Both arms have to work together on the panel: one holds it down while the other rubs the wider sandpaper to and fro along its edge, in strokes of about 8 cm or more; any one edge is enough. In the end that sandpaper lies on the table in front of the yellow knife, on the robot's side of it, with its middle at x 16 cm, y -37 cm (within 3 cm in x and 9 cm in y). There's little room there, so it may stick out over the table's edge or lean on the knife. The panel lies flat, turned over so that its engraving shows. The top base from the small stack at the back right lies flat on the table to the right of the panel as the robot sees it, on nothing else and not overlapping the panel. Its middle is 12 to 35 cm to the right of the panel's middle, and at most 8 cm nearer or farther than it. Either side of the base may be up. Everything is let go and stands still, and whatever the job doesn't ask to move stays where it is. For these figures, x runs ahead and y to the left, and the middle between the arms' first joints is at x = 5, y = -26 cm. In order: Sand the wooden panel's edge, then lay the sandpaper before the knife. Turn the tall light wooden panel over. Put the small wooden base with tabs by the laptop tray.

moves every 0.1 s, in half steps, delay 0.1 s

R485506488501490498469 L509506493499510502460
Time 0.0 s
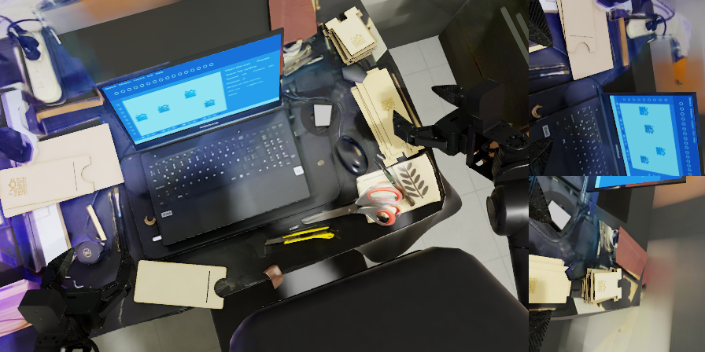C581 R575697328458561568586501552094e606643201 L422697256499558581600500502095e470627137

R468514476499482497469 L519514484497518501460
R456526458497472497473 L529524472495526502460e436462476
R449528453498468495486e559468507 L534526470494532504469e424456476
R464524463498476495500e554472509 L526524471494526504485
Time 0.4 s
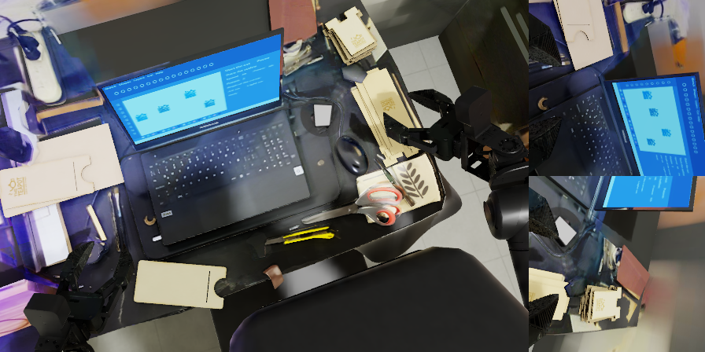C581 R568699323450561561577500563065e610641201 L426699254509559580599502488055e463623135

R465526462498474495500 L527524472495524502493
R453526455500470496500 L532526471495530502500
R463522463499476497500 L524522477495522502500e462484499
R463522463497476497500 L524520477497522503500e464486499
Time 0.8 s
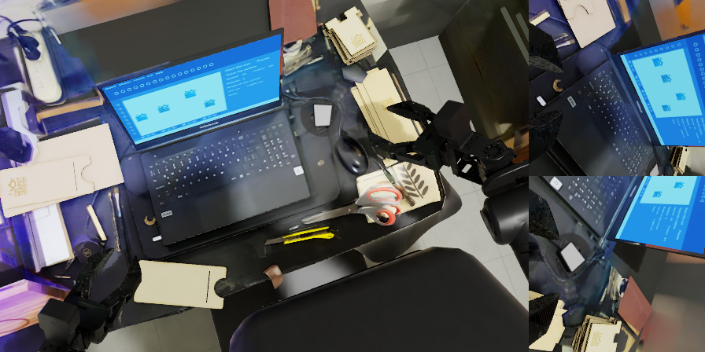C581 R559703315441563551564498577064e618637203 L432703249522562575595503469045e454619134

R456526458498470495500 L534522472497530503500
R460520468499476497500 L525522473495524502500
R460520468499476497500 L524520475495524502500
R453522459500470496500 L532524471497530503500
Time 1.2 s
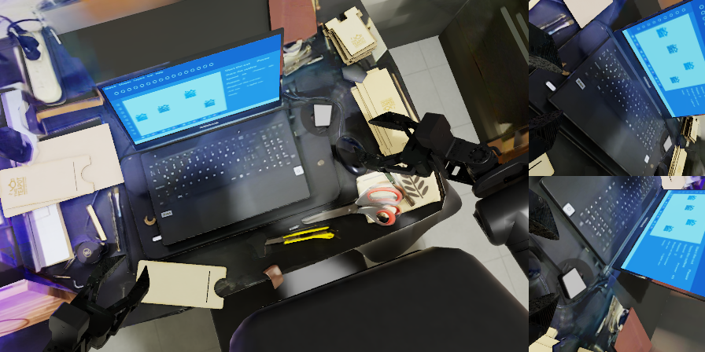C581 R552708308435565539550498587064e622636207 L437706244534564569588505453045e448617134

R461516467500476496500 L524520477497524503500
R463518467499476497500 L523520479497524503500
R456522458499470497500 L530520477497530503500
R466518466501476498500 L522518480497522503500
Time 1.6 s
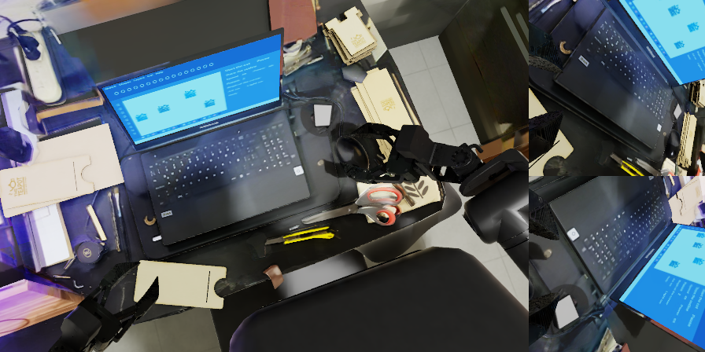C581 R543712300430567526533498594064e624636211 L443710239545566560577505437045e442616136

R464516463501476496500 L522518480497524503500
R460522453500470496500 L531522473497530503500
R465514462499476497500 L522518480497524503500
R469516463499478497500 L524516481497522503500
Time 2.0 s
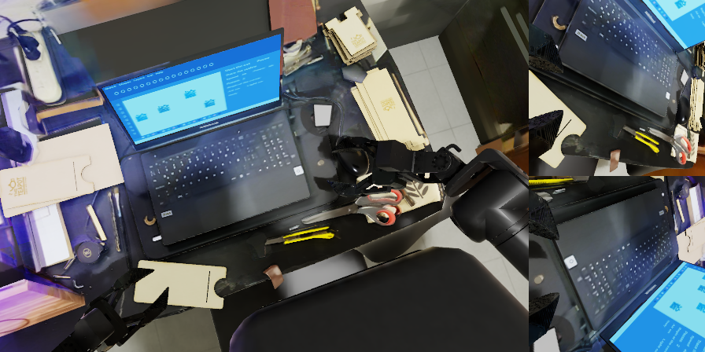C581 R536716292428568513515497599064e625636216 L449714234553568550565505424045e437616138

R462520452500474496500 L527518478497528503500
R463518455501476498500 L525518479497524501500
R463516455501480498500 L521516482499522502500
R466522447499480497500 L525518479497524503500
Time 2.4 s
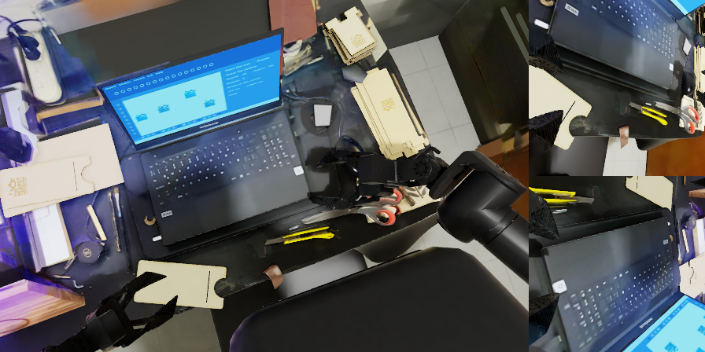C581 R530719284428570503501497600064e624637220 L453717230559570540553505415045e433617141

R461522439499480497500 L525518479497526503500
R475512465500488500500 L515510488499516502500
R472510460498488499500 L513512488499516502500
R470518448499484497500 L520516482497522503500
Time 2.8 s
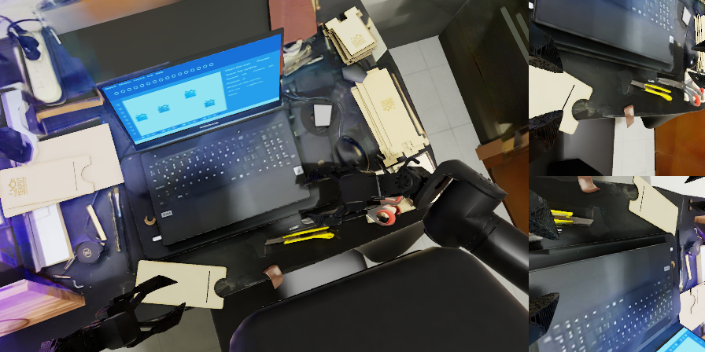C581 R524723274430571494488497599064e623639221 L458721226563572529538504408045e429618144

R462520435498480499500 L525518479497524503500
R476512461500488500500 L517510489499514502500
R478510460501488498500 L516510487497516501500
R473516447501484498500 L520514482497522503500
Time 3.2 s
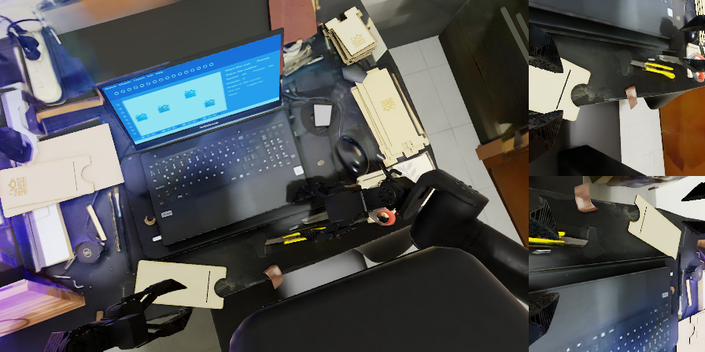C581 R518726264432572486478498597064e620641222 L462724222565573519525503403045e426619147

R465518432498480499500 L524516481499526504500
R479510458498488499500 L515510488499516502500
R478510460498488499500 L512510492497516501500
R474516448501484498500 L516516487497522503500
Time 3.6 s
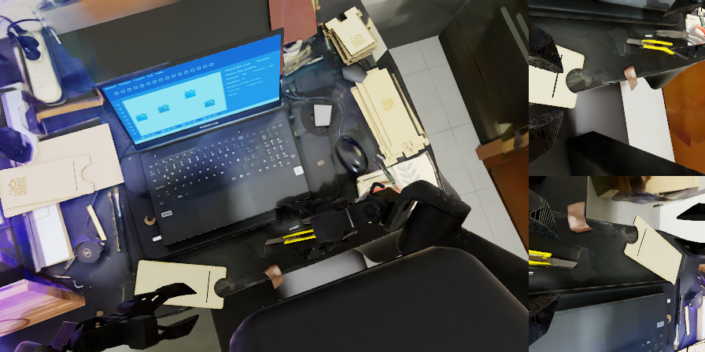C581 R514729254434573479468498595064e619642222 L465726219566574510513502401045e425620150

R465518432499480497500 L520516486499526504500
R477510458498488499500 L514510492499516502500
R478510462500490500500 L513514494500510500500
R479514454501486498500 L516520491499510502500
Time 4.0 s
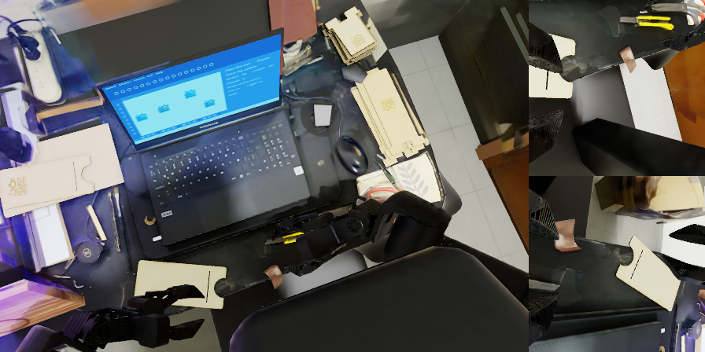C581 R509732244438573472459499591064e615644222 L469729217565576500499501400045e423623154

R473512445498484499500 L519520490497510501500
R478510460498488499500 L517516495498508499500
R486508476500492500500 L510512497
R489506479500494500500 L508512501
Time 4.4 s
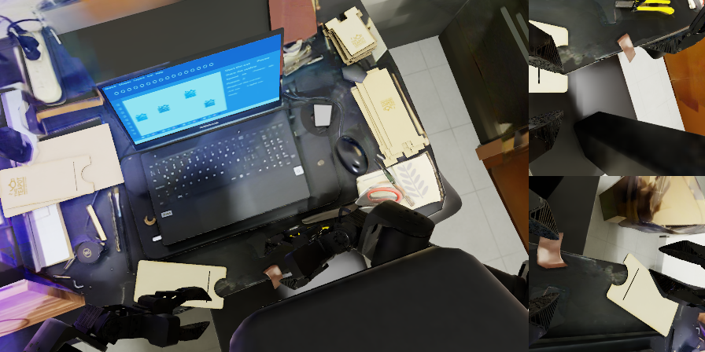C581 R506735235442574467450500587064e612646222 L472732214565576495492500400045e424626156

R490506481500494500500 L508514503
R488504481 L509512505
R491504484500496500500 L507510505
R493504485500496500500 L505510504
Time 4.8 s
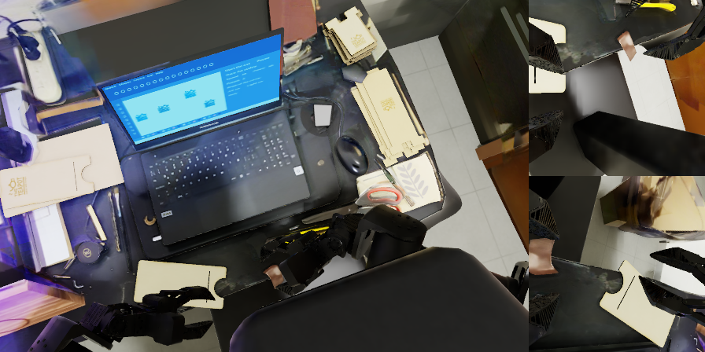C581 R504736231443574465447500585064e610647222 L473735214565576494492499400045e425628157

R494504487500496500500 L505510504
R493502489500496500500 L505510504
R493502489500494500500 L505508504
R495502492 L503506503
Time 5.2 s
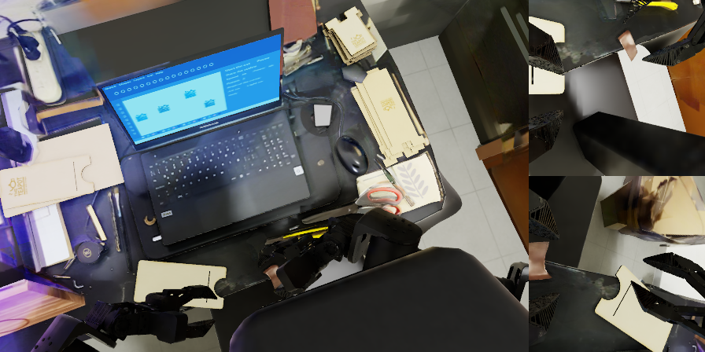C581 R503736229444574463445500584064e609648222 L474737215565576494492499400045e426629157

R497500497
hold
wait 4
R504508501 L505506504
R510514502500502500500 L509512510
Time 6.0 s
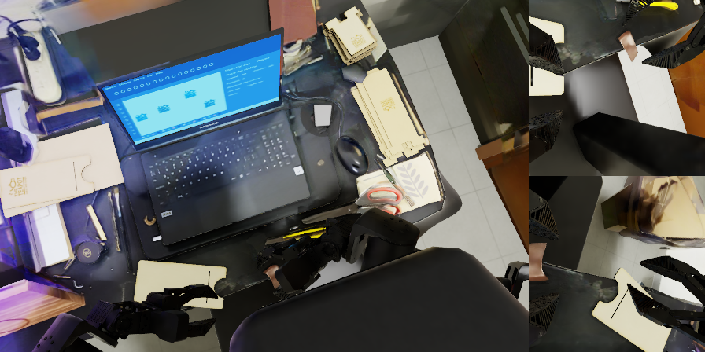C581 R502737228445574462444500583064e608648222 L475738215565576494492500400045e426630158

R511514504 L507508509500502500500
R512512502 L504508506
R510514502 L503510503
R510516502 L505512504
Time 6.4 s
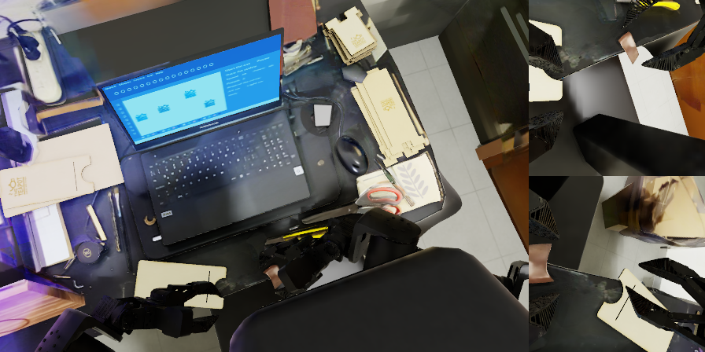C581 R504739228444574463444500583064e609648223 L476739217565576494491500400045e428632159

R507510505 L503508503
R502510505 L501508503
R500512504 L500510500
R501512503 L500510500
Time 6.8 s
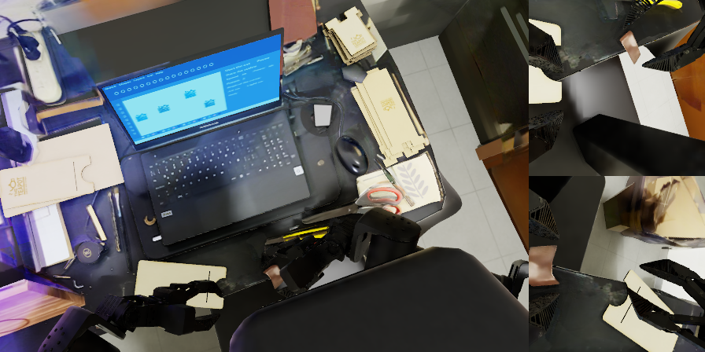C581 R505741229445574463445500583064e608648223 L477741217565576494491500400045e428634160

R500508500 L500508500
R500504500
hold
hold
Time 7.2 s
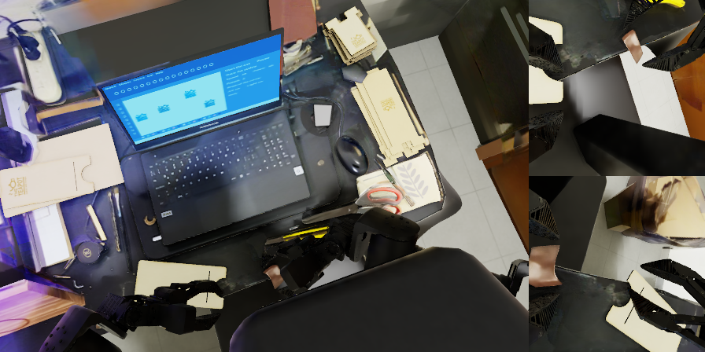C581 R505742229445575463445500583064e608648223 L477743217565576494491499400045e429634161

hold
R499502502500500500494 L500500500500500500494
R500502500500500500494 L500500500500500500494
R500502500500500500488 L500500500500500500488
R500500500500500500488 L500500500500500500488
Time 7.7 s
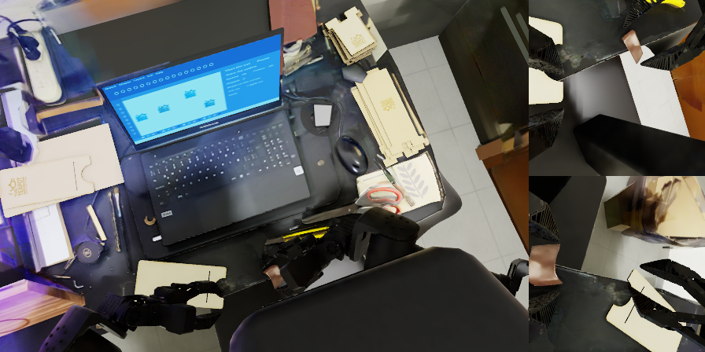C581 R505743229445574463445500583058e608648223 L477743217565576494491500400040e429634161

R500500500500500500488 L498500499500500500488
R500500500500500500488 L499500497499500502488
R500484500500502500488 L499498497499500502488
R500466500500502500488 L500496496499500502488
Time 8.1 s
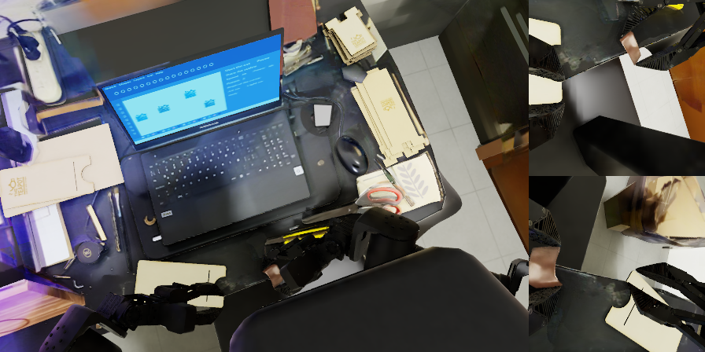C581 R505742229444574463445500583048e609648223 L477742218565576494491500400026e429634161

R526460512495508507494 L509496499500492500488
R550464525491514514494 L519496505500486500494
R553486524493510506494 L518498504498488499494
R546494521495510507504 L521498506498488499494
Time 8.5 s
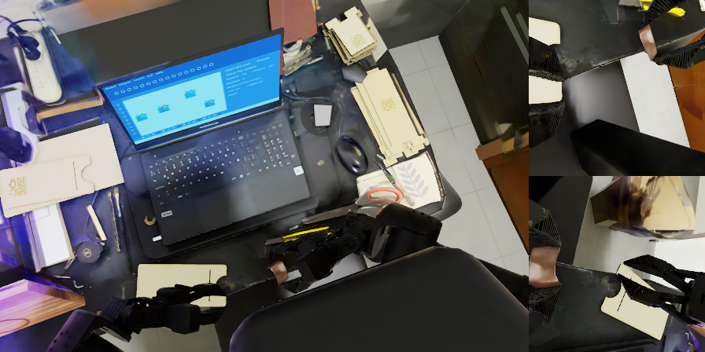C581 R508735231438569464449500586048e614645222 L478742218564577498496500400025e430634159

R541488522493514512500 L522498510500484500504
R543504516494510504500 L531496509501482498500
R523506502 L530498507501482498500
R503500497 L531498509500480500500
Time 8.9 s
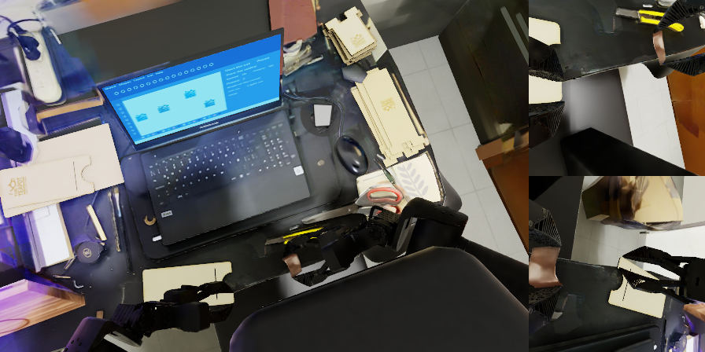C581 R515733236431564466456500590048e620641223 L484742220565576505508500400025e435634155

L531498509500480500500
L538498512501482498500
L538498512500482500500
L527498508500488500500
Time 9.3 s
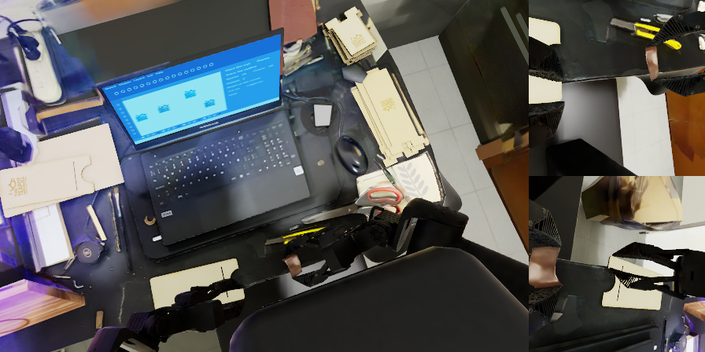C581 R516733236431564466456501590048e620641222 L490742223563576514522500402025e441634151

L526496503499492497500
L521500506498490499500
L525498507500490500500
L519498505500492500500
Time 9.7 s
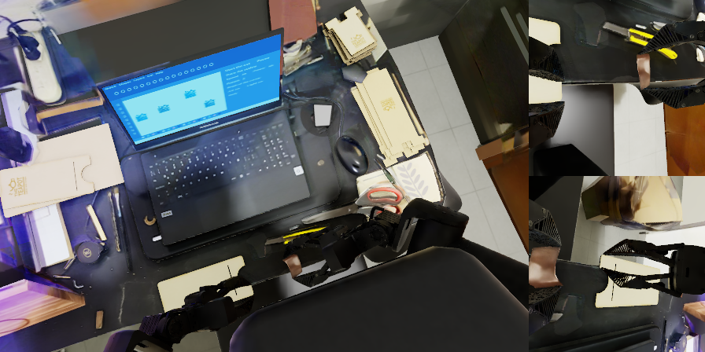C581 R516733235431564466456501590048e620641222 L495742225562576518529500404025e446635149

L514498503
L512498502501496498500
L512498502501496498500
L514500503500494500500
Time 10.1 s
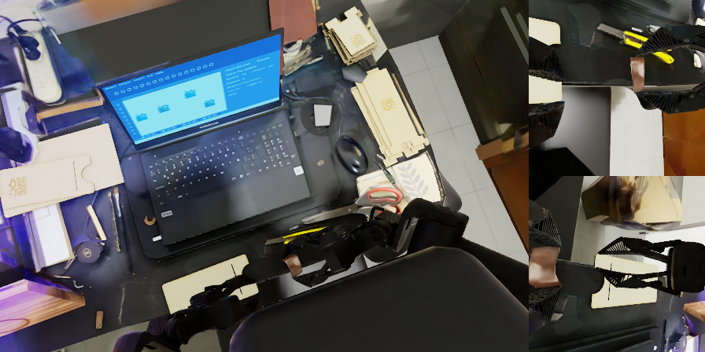C581 R516733235431564466456501590048e620641222 L497742226561576521532500405025e449635148

L514500503500494500500
L513498500
L504498500
hold
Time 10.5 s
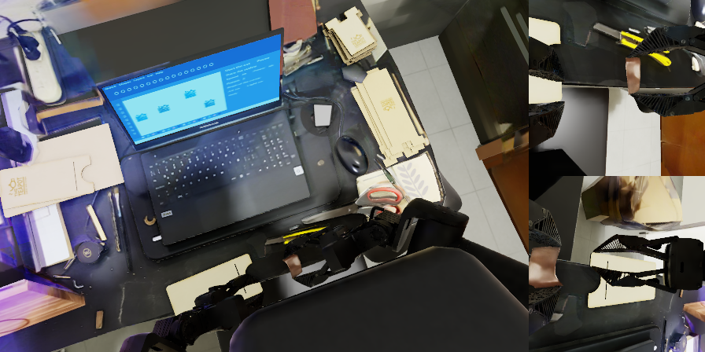C581 R516733235431564466456501590048e620641222 L499742226561576523535500406025e451635147

hold
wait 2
R487500489503500503506 L501500498500500500516
R474502478505502508500 L501500498500500500516
R454500457505504515500 L494484500500500500513
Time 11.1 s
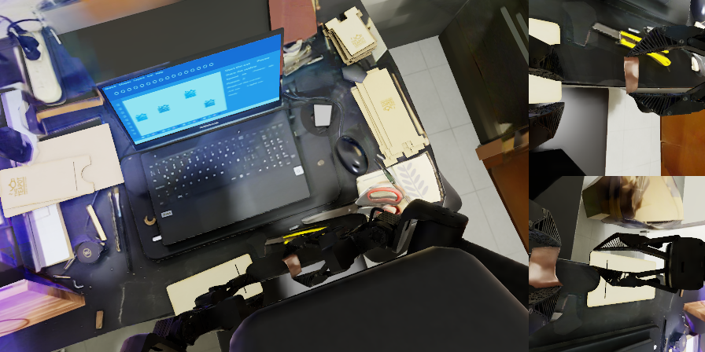C581 R514733235430564467456498590048e620641222 L499742226561576523535500406031e451635147

R447502446507506515500 L487468501500500500506
R465500462503504510500 L487476500
R470500466501502509500 L465488498500496500491
R462502469507504511500 L440490495501492498495
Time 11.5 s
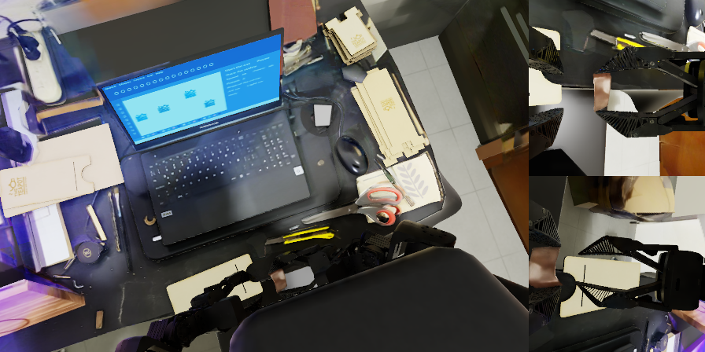C581 R506733228424559472460491591048e617642217 L497737227561576523536500407039e449633145

R461500462504502512500 L433492497501492498491
R466502466503502510500 L432500494501492498491
R468508476504502508500 L427506495501492498491
R465504474504502508500 L419510494501490498492
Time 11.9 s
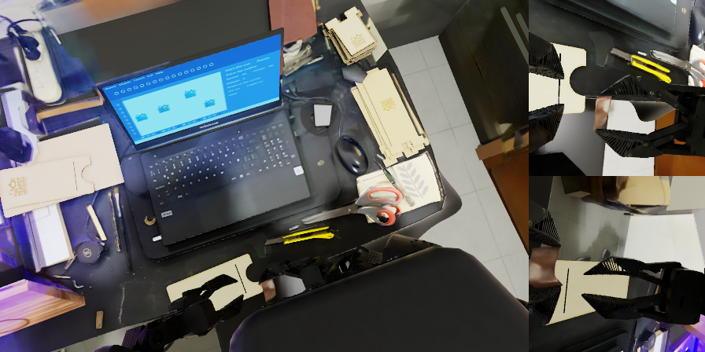C581 R501734223420555476462486591048e614644215 L487736227562574527540500408031e446630144

R478504485 L448506496501494498495
R480504491 L446506497500494500500
R479508492 L435504502503492497500
R474506490 L417508499503490499500
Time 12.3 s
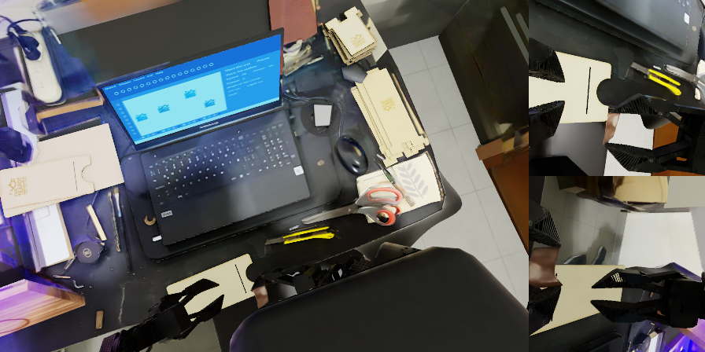C581 R496735219418553477463483592048e610645213 L474737225562572531546499411023e441629145

R482504496 L447506500500494500500
R480508497 L449508500501494498500
R476514495 L438508501503492497500
R475510493 L434512499502492501500
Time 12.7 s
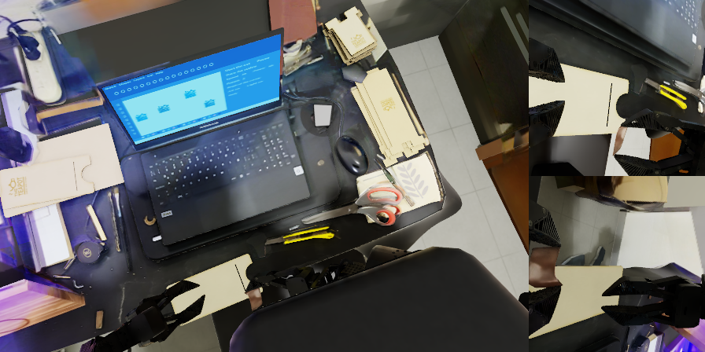C581 R492737217418553477463483592048e607647213 L463738225562570535550499414023e438629147

R484510496 L463514501
R492512499 L484516503
R496510500 L490516503
R495506502 L495514502
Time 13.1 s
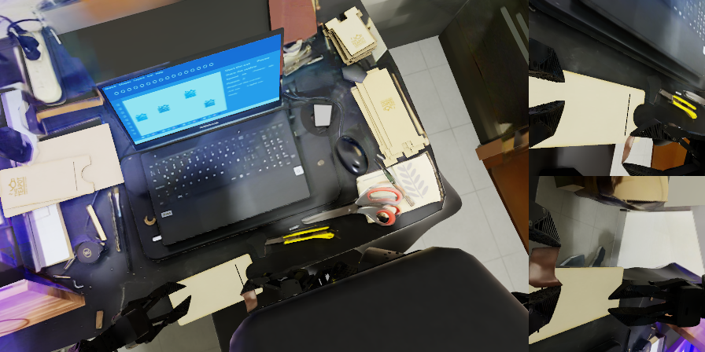C581 R490740216418553477464484592048e604648213 L456741224561570537553500415023e436630150

R485502499 L497508503
R479502494 L496508499
R460502487 L495508496
R446502480 L495506496
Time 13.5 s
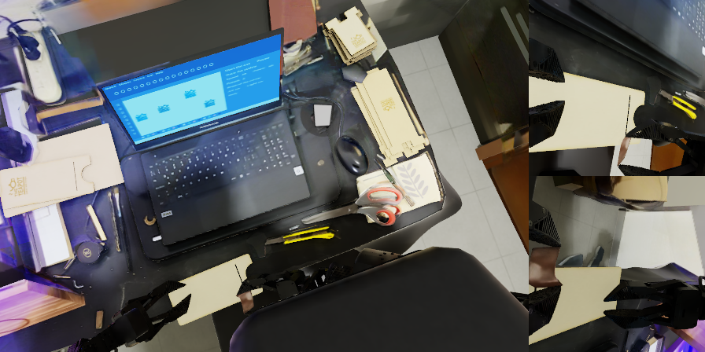C581 R487740215418553477463483592048e601649213 L456741225561570538552501415023e436631151

R432502475e457514507 L495506496
R429502474e453516511 L494506498
R452502485 L494506498
R456502486 L495506496
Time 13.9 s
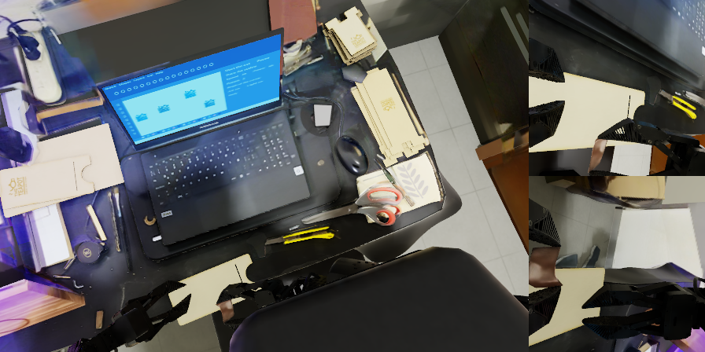C581 R475740210418553477464483592048e594651213 L456741225561570538552501415023e436631151

R449502483 L495506496
R451502484 L495506496
R466500489e476508519 L495506496
R499502504e506504525 L495506496
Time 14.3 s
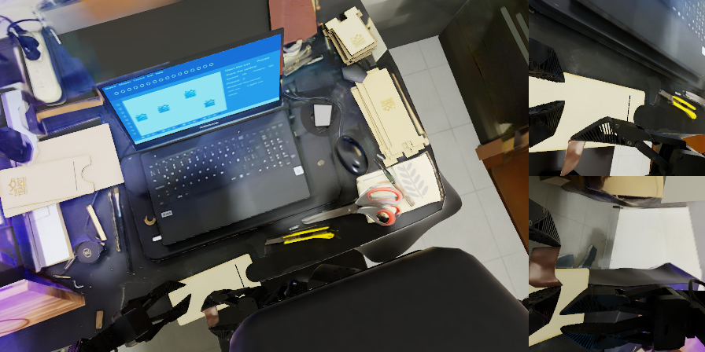C581 R466740207418553477464484592048e588653213 L456741225561570538552501415023e436631151

R524502511 L495506496
R550504525 L495506496
R564502528 L495506496
R560504522 L495506496
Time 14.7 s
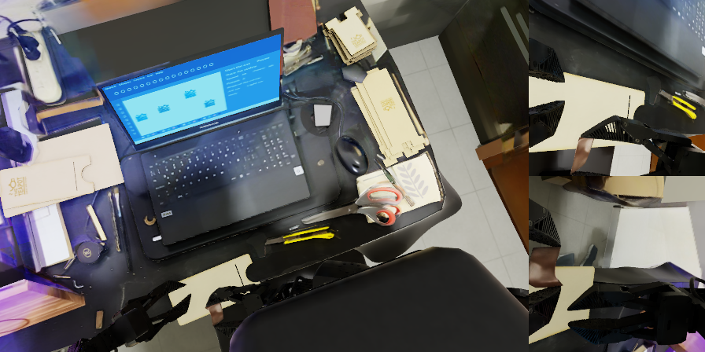C581 R472740209418552477464483592048e592652217 L456741225561570538552501415023e436631151

R558504521e547490522 L495506496
R566504524e549488524 L495506496
R557504525 L495508496
R544504520 L495506496
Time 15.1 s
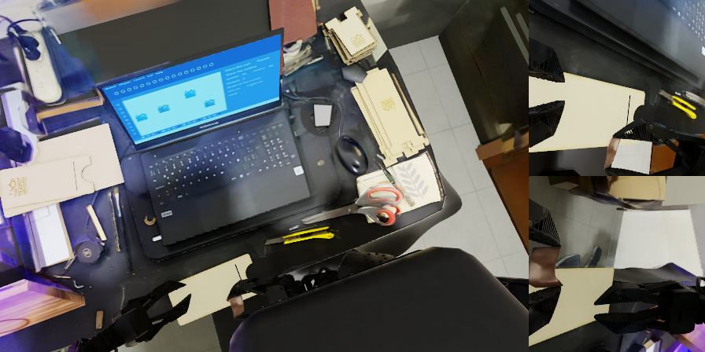C581 R483740213418552477464483592048e601651220 L456741225561570538552501415023e436631151

R539504516 L495506496
R517504506 L495506496
R492504497 L495506496
R465504485 L495506496
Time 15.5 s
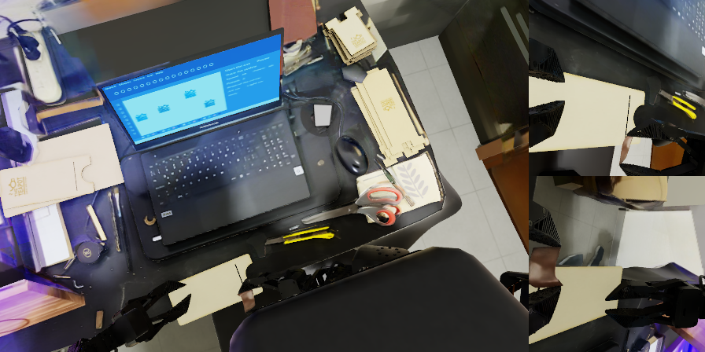C581 R488740216418552477464483592048e604649221 L456741225561570538552501415023e436631151

R446504478 L495506496
R434502476 L495506496
R430502476 L495506496
R452502485 L495508496
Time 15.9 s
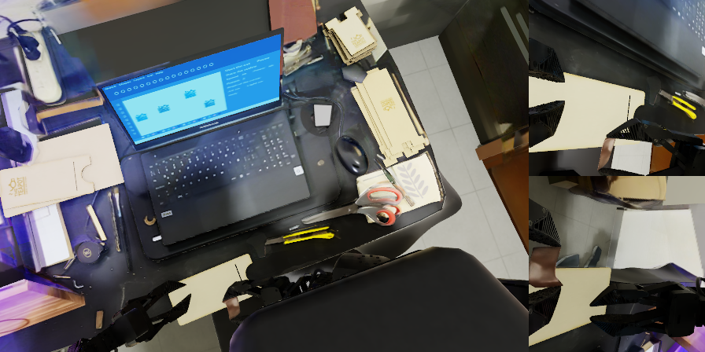C581 R478740211418553477463483592048e597652219 L456741225561570538552501415023e436631151

R454502485 L495508496
R449502483 L495506496
R451502482 L495506496
R466500489e474506514 L495506496
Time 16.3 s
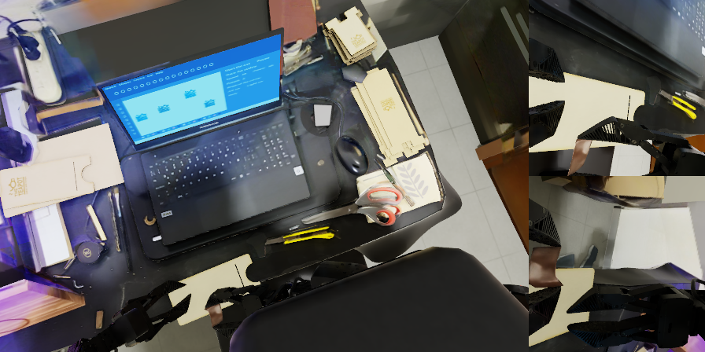C581 R468741207418553477463483592048e590653218 L456741225561570538552501415023e436631151

R497500503e501504522 L495506496
R523502513 L495506496
R550504525 L495506496
R564502530 L495506496
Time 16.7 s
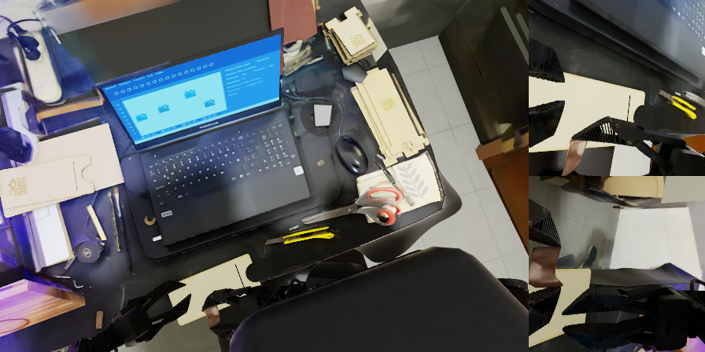C581 R469740208418553477464483592048e590653220 L456741225561570538552501415023e436631151

R557504523 L495506496
R559504520 L495506496
R566504524 L495506496
R560504522 L495506496
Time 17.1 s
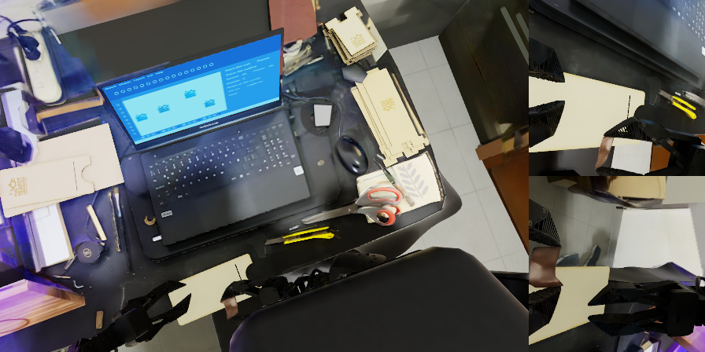C581 R480740213418552477464483592048e599651222 L456741225561570538552501415023e436631151

R545504517 L495508496
R539504515 L495508496
R517504506 L495506496
R492504497 L495506496
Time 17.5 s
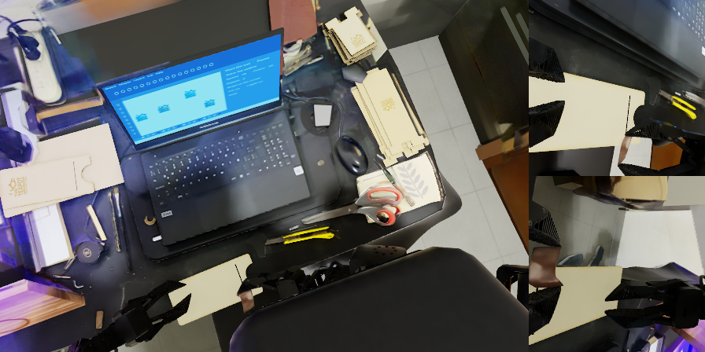C581 R488740216418552477464483592048e604650224 L456741225561570538552501415023e436631151

R463504484 L495506496
R447504476 L495508496
R435502474 L495508496
R431502474 L495506496
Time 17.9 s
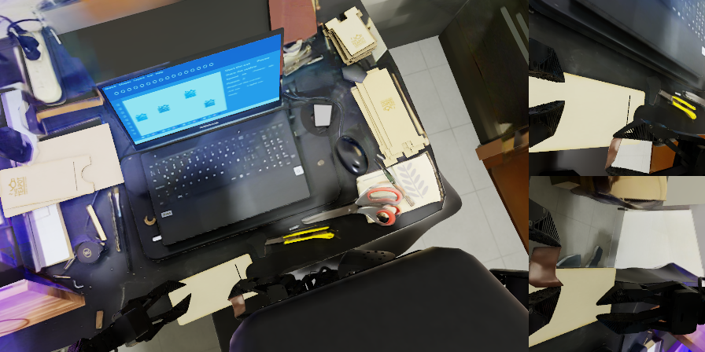C581 R481741212418553477463483592048e600651222 L456741225561570538552501415023e436631151

R451502484 L495506496
R454502485 L495506496
R448502485 L495506496
R452500485 L495506496
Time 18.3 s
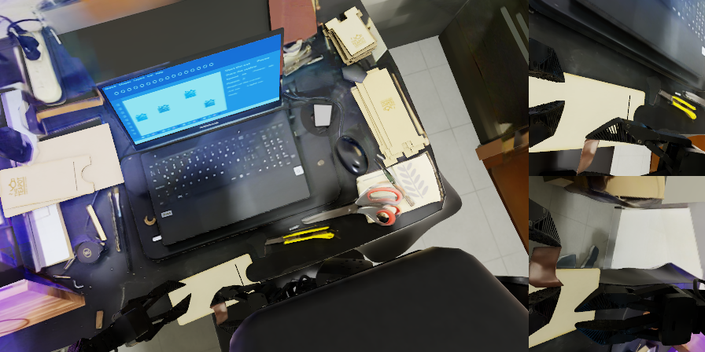C581 R471741208418553477463483592048e592653220 L456741225561570538552501415023e436631151

R467500490 L495506496
R499502502e499502519 L495506496
R521502512e521500525 L495506496
R550504525 L495506496
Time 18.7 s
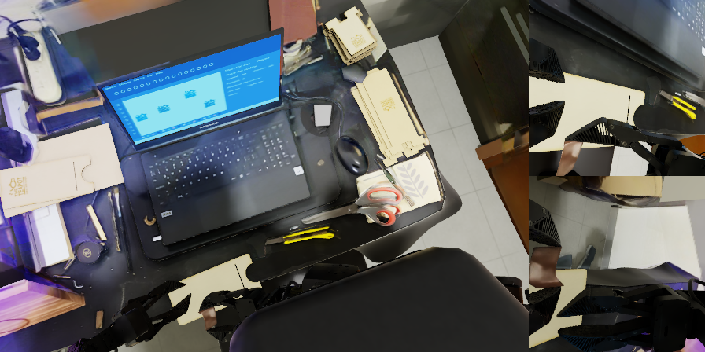C581 R467741207418552477464484592048e589654221 L456741225561570538552501415023e436631151

R564502530 L495506496
R557504525 L495506496
R556504521 L495506496
R558504521 L495508496
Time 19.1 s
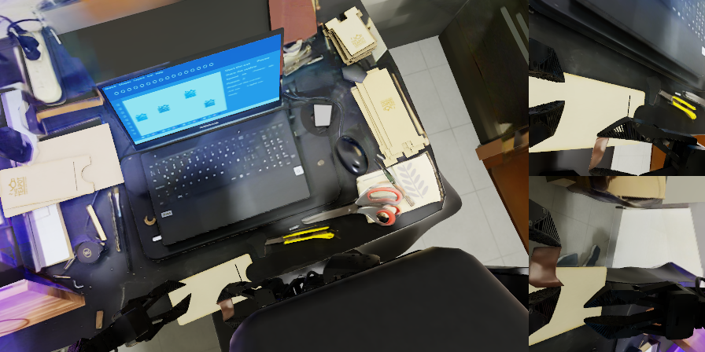C581 R476741211418552477464483592048e596652224 L456741225561570538552501415023e436631151

R556504521 L495508496
R536504513 L495506496
R530504511 L495506496
R530504511 L495506496
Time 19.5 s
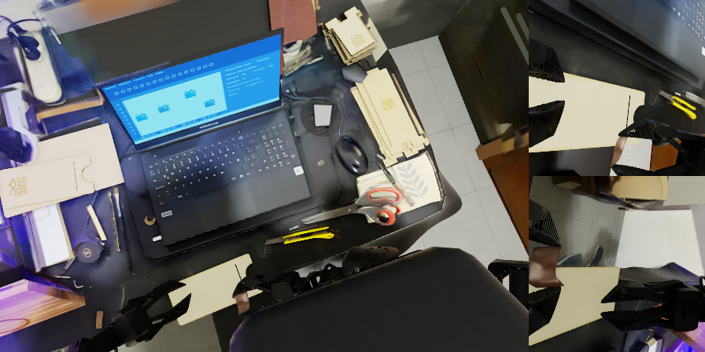C581 R486741215418552477464483592048e604650226 L457741225561570538552501415023e436631151

R526504510 L495506496
R515484506 L495492496
R509464503 L495476496
R502468501 L497480497
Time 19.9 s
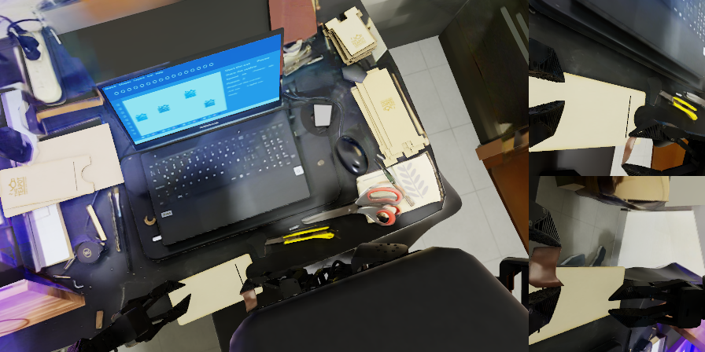C581 R490740216418553477463483592048e607649227 L456741225561570538553500415023e436631151

R501488498 L497492497
hold
hold
hold
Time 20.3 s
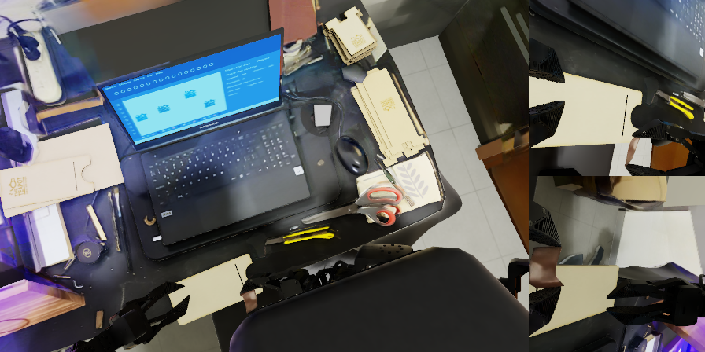C581 R490736216418553477463483592048e609648226 L456739225560570538553500415023e436629149

hold
hold
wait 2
R513498511497510497500 L504478489500500500534
R525496524494518493500 L508458477500500500534
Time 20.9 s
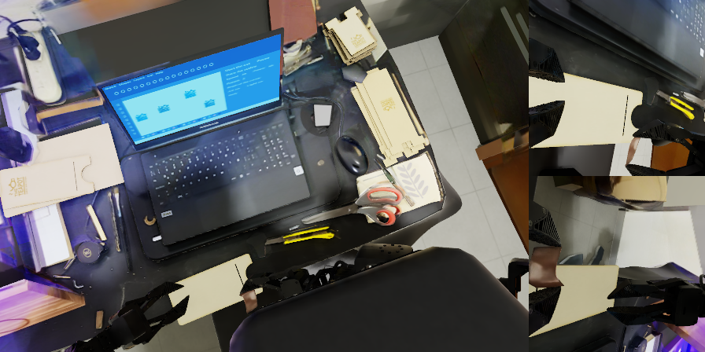C581 R490736217418553478465483592048e610647226 L456738225560570538553500415026e436628148

R541492534491528490500 L513464471505498508526
R549490541492534488500 L515478471512496515510
R553490541490534488500 L518488475516492521500
R553490541488534487500 L513492481519492524500
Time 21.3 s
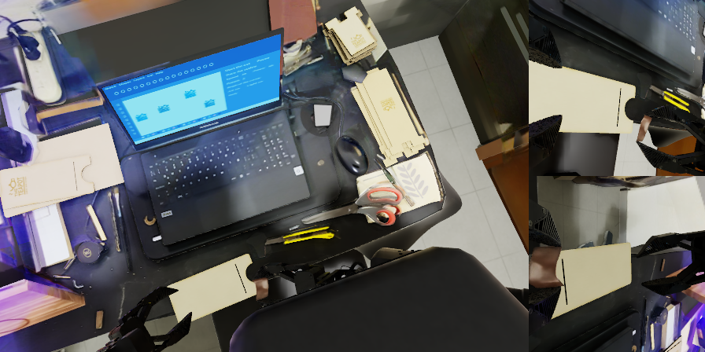C581 R497735225419558492483491598048e617643221 L458732220554572543554510416056e439621140

R552492543490536488500 L514492484519492524500
R550492538490536488500 L510494484519492524500
R547496530492536488500 L513496483519492524500
R540496530493538491500 L513498483519492524500
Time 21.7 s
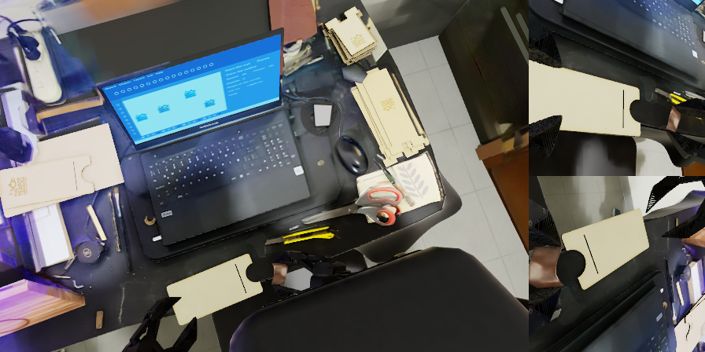C581 R507734234424565508509499600048e623637216 L459731218537574556554532422056e450615133

R535500521494538493500 L514496484520492522500
R531502520495538496500 L515496482520492522500
R529504515495540496500 L518498481519492524500
R529504515497540497500e482488438 L518500481519490524500
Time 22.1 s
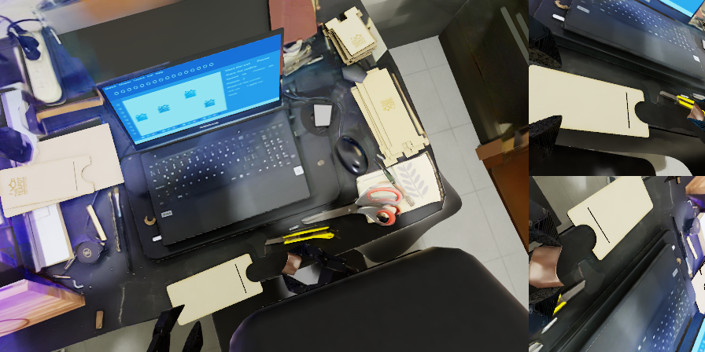C581 R515734240432569525536501593048e624634208 L461730215521570569550553431056e460612129

R526504512497540497500e478490439 L517500483519490524500e526488493
R527508512495540496500 L517500483519492524500e514492497
R526510512495540496500 L522500480519494524500
R526508516497540497500 L520502480519492524500
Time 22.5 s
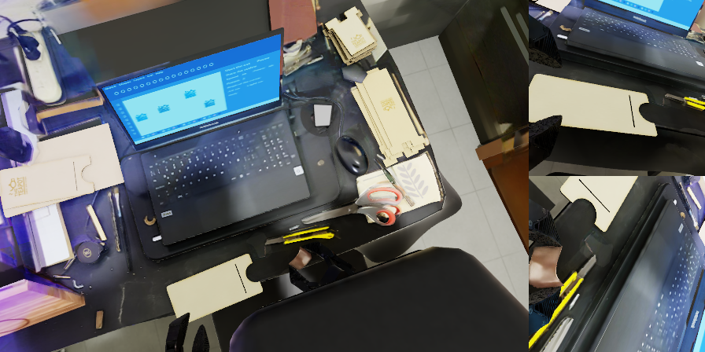C581 R520735244444571542560501580048e620632197 L463729212504561579541571443056e466611128

R526508512497540497500 L519502484520492522500e519514507
R527510514497540497500 L515500488519492524500e507522509
R522514510496534499500 L519502488519496524500
R518516509496530499500 L521502491521494523500
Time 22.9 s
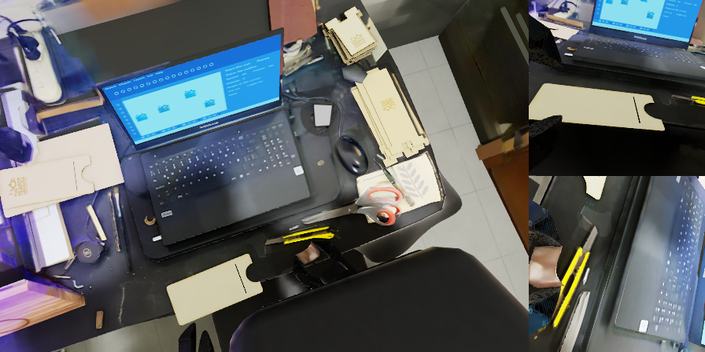C581 R526736248459573554580501560048e614631189 L465728209489548587529585457056e471614129

R515520506499516497500 L514506492521492525500
R508522503 L512506496519492524500e512550530
R507522505 L511506498519492524500e503556537
R502516507 L517508500521496525500
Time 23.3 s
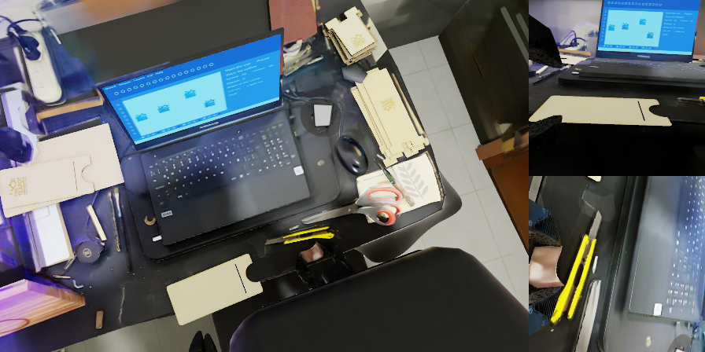C581 R528740248465575557585500552048e610632187 L466728206477532592515595471056e477622134

R498508506499502502514e506510517 L515520501512496515500
R499502504499502502512e508508518 L512532502
R498500506502498501509 L504532508e481540534
L501534513e476542536
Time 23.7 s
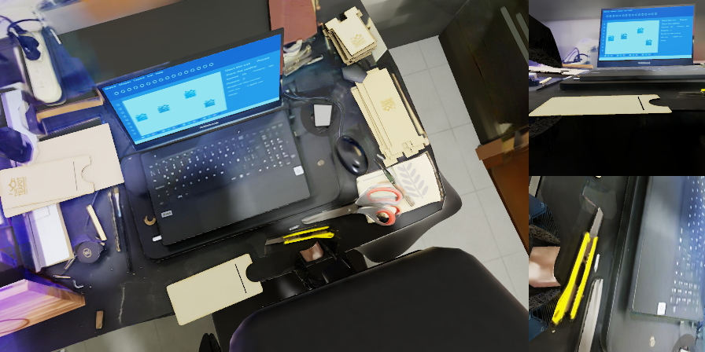C581 R528742249465575557586501552057e611634189 L468732205471524593507597477056e479631142

R499488502 L506528519
R499474502 L503522516
R502458511500500500525 L501512509
R506452524500500500525 L504502508
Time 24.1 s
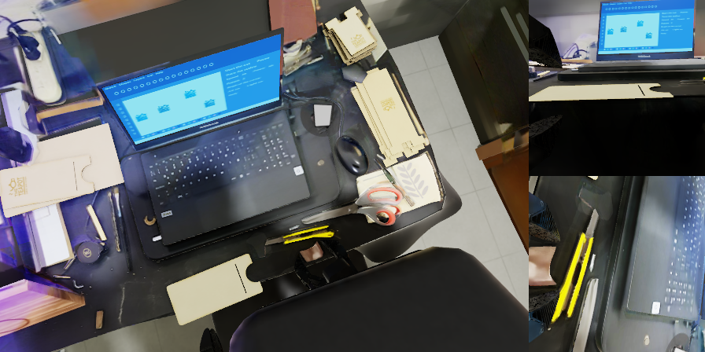C581 R528739249465575557585501552061e612633189 L468737206472524593507597477056e476637147

R511458540502500501520 L504498506e485506505
R515474542501500498508 L504498506e483508506
R513482539 L510498508
R507484534 L506498507
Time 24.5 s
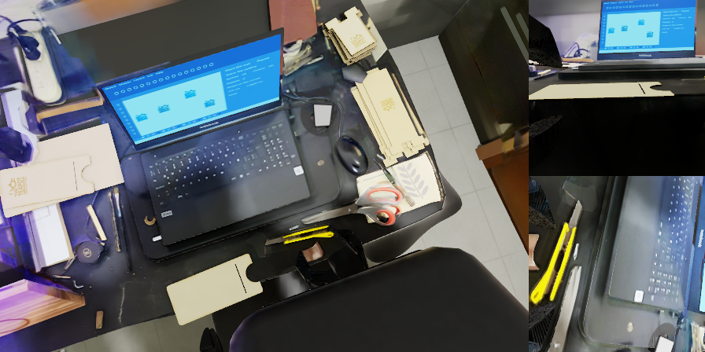C581 R531732256465575556585500552084e616631190 L468738206472524593507597477056e474637147

R504488525 L500498504
R503490520 L500498504
R504492518
R503492520
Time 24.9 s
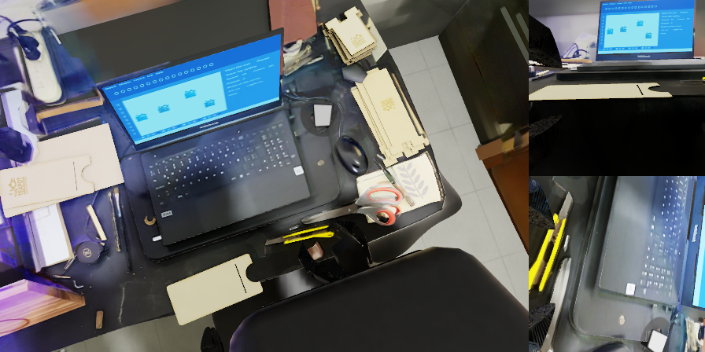C581 R531730259465575556585500552084e617631191 L468738207472524593507597478056e474638147

R502494518 Le485506505
R502494518 Le485506507
R503492516 L508498507
R503492516 L504498506
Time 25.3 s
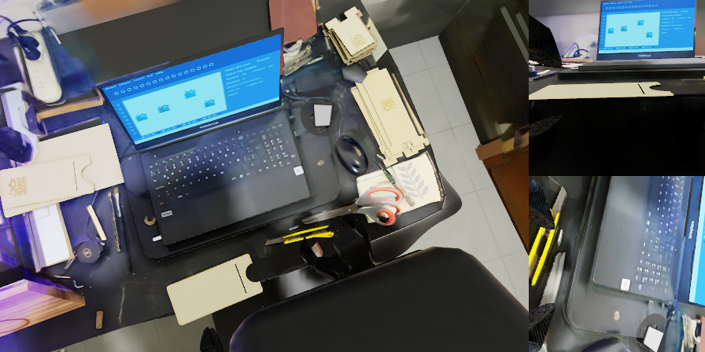C581 R532729262465575556585500552084e618631192 L468738207472524593507597477056e472638148

R500496511
R500498506
hold
hold
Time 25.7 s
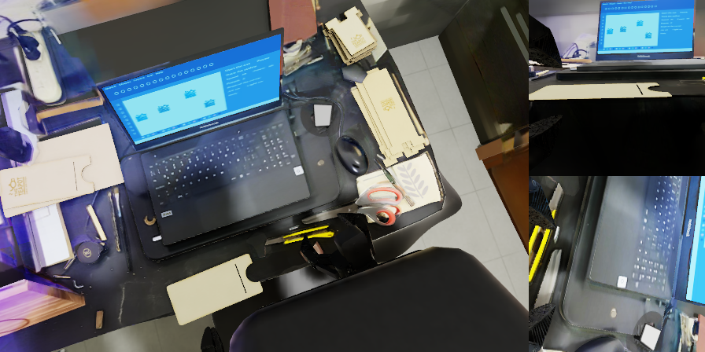C581 R533728264465575557585500552084e619631193 L468738207472523593507597478056e472638148

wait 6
R508496524 L497500508
R518490549 L495500513
R525482571 L491500518
R527482572 L491500520
R529482572 L491500520
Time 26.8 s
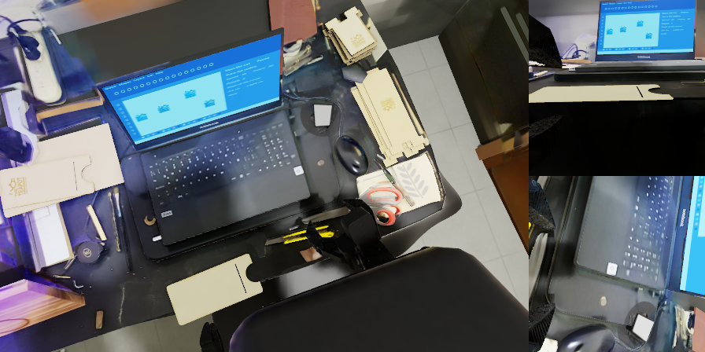C581 R536726273465575556585501552084e620632197 L467738210472523593507597478056e471638148

R531486573 L491500520
R531488573 L491500520
R531488571 L490500522e481506506
R533490572 L493500519e480506508
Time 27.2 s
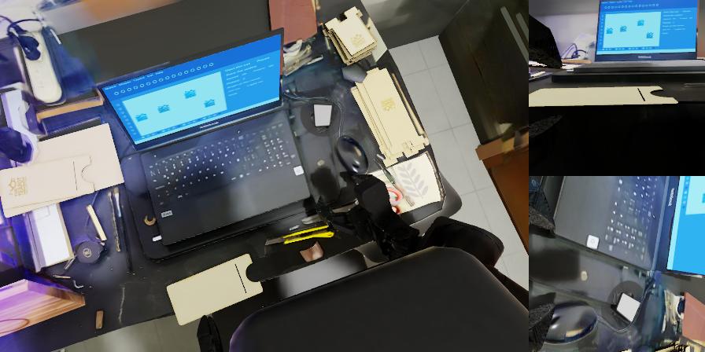C581 R542724286465575556585501552084e623633203 L465738213472523593507597478056e470638148

R535492573 L500498517
R536496571e501510526 L500500513
R536496571e499512527 L495500507500500500460
R535496573 L497502503500500500460
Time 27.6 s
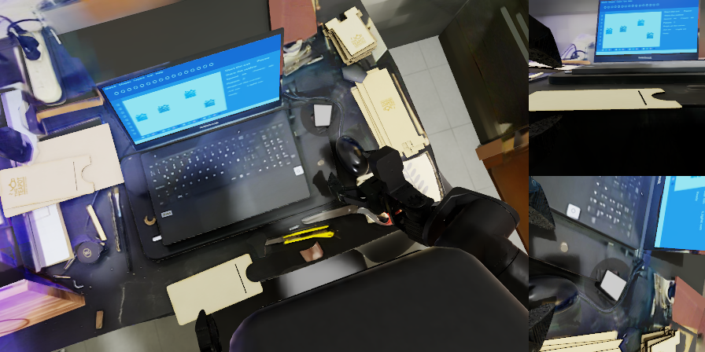C581 R548723299465575556585501553084e624635209 L465737216472523593507597478053e467639148

R537496573 L497502501500500500460
R538496571 L500502500500500500471
R536498571 L500500500500500500483
R533498572 L500500500500500500494
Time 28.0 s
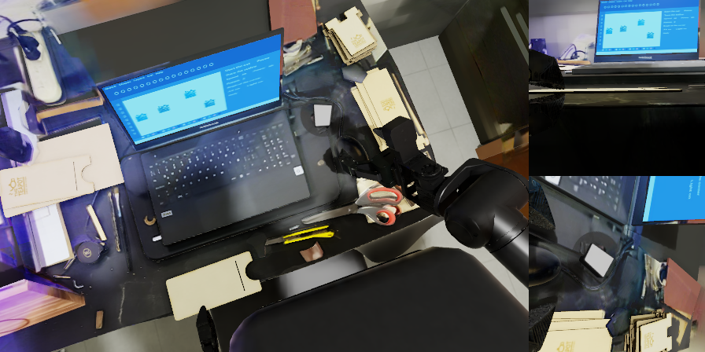C581 R554722311465575556585501552084e624636215 L464738217472523593507597478007e467639149

R532498574
R532496576 Le488504504
R532498574 Le488504504
R530498575499502497500
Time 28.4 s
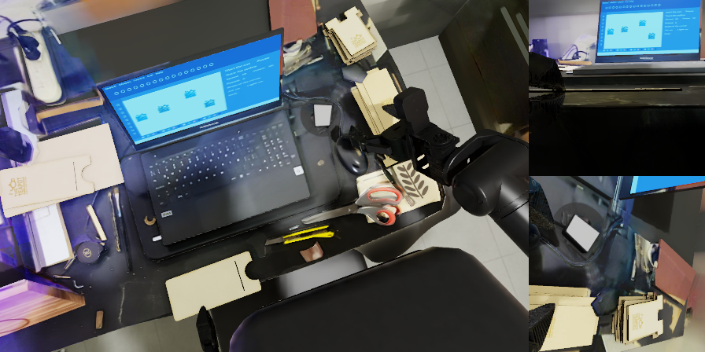C581 R559722325465575556585501553084e624638224 L464737216471523593507597479003e467639149

R528500574495502496500
R524498579
R522500579497500497500 L498490499
R521504576495500496500 L494478500
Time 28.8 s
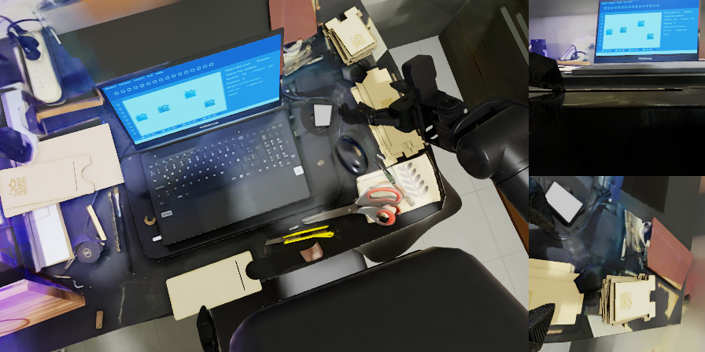C581 R565722339466577554585501552084e623639235 L465737217472522593507597479003e466639149

R518498579497500497500 L494470498
R513502580498500495500 L492458497
R507506579495502496500 L490448498
R500504575497502497500 L489448496
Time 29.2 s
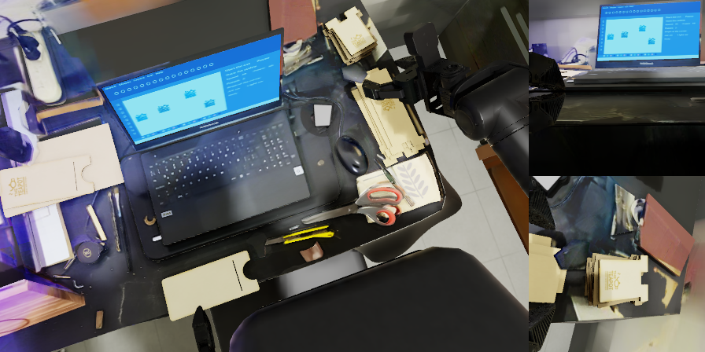C581 R569724354468580551585501552084e618639250 L463731217472523593507597478003e462634144

R489506564 L491450497
R482510549 L492454497
R478510537 L492460497
R483506530 L494468498
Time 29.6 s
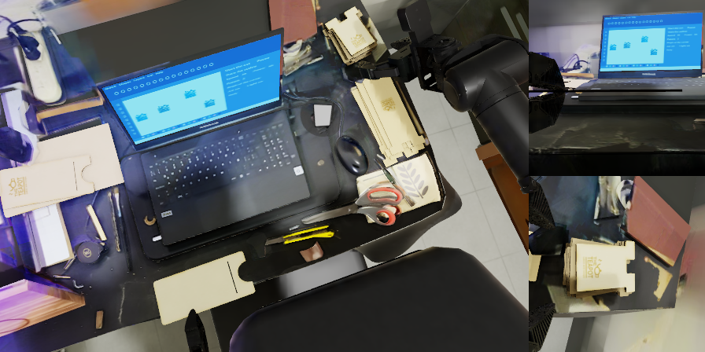C581 R568726365470581550586500552084e612639260 L461722217472523593507597478003e458627138

R488504521 L496478499
R490506516 L498482499
R491506514 L496484500
R489506513 L496484500
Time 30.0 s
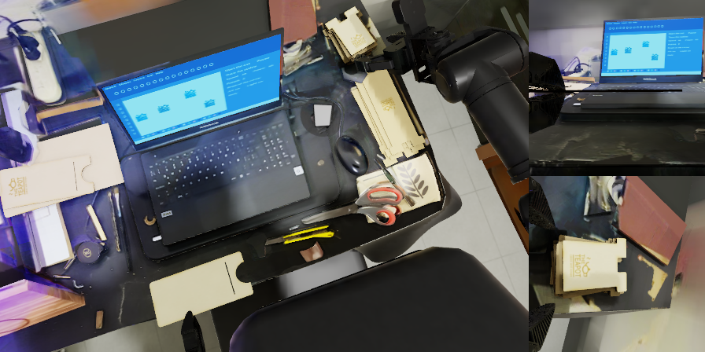C581 R566727369470581550586500551084e608639264 L460718217472523593507597478003e456624136

R489504513 L496484499
R490506511 L498484499
R490506511 L498486499
R493506508 L497488501
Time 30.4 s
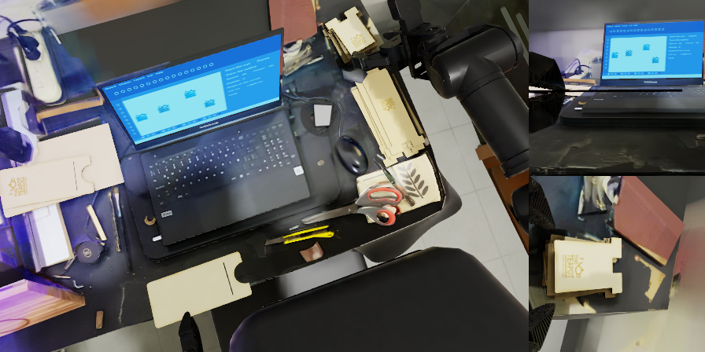C581 R564727372470581550586500551084e606639266 L459715217472523593507597478003e454622135

R494502504 L498492499
L498496499
hold
hold
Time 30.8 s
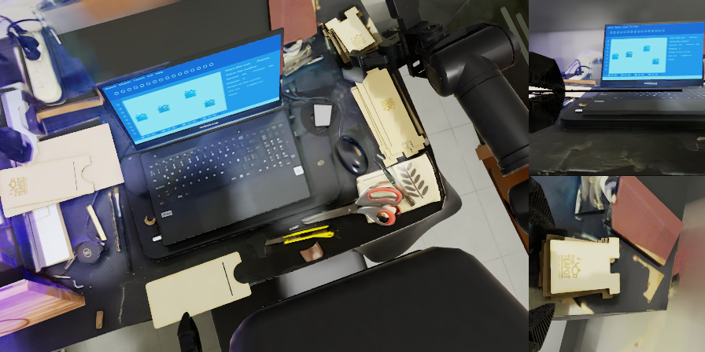C581 R564728373470581550586500552084e605639267 L459714217472523593507597478003e454621135

hold
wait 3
R499504504
R498506506
R495508509
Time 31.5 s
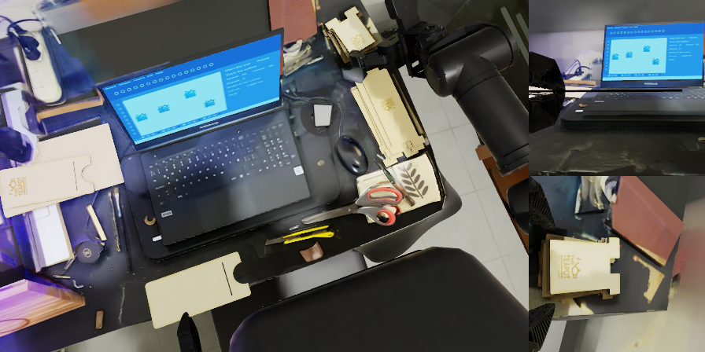C581 R563728373470581550586500552084e604639268 L459714217472523593507597478003e454621135

R494510511
R491510512
R492510510
R495504507
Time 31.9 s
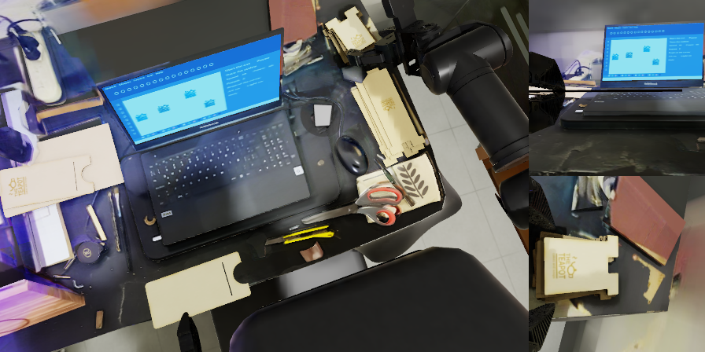C581 R563730375470581550586500552084e602639270 L459714217472523593507597478003e454621135

R496506505
R495508507
R495508502
R497506501
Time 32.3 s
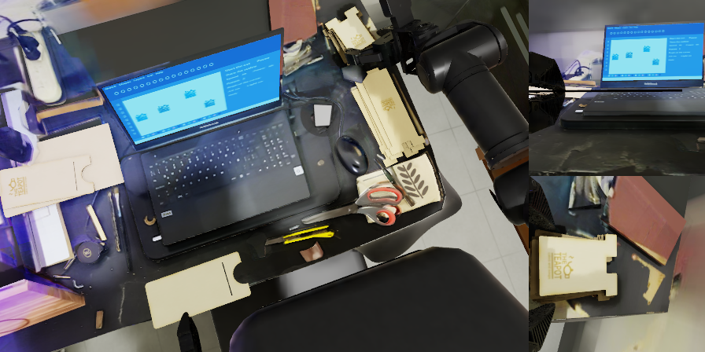C581 R562732376470581550586500552084e599638271 L459714217472523593507597478003e454621135

R500506500
R500506500
R498504499
R498504499
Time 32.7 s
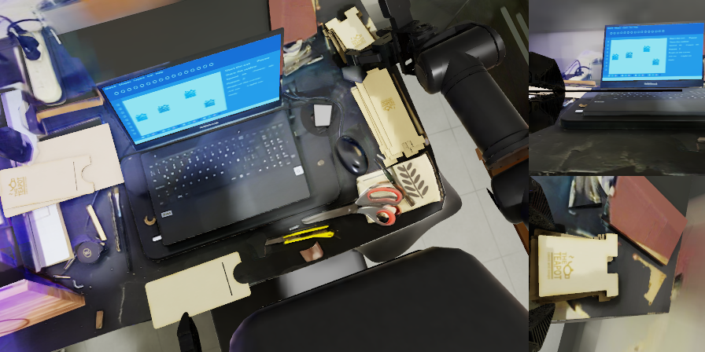C581 R562733376470581550586500551084e598638272 L459714217472523593507597478003e454621135

hold
hold
hold
hold
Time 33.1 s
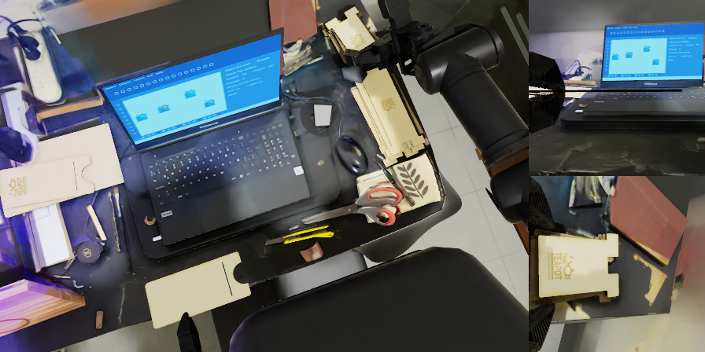C581 R562734376470581550586500551084e598639272 L459714217472523593507597478003e454621135

R500500500499498502492
R500500500499498502492
R504500501500500500484
R504500501501500498484
R504500501501500498488
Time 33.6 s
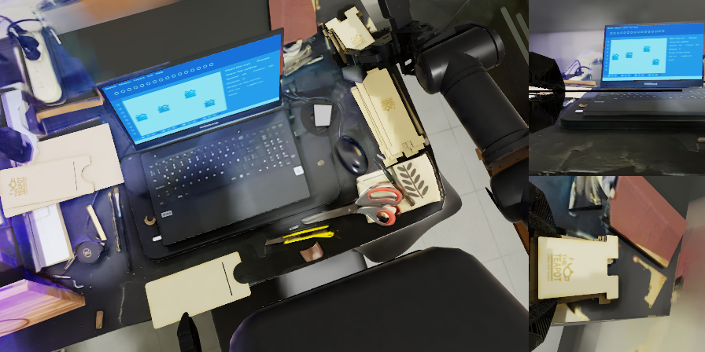C581 R561734376469581550585501552073e598638272 L459714217472523593507597478003e454621135

R503500499500500500492
R503500499500502500492
R503500499498502499492
hold
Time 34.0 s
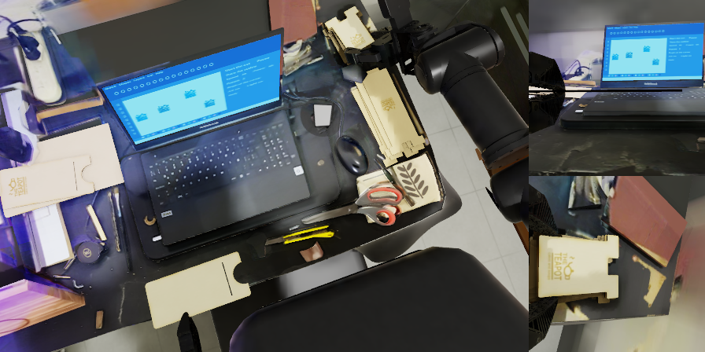C581 R561734376469581550585501552071e598638272 L459714217472523593507597478003e454621135

hold
hold
hold
R503500497 L500500500509492469499
R505498493 L500500500518486440499
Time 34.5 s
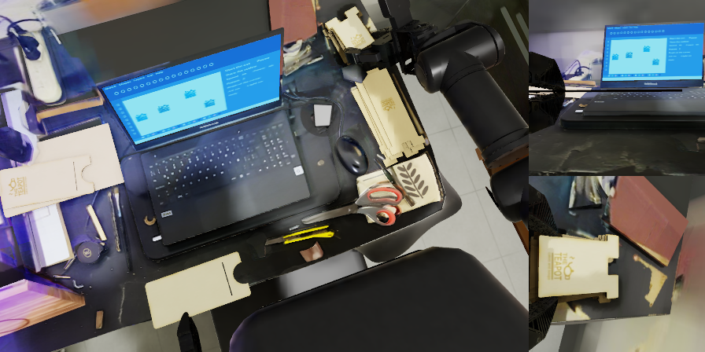C581 R561733376469581550586501552071e598638272 L459714217472523593512597480003e453621135

R511498487 L497498501526480418499
R516500480 L497498501532476403499
R520502475 L496500505533476399499
R520504473 L497502503531476398499
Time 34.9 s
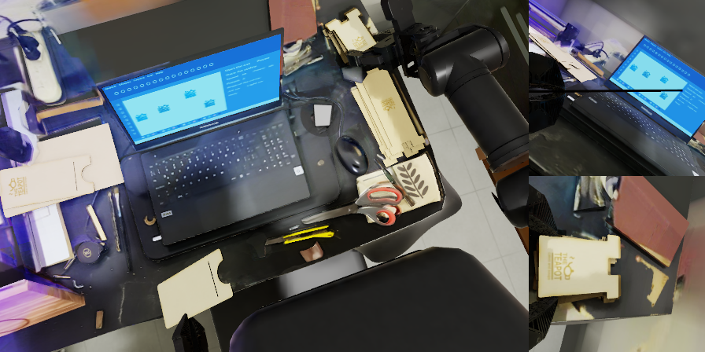C581 R563733374469581550585501552071e601639270 L459713217471522593568573503003e447622138

R519504477 L497504503532476397499
R516504480 L499506504531476398499
R510502491 L500506506522484434499e531550533
R506502496 L504502508524484428499e541560545
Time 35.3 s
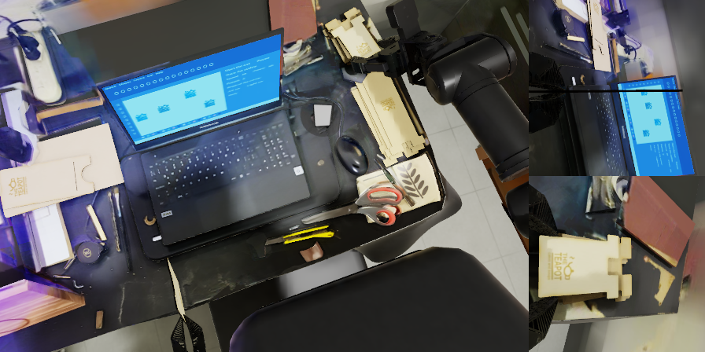C581 R565733370469581549585501552071e604640266 L459714216471523593596513526003e447631145

L501502503525476409499
R504500500 L511504504520488441499
R504500500501500498514 L515500501527486427499e561492473
R504500500501500498508 L503498491535474400499e527464455
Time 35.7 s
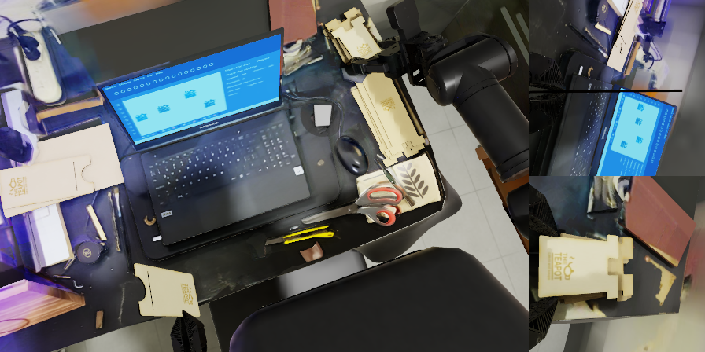C581 R565733370469581549585501552071e605640266 L459715218472524593589470535003e453637149

R503500499500500500506 L506494485544466369499e499440440
R503502499 L511492476553458338499e480422433
R503504499 L512480473564448315499e461412432
R503508499 L513460477575438295499e445410441
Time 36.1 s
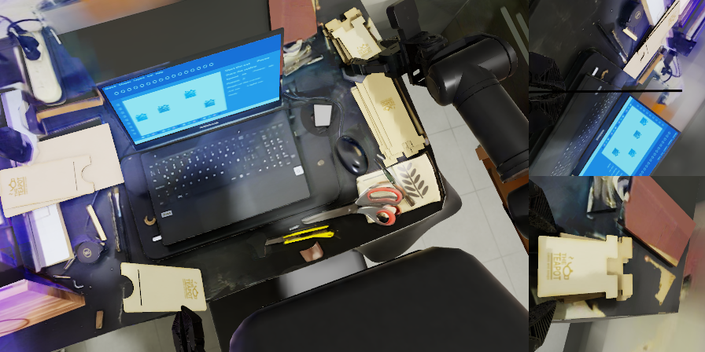C581 R565733370469581549586501552079e605640266 L458721219474530592571442539003e455633144

R502508501 L506454485573436326499e462436458
R500508500 L489454494566438367499e483464477
R500504500502500501492 L467474498555444416499e510500497
R498500499502500501492 L455518496530462464499
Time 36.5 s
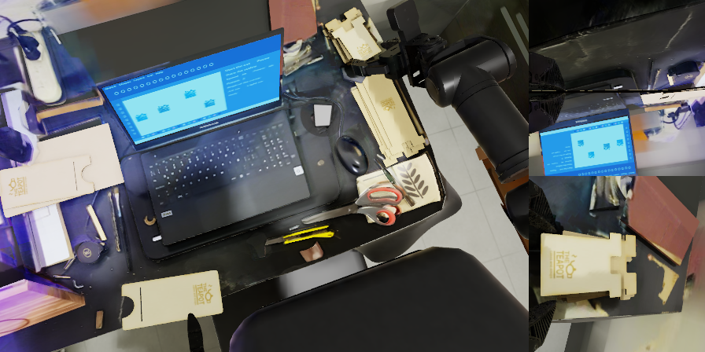C581 R566735370469581550586501552078e604640266 L460723215474527593503404529003e452627140

R501502498500500500484 L475534497507486494499
R500500500500500500486 L485540499502492501499
R500500500500500500489 L487554495502490501499
R500500500500500500492 L490546498
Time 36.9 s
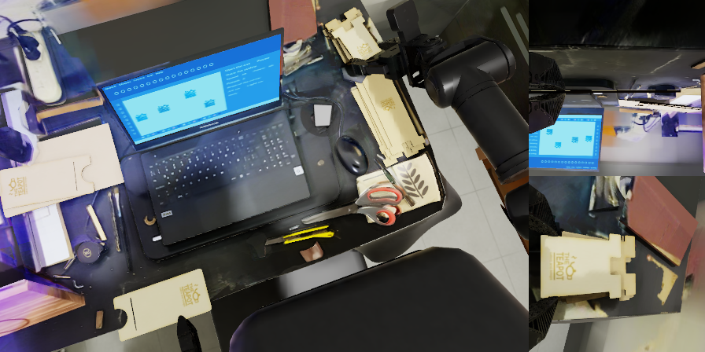C581 R566735370469581550586501552071e604640266 L455729213464523590491403521003e456632143

R500500500500500500492 L493528506
R500488500 L498520506
R500478500 L500518504
R509462493 L503514503
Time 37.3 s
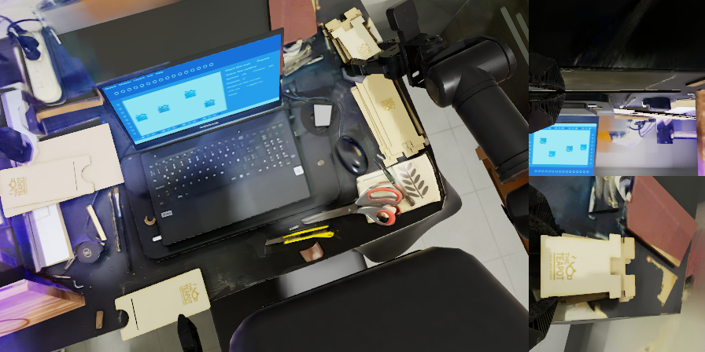C581 R565733369469581550585501552071e605640265 L454736213462523590492403521003e460637148

R517456483 L503512503
R522464474 L502506505501500498540
R524474468 L502504505501500498540
R519492477 L501500503501500498540
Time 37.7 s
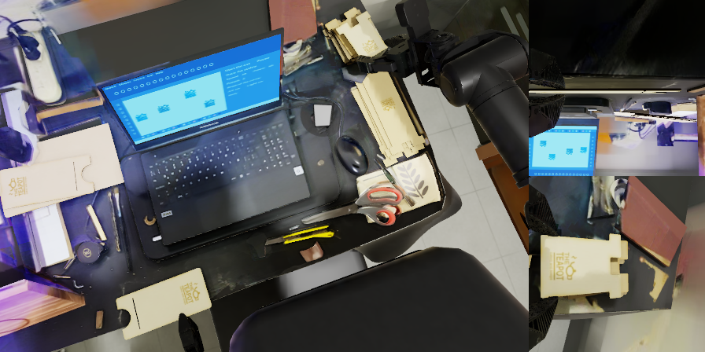C581 R567725366469581550586501552071e611639262 L454738213462523590491403521018e461639149

R512500492 L501500503502500501537
R503502497 L501498503502500501525
L503500503501500498515
L503498503501500498505
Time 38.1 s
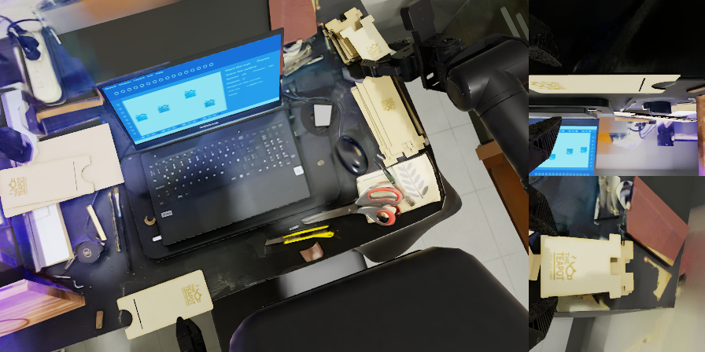C581 R569725364469581550586501552071e613639260 L454738213462523590492403521061e461639150

hold
L504500495
L505500491
L507500486
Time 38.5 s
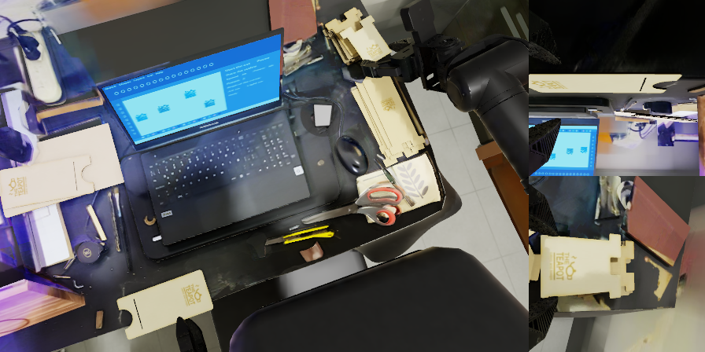C581 R569725364469581550586501552071e613639259 L454738213462523590492403521064e461639150

L508500484
L508500477
L507498475
L509500476
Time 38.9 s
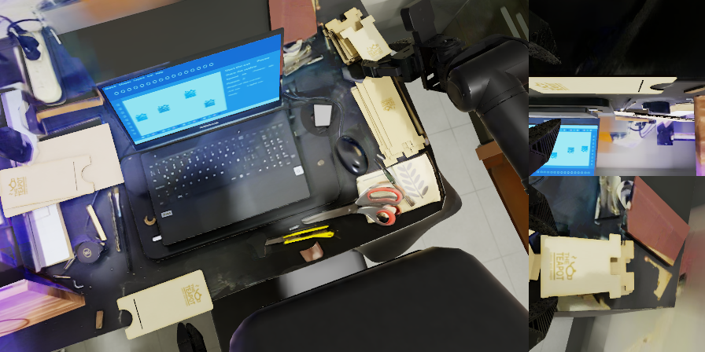C581 R569725364469581550586501552071e613639259 L455738210463522590492403521064e461639149

L507500481
L507500488
L504498489
L505498487
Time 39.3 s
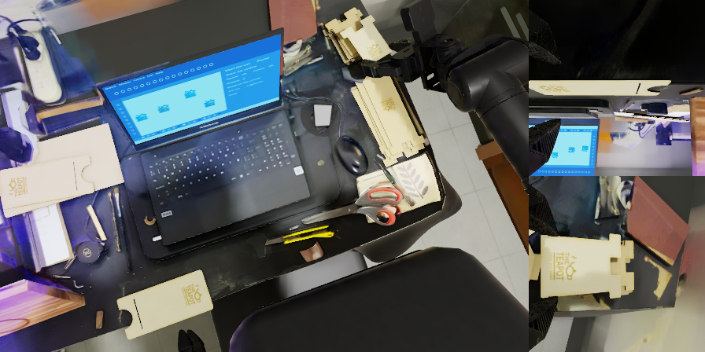C581 R569725364469581550586501552071e613639259 L455738207463523590492403521064e462639149

L506498485
L506500485
L505500491
L503500497
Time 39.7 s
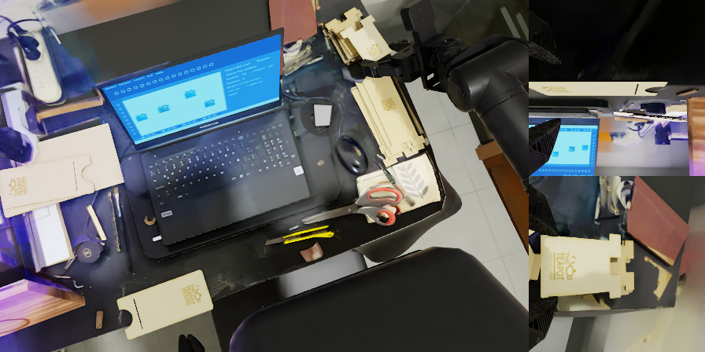C581 R569725364469581550586501552071e613639259 L456737204463523590492403521064e462638148

hold
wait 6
R495498479500490500490
R491496460500480500490
R491500437499472497490
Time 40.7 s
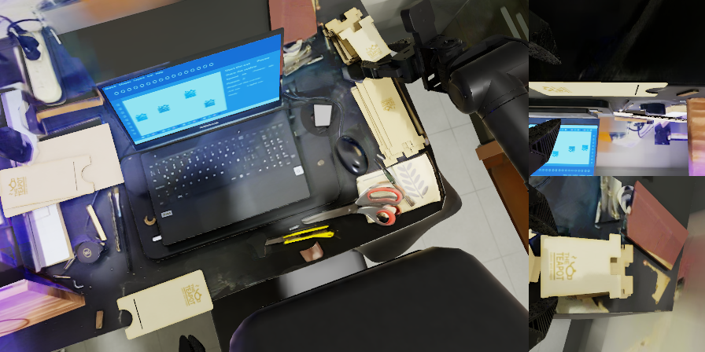C581 R568724362466581549583501556071e615638258 L456737204462523590491403521064e463638148

R489502426499468497490
R492504440499474497490
R495506438499474497490
R489500432498470499490
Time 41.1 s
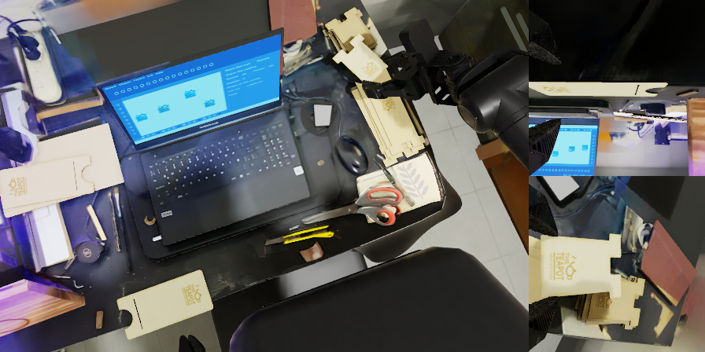C581 R566724352459581543572500569071e622635254 L456737204462523590491403521064e463638148

R494504442498476499490
R492504442498476499490
R483502430498470499490
R488504445499476497490
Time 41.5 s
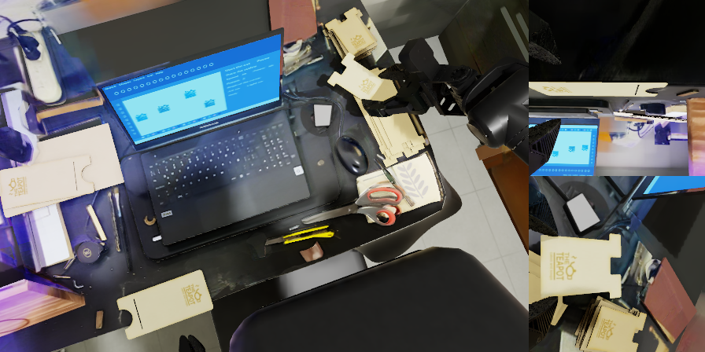C581 R563723339451580533556500583071e629630251 L456737204462523590491403521064e463638148

R487506444499474497490
R477502434498468499490
R483504447498476499490
R480504450498484499490
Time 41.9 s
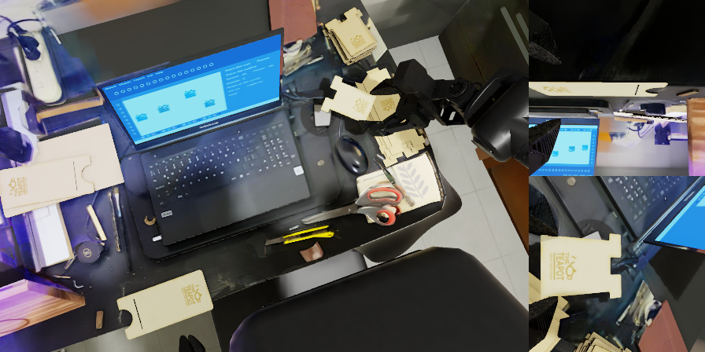C581 R559723328446581523539500592071e632626250 L456737204462523590491403521064e463638148

R471504440500486500490
R462504429500484500490e506502477
R478506449498490499490
R472506454496492500490
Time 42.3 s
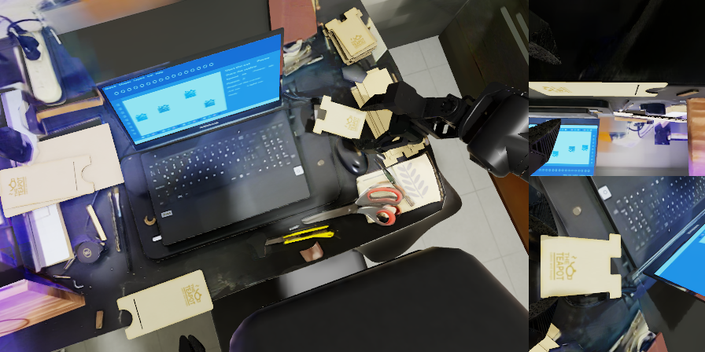C581 R553723317444581518530499596071e634625247 L456737204462523590491403521064e463638148

R464506446498488499490
R452506433498484499490
R470506455498490499490
R470506459499492502490
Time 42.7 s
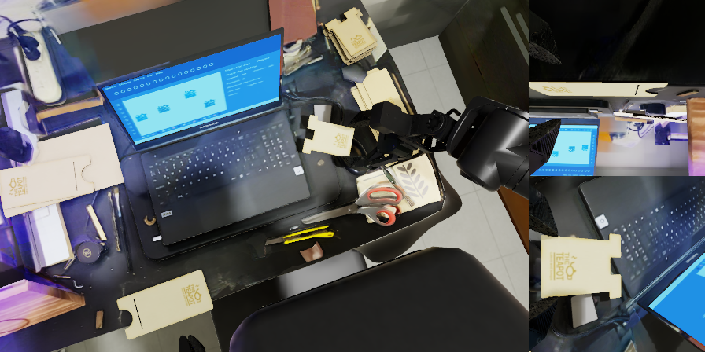C581 R547724307443581513522500598071e634626246 L456737204462523590491403521064e463638148

R463506450500488500490
R450506433497486501490
R467504458497492501490
R467504462500490500490
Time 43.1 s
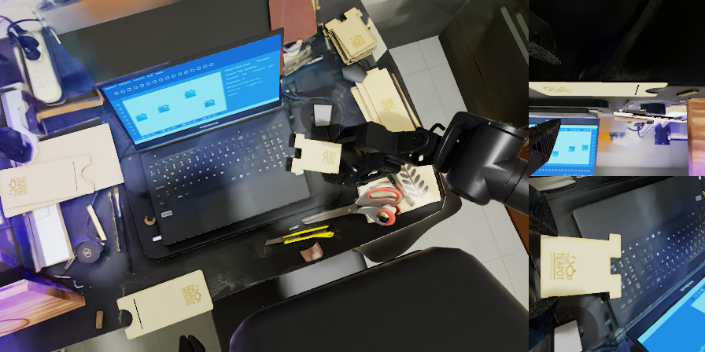C581 R540725298442581508514501599071e633628245 L456737204462523590491403521064e463638148

R462506454501488498490
R448504438499486502490
R465502462499490502490
R467502462498490499490
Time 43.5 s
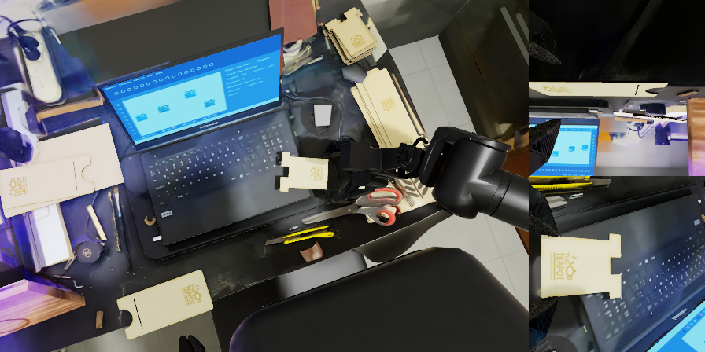C581 R533725290442581504507500600071e631630244 L456737204462523590491403521064e463638148

R462502454500488500490
R446502438499486502490
R466502460500490500490
R465500462499490502490
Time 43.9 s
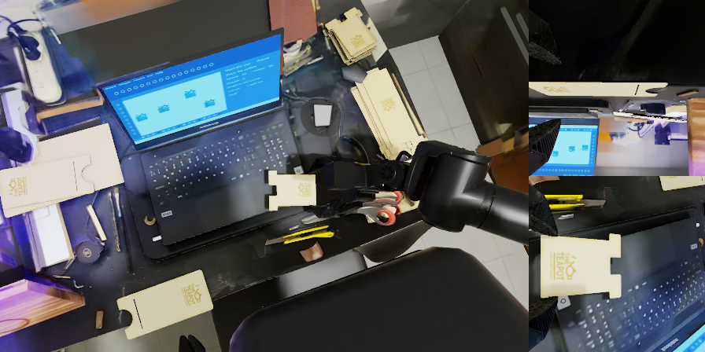C581 R525726279442581499499500600071e629633243 L456737204462523590491403521064e463638148

R462504454500488500490
R451504437498486499490
R464500459497490501490
R463500463499490502490
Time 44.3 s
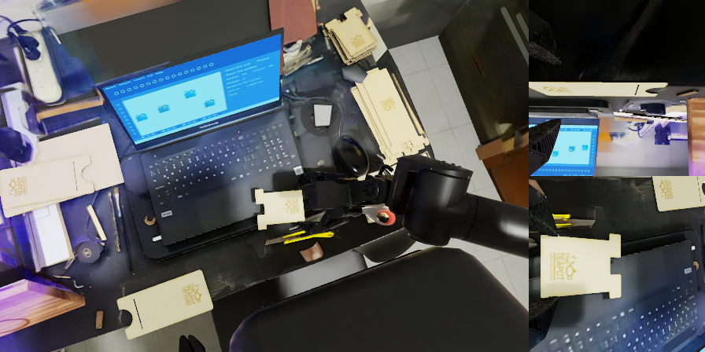C581 R518727270442581494491500600071e625636243 L456737204462523590491403521064e463638148

R459504455500488500490e474524490
R451504437498484499490e466528489
R464502459497490501490
R466502460499490502490
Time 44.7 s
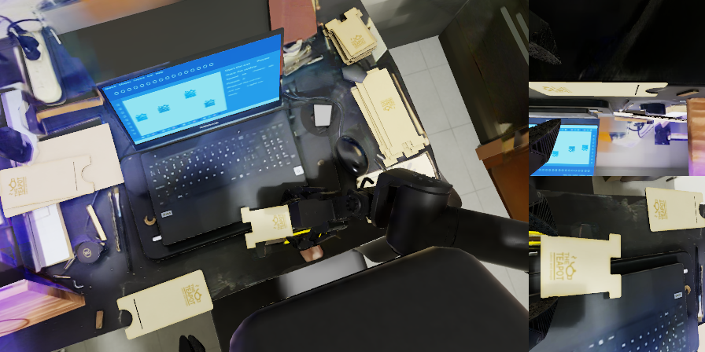C581 R511728261443581489482500598071e620640242 L456737204462523590491403521064e463638148

R462504454500488500490
R451504435498486499490
R467502462500490500490
R466512464500492500490
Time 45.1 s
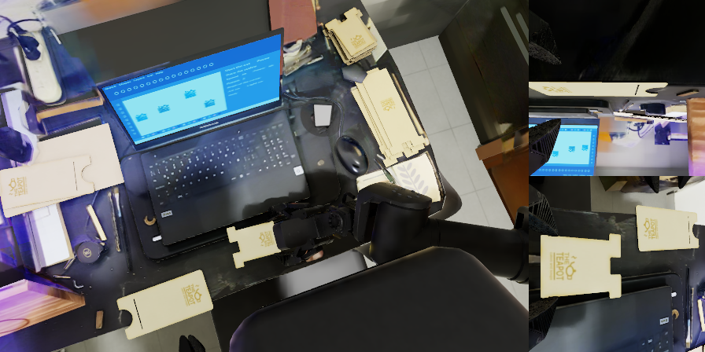C581 R504728252443581485475500597071e615643241 L456737204462523590491403521064e463638148

R463526461501492498490
R452528444498490499490
R469518467500494500490
R474530478
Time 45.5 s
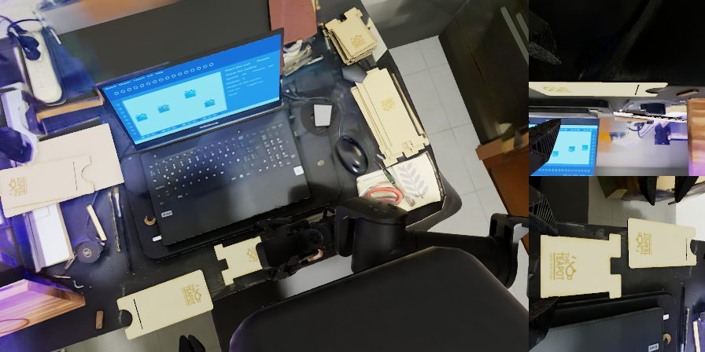C581 R497732243445581482469501595071e609647240 L456737204462523590491403521064e463638148

R474550478
R476548474
R487532484
R493526495
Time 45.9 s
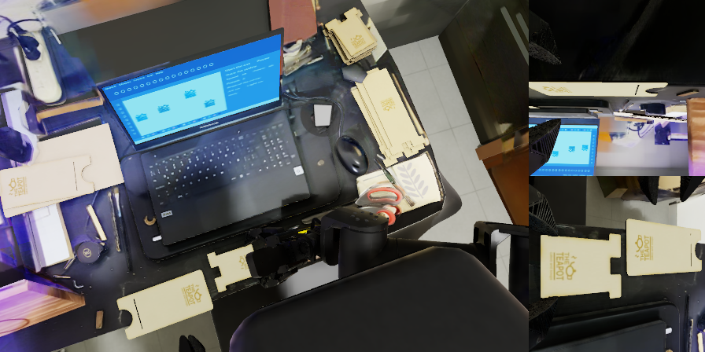C581 R492740239444581482469500595071e603650239 L456737204462523590491403521064e463638148

R498522499
R500518500
R497510501500500500514
R499504502500500500511
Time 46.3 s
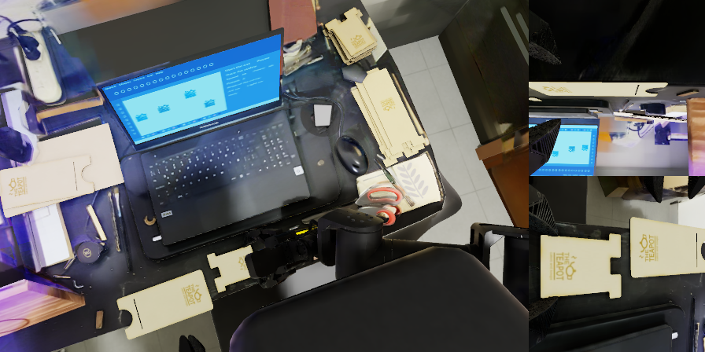C581 R492743239444581482469500595071e602650238 L456737204462523590491403521064e463638148

R497500501500500500509
hold
hold
hold
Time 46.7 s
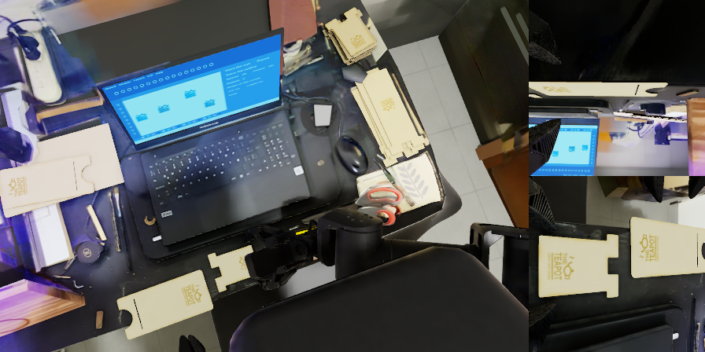C581 R492744239444581482469500595081e602650238 L456737204462523590491403521064e463638148

hold
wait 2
R503488499
R504476500
R509458503
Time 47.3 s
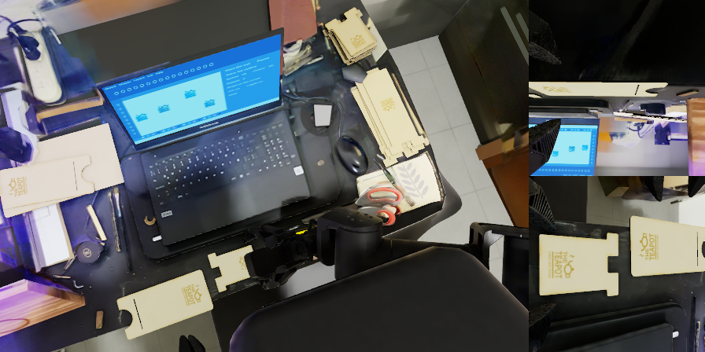C581 R492742239445581482469500595081e602650238 L456737204462523590491403521064e463638148

R517450506
R534444517
R550444525
R552456526
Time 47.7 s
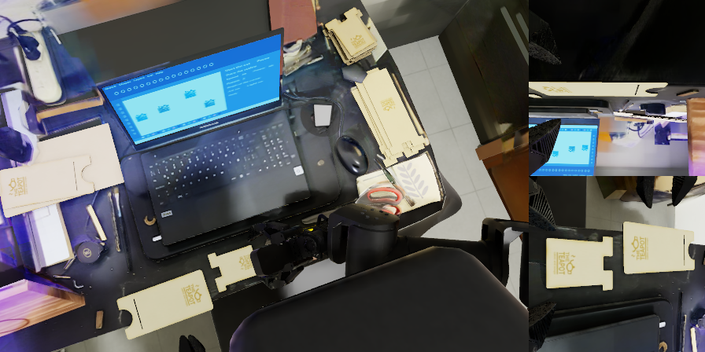C581 R496732242444581482469500595081e608648240 L456737204462523590491403521064e463638148

R543464522
R524480509
R512494502
R504500495
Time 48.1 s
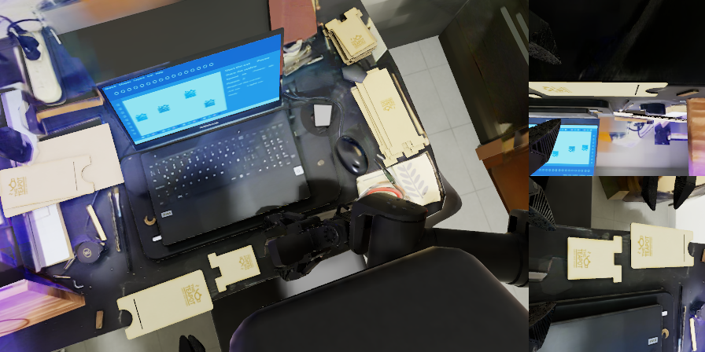C581 R503726246444581482469500595081e615643241 L456737204462523590491403521064e463638148

hold
hold
hold
hold
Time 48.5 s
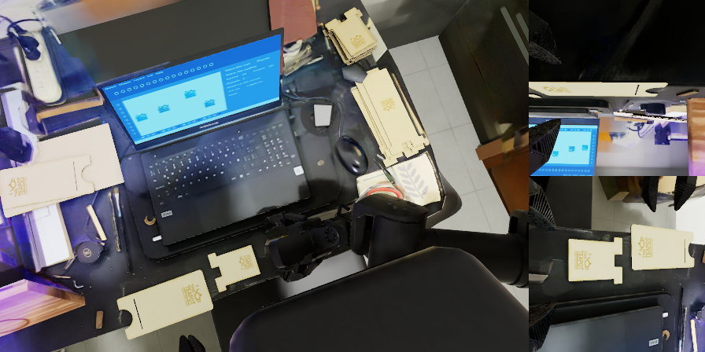C581 R503727245445581482469500595081e616643241 L456737204462523590491403521064e463638148

hold
hold
hold
hold
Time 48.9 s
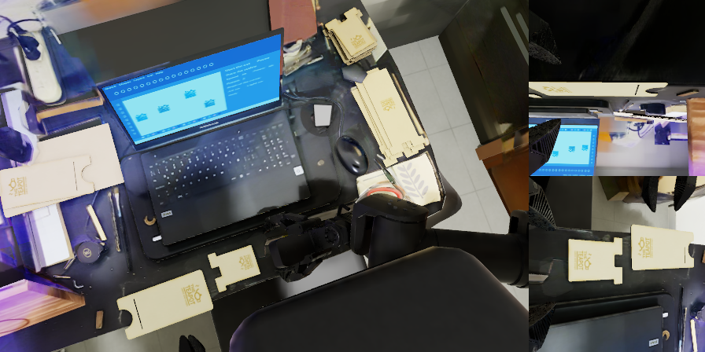C581 R503727245445581482469500595081e616643241 L456737204462523590491403521064e463638148

hold
hold
hold
hold
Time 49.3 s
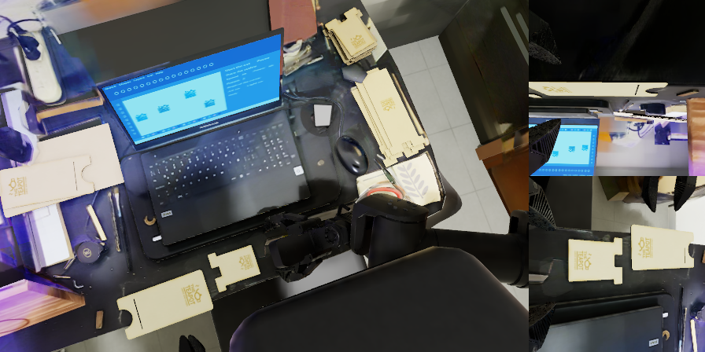C581 R503727245445581482469500595081e616643241 L456737204462523590491403521064e463638148

hold
hold
hold
hold
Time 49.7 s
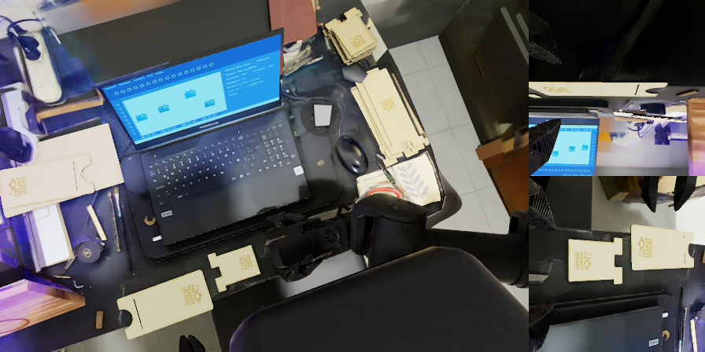C581 R503726245445581482469500595081e616643241 L456737204462523590491403521064e463638148

done
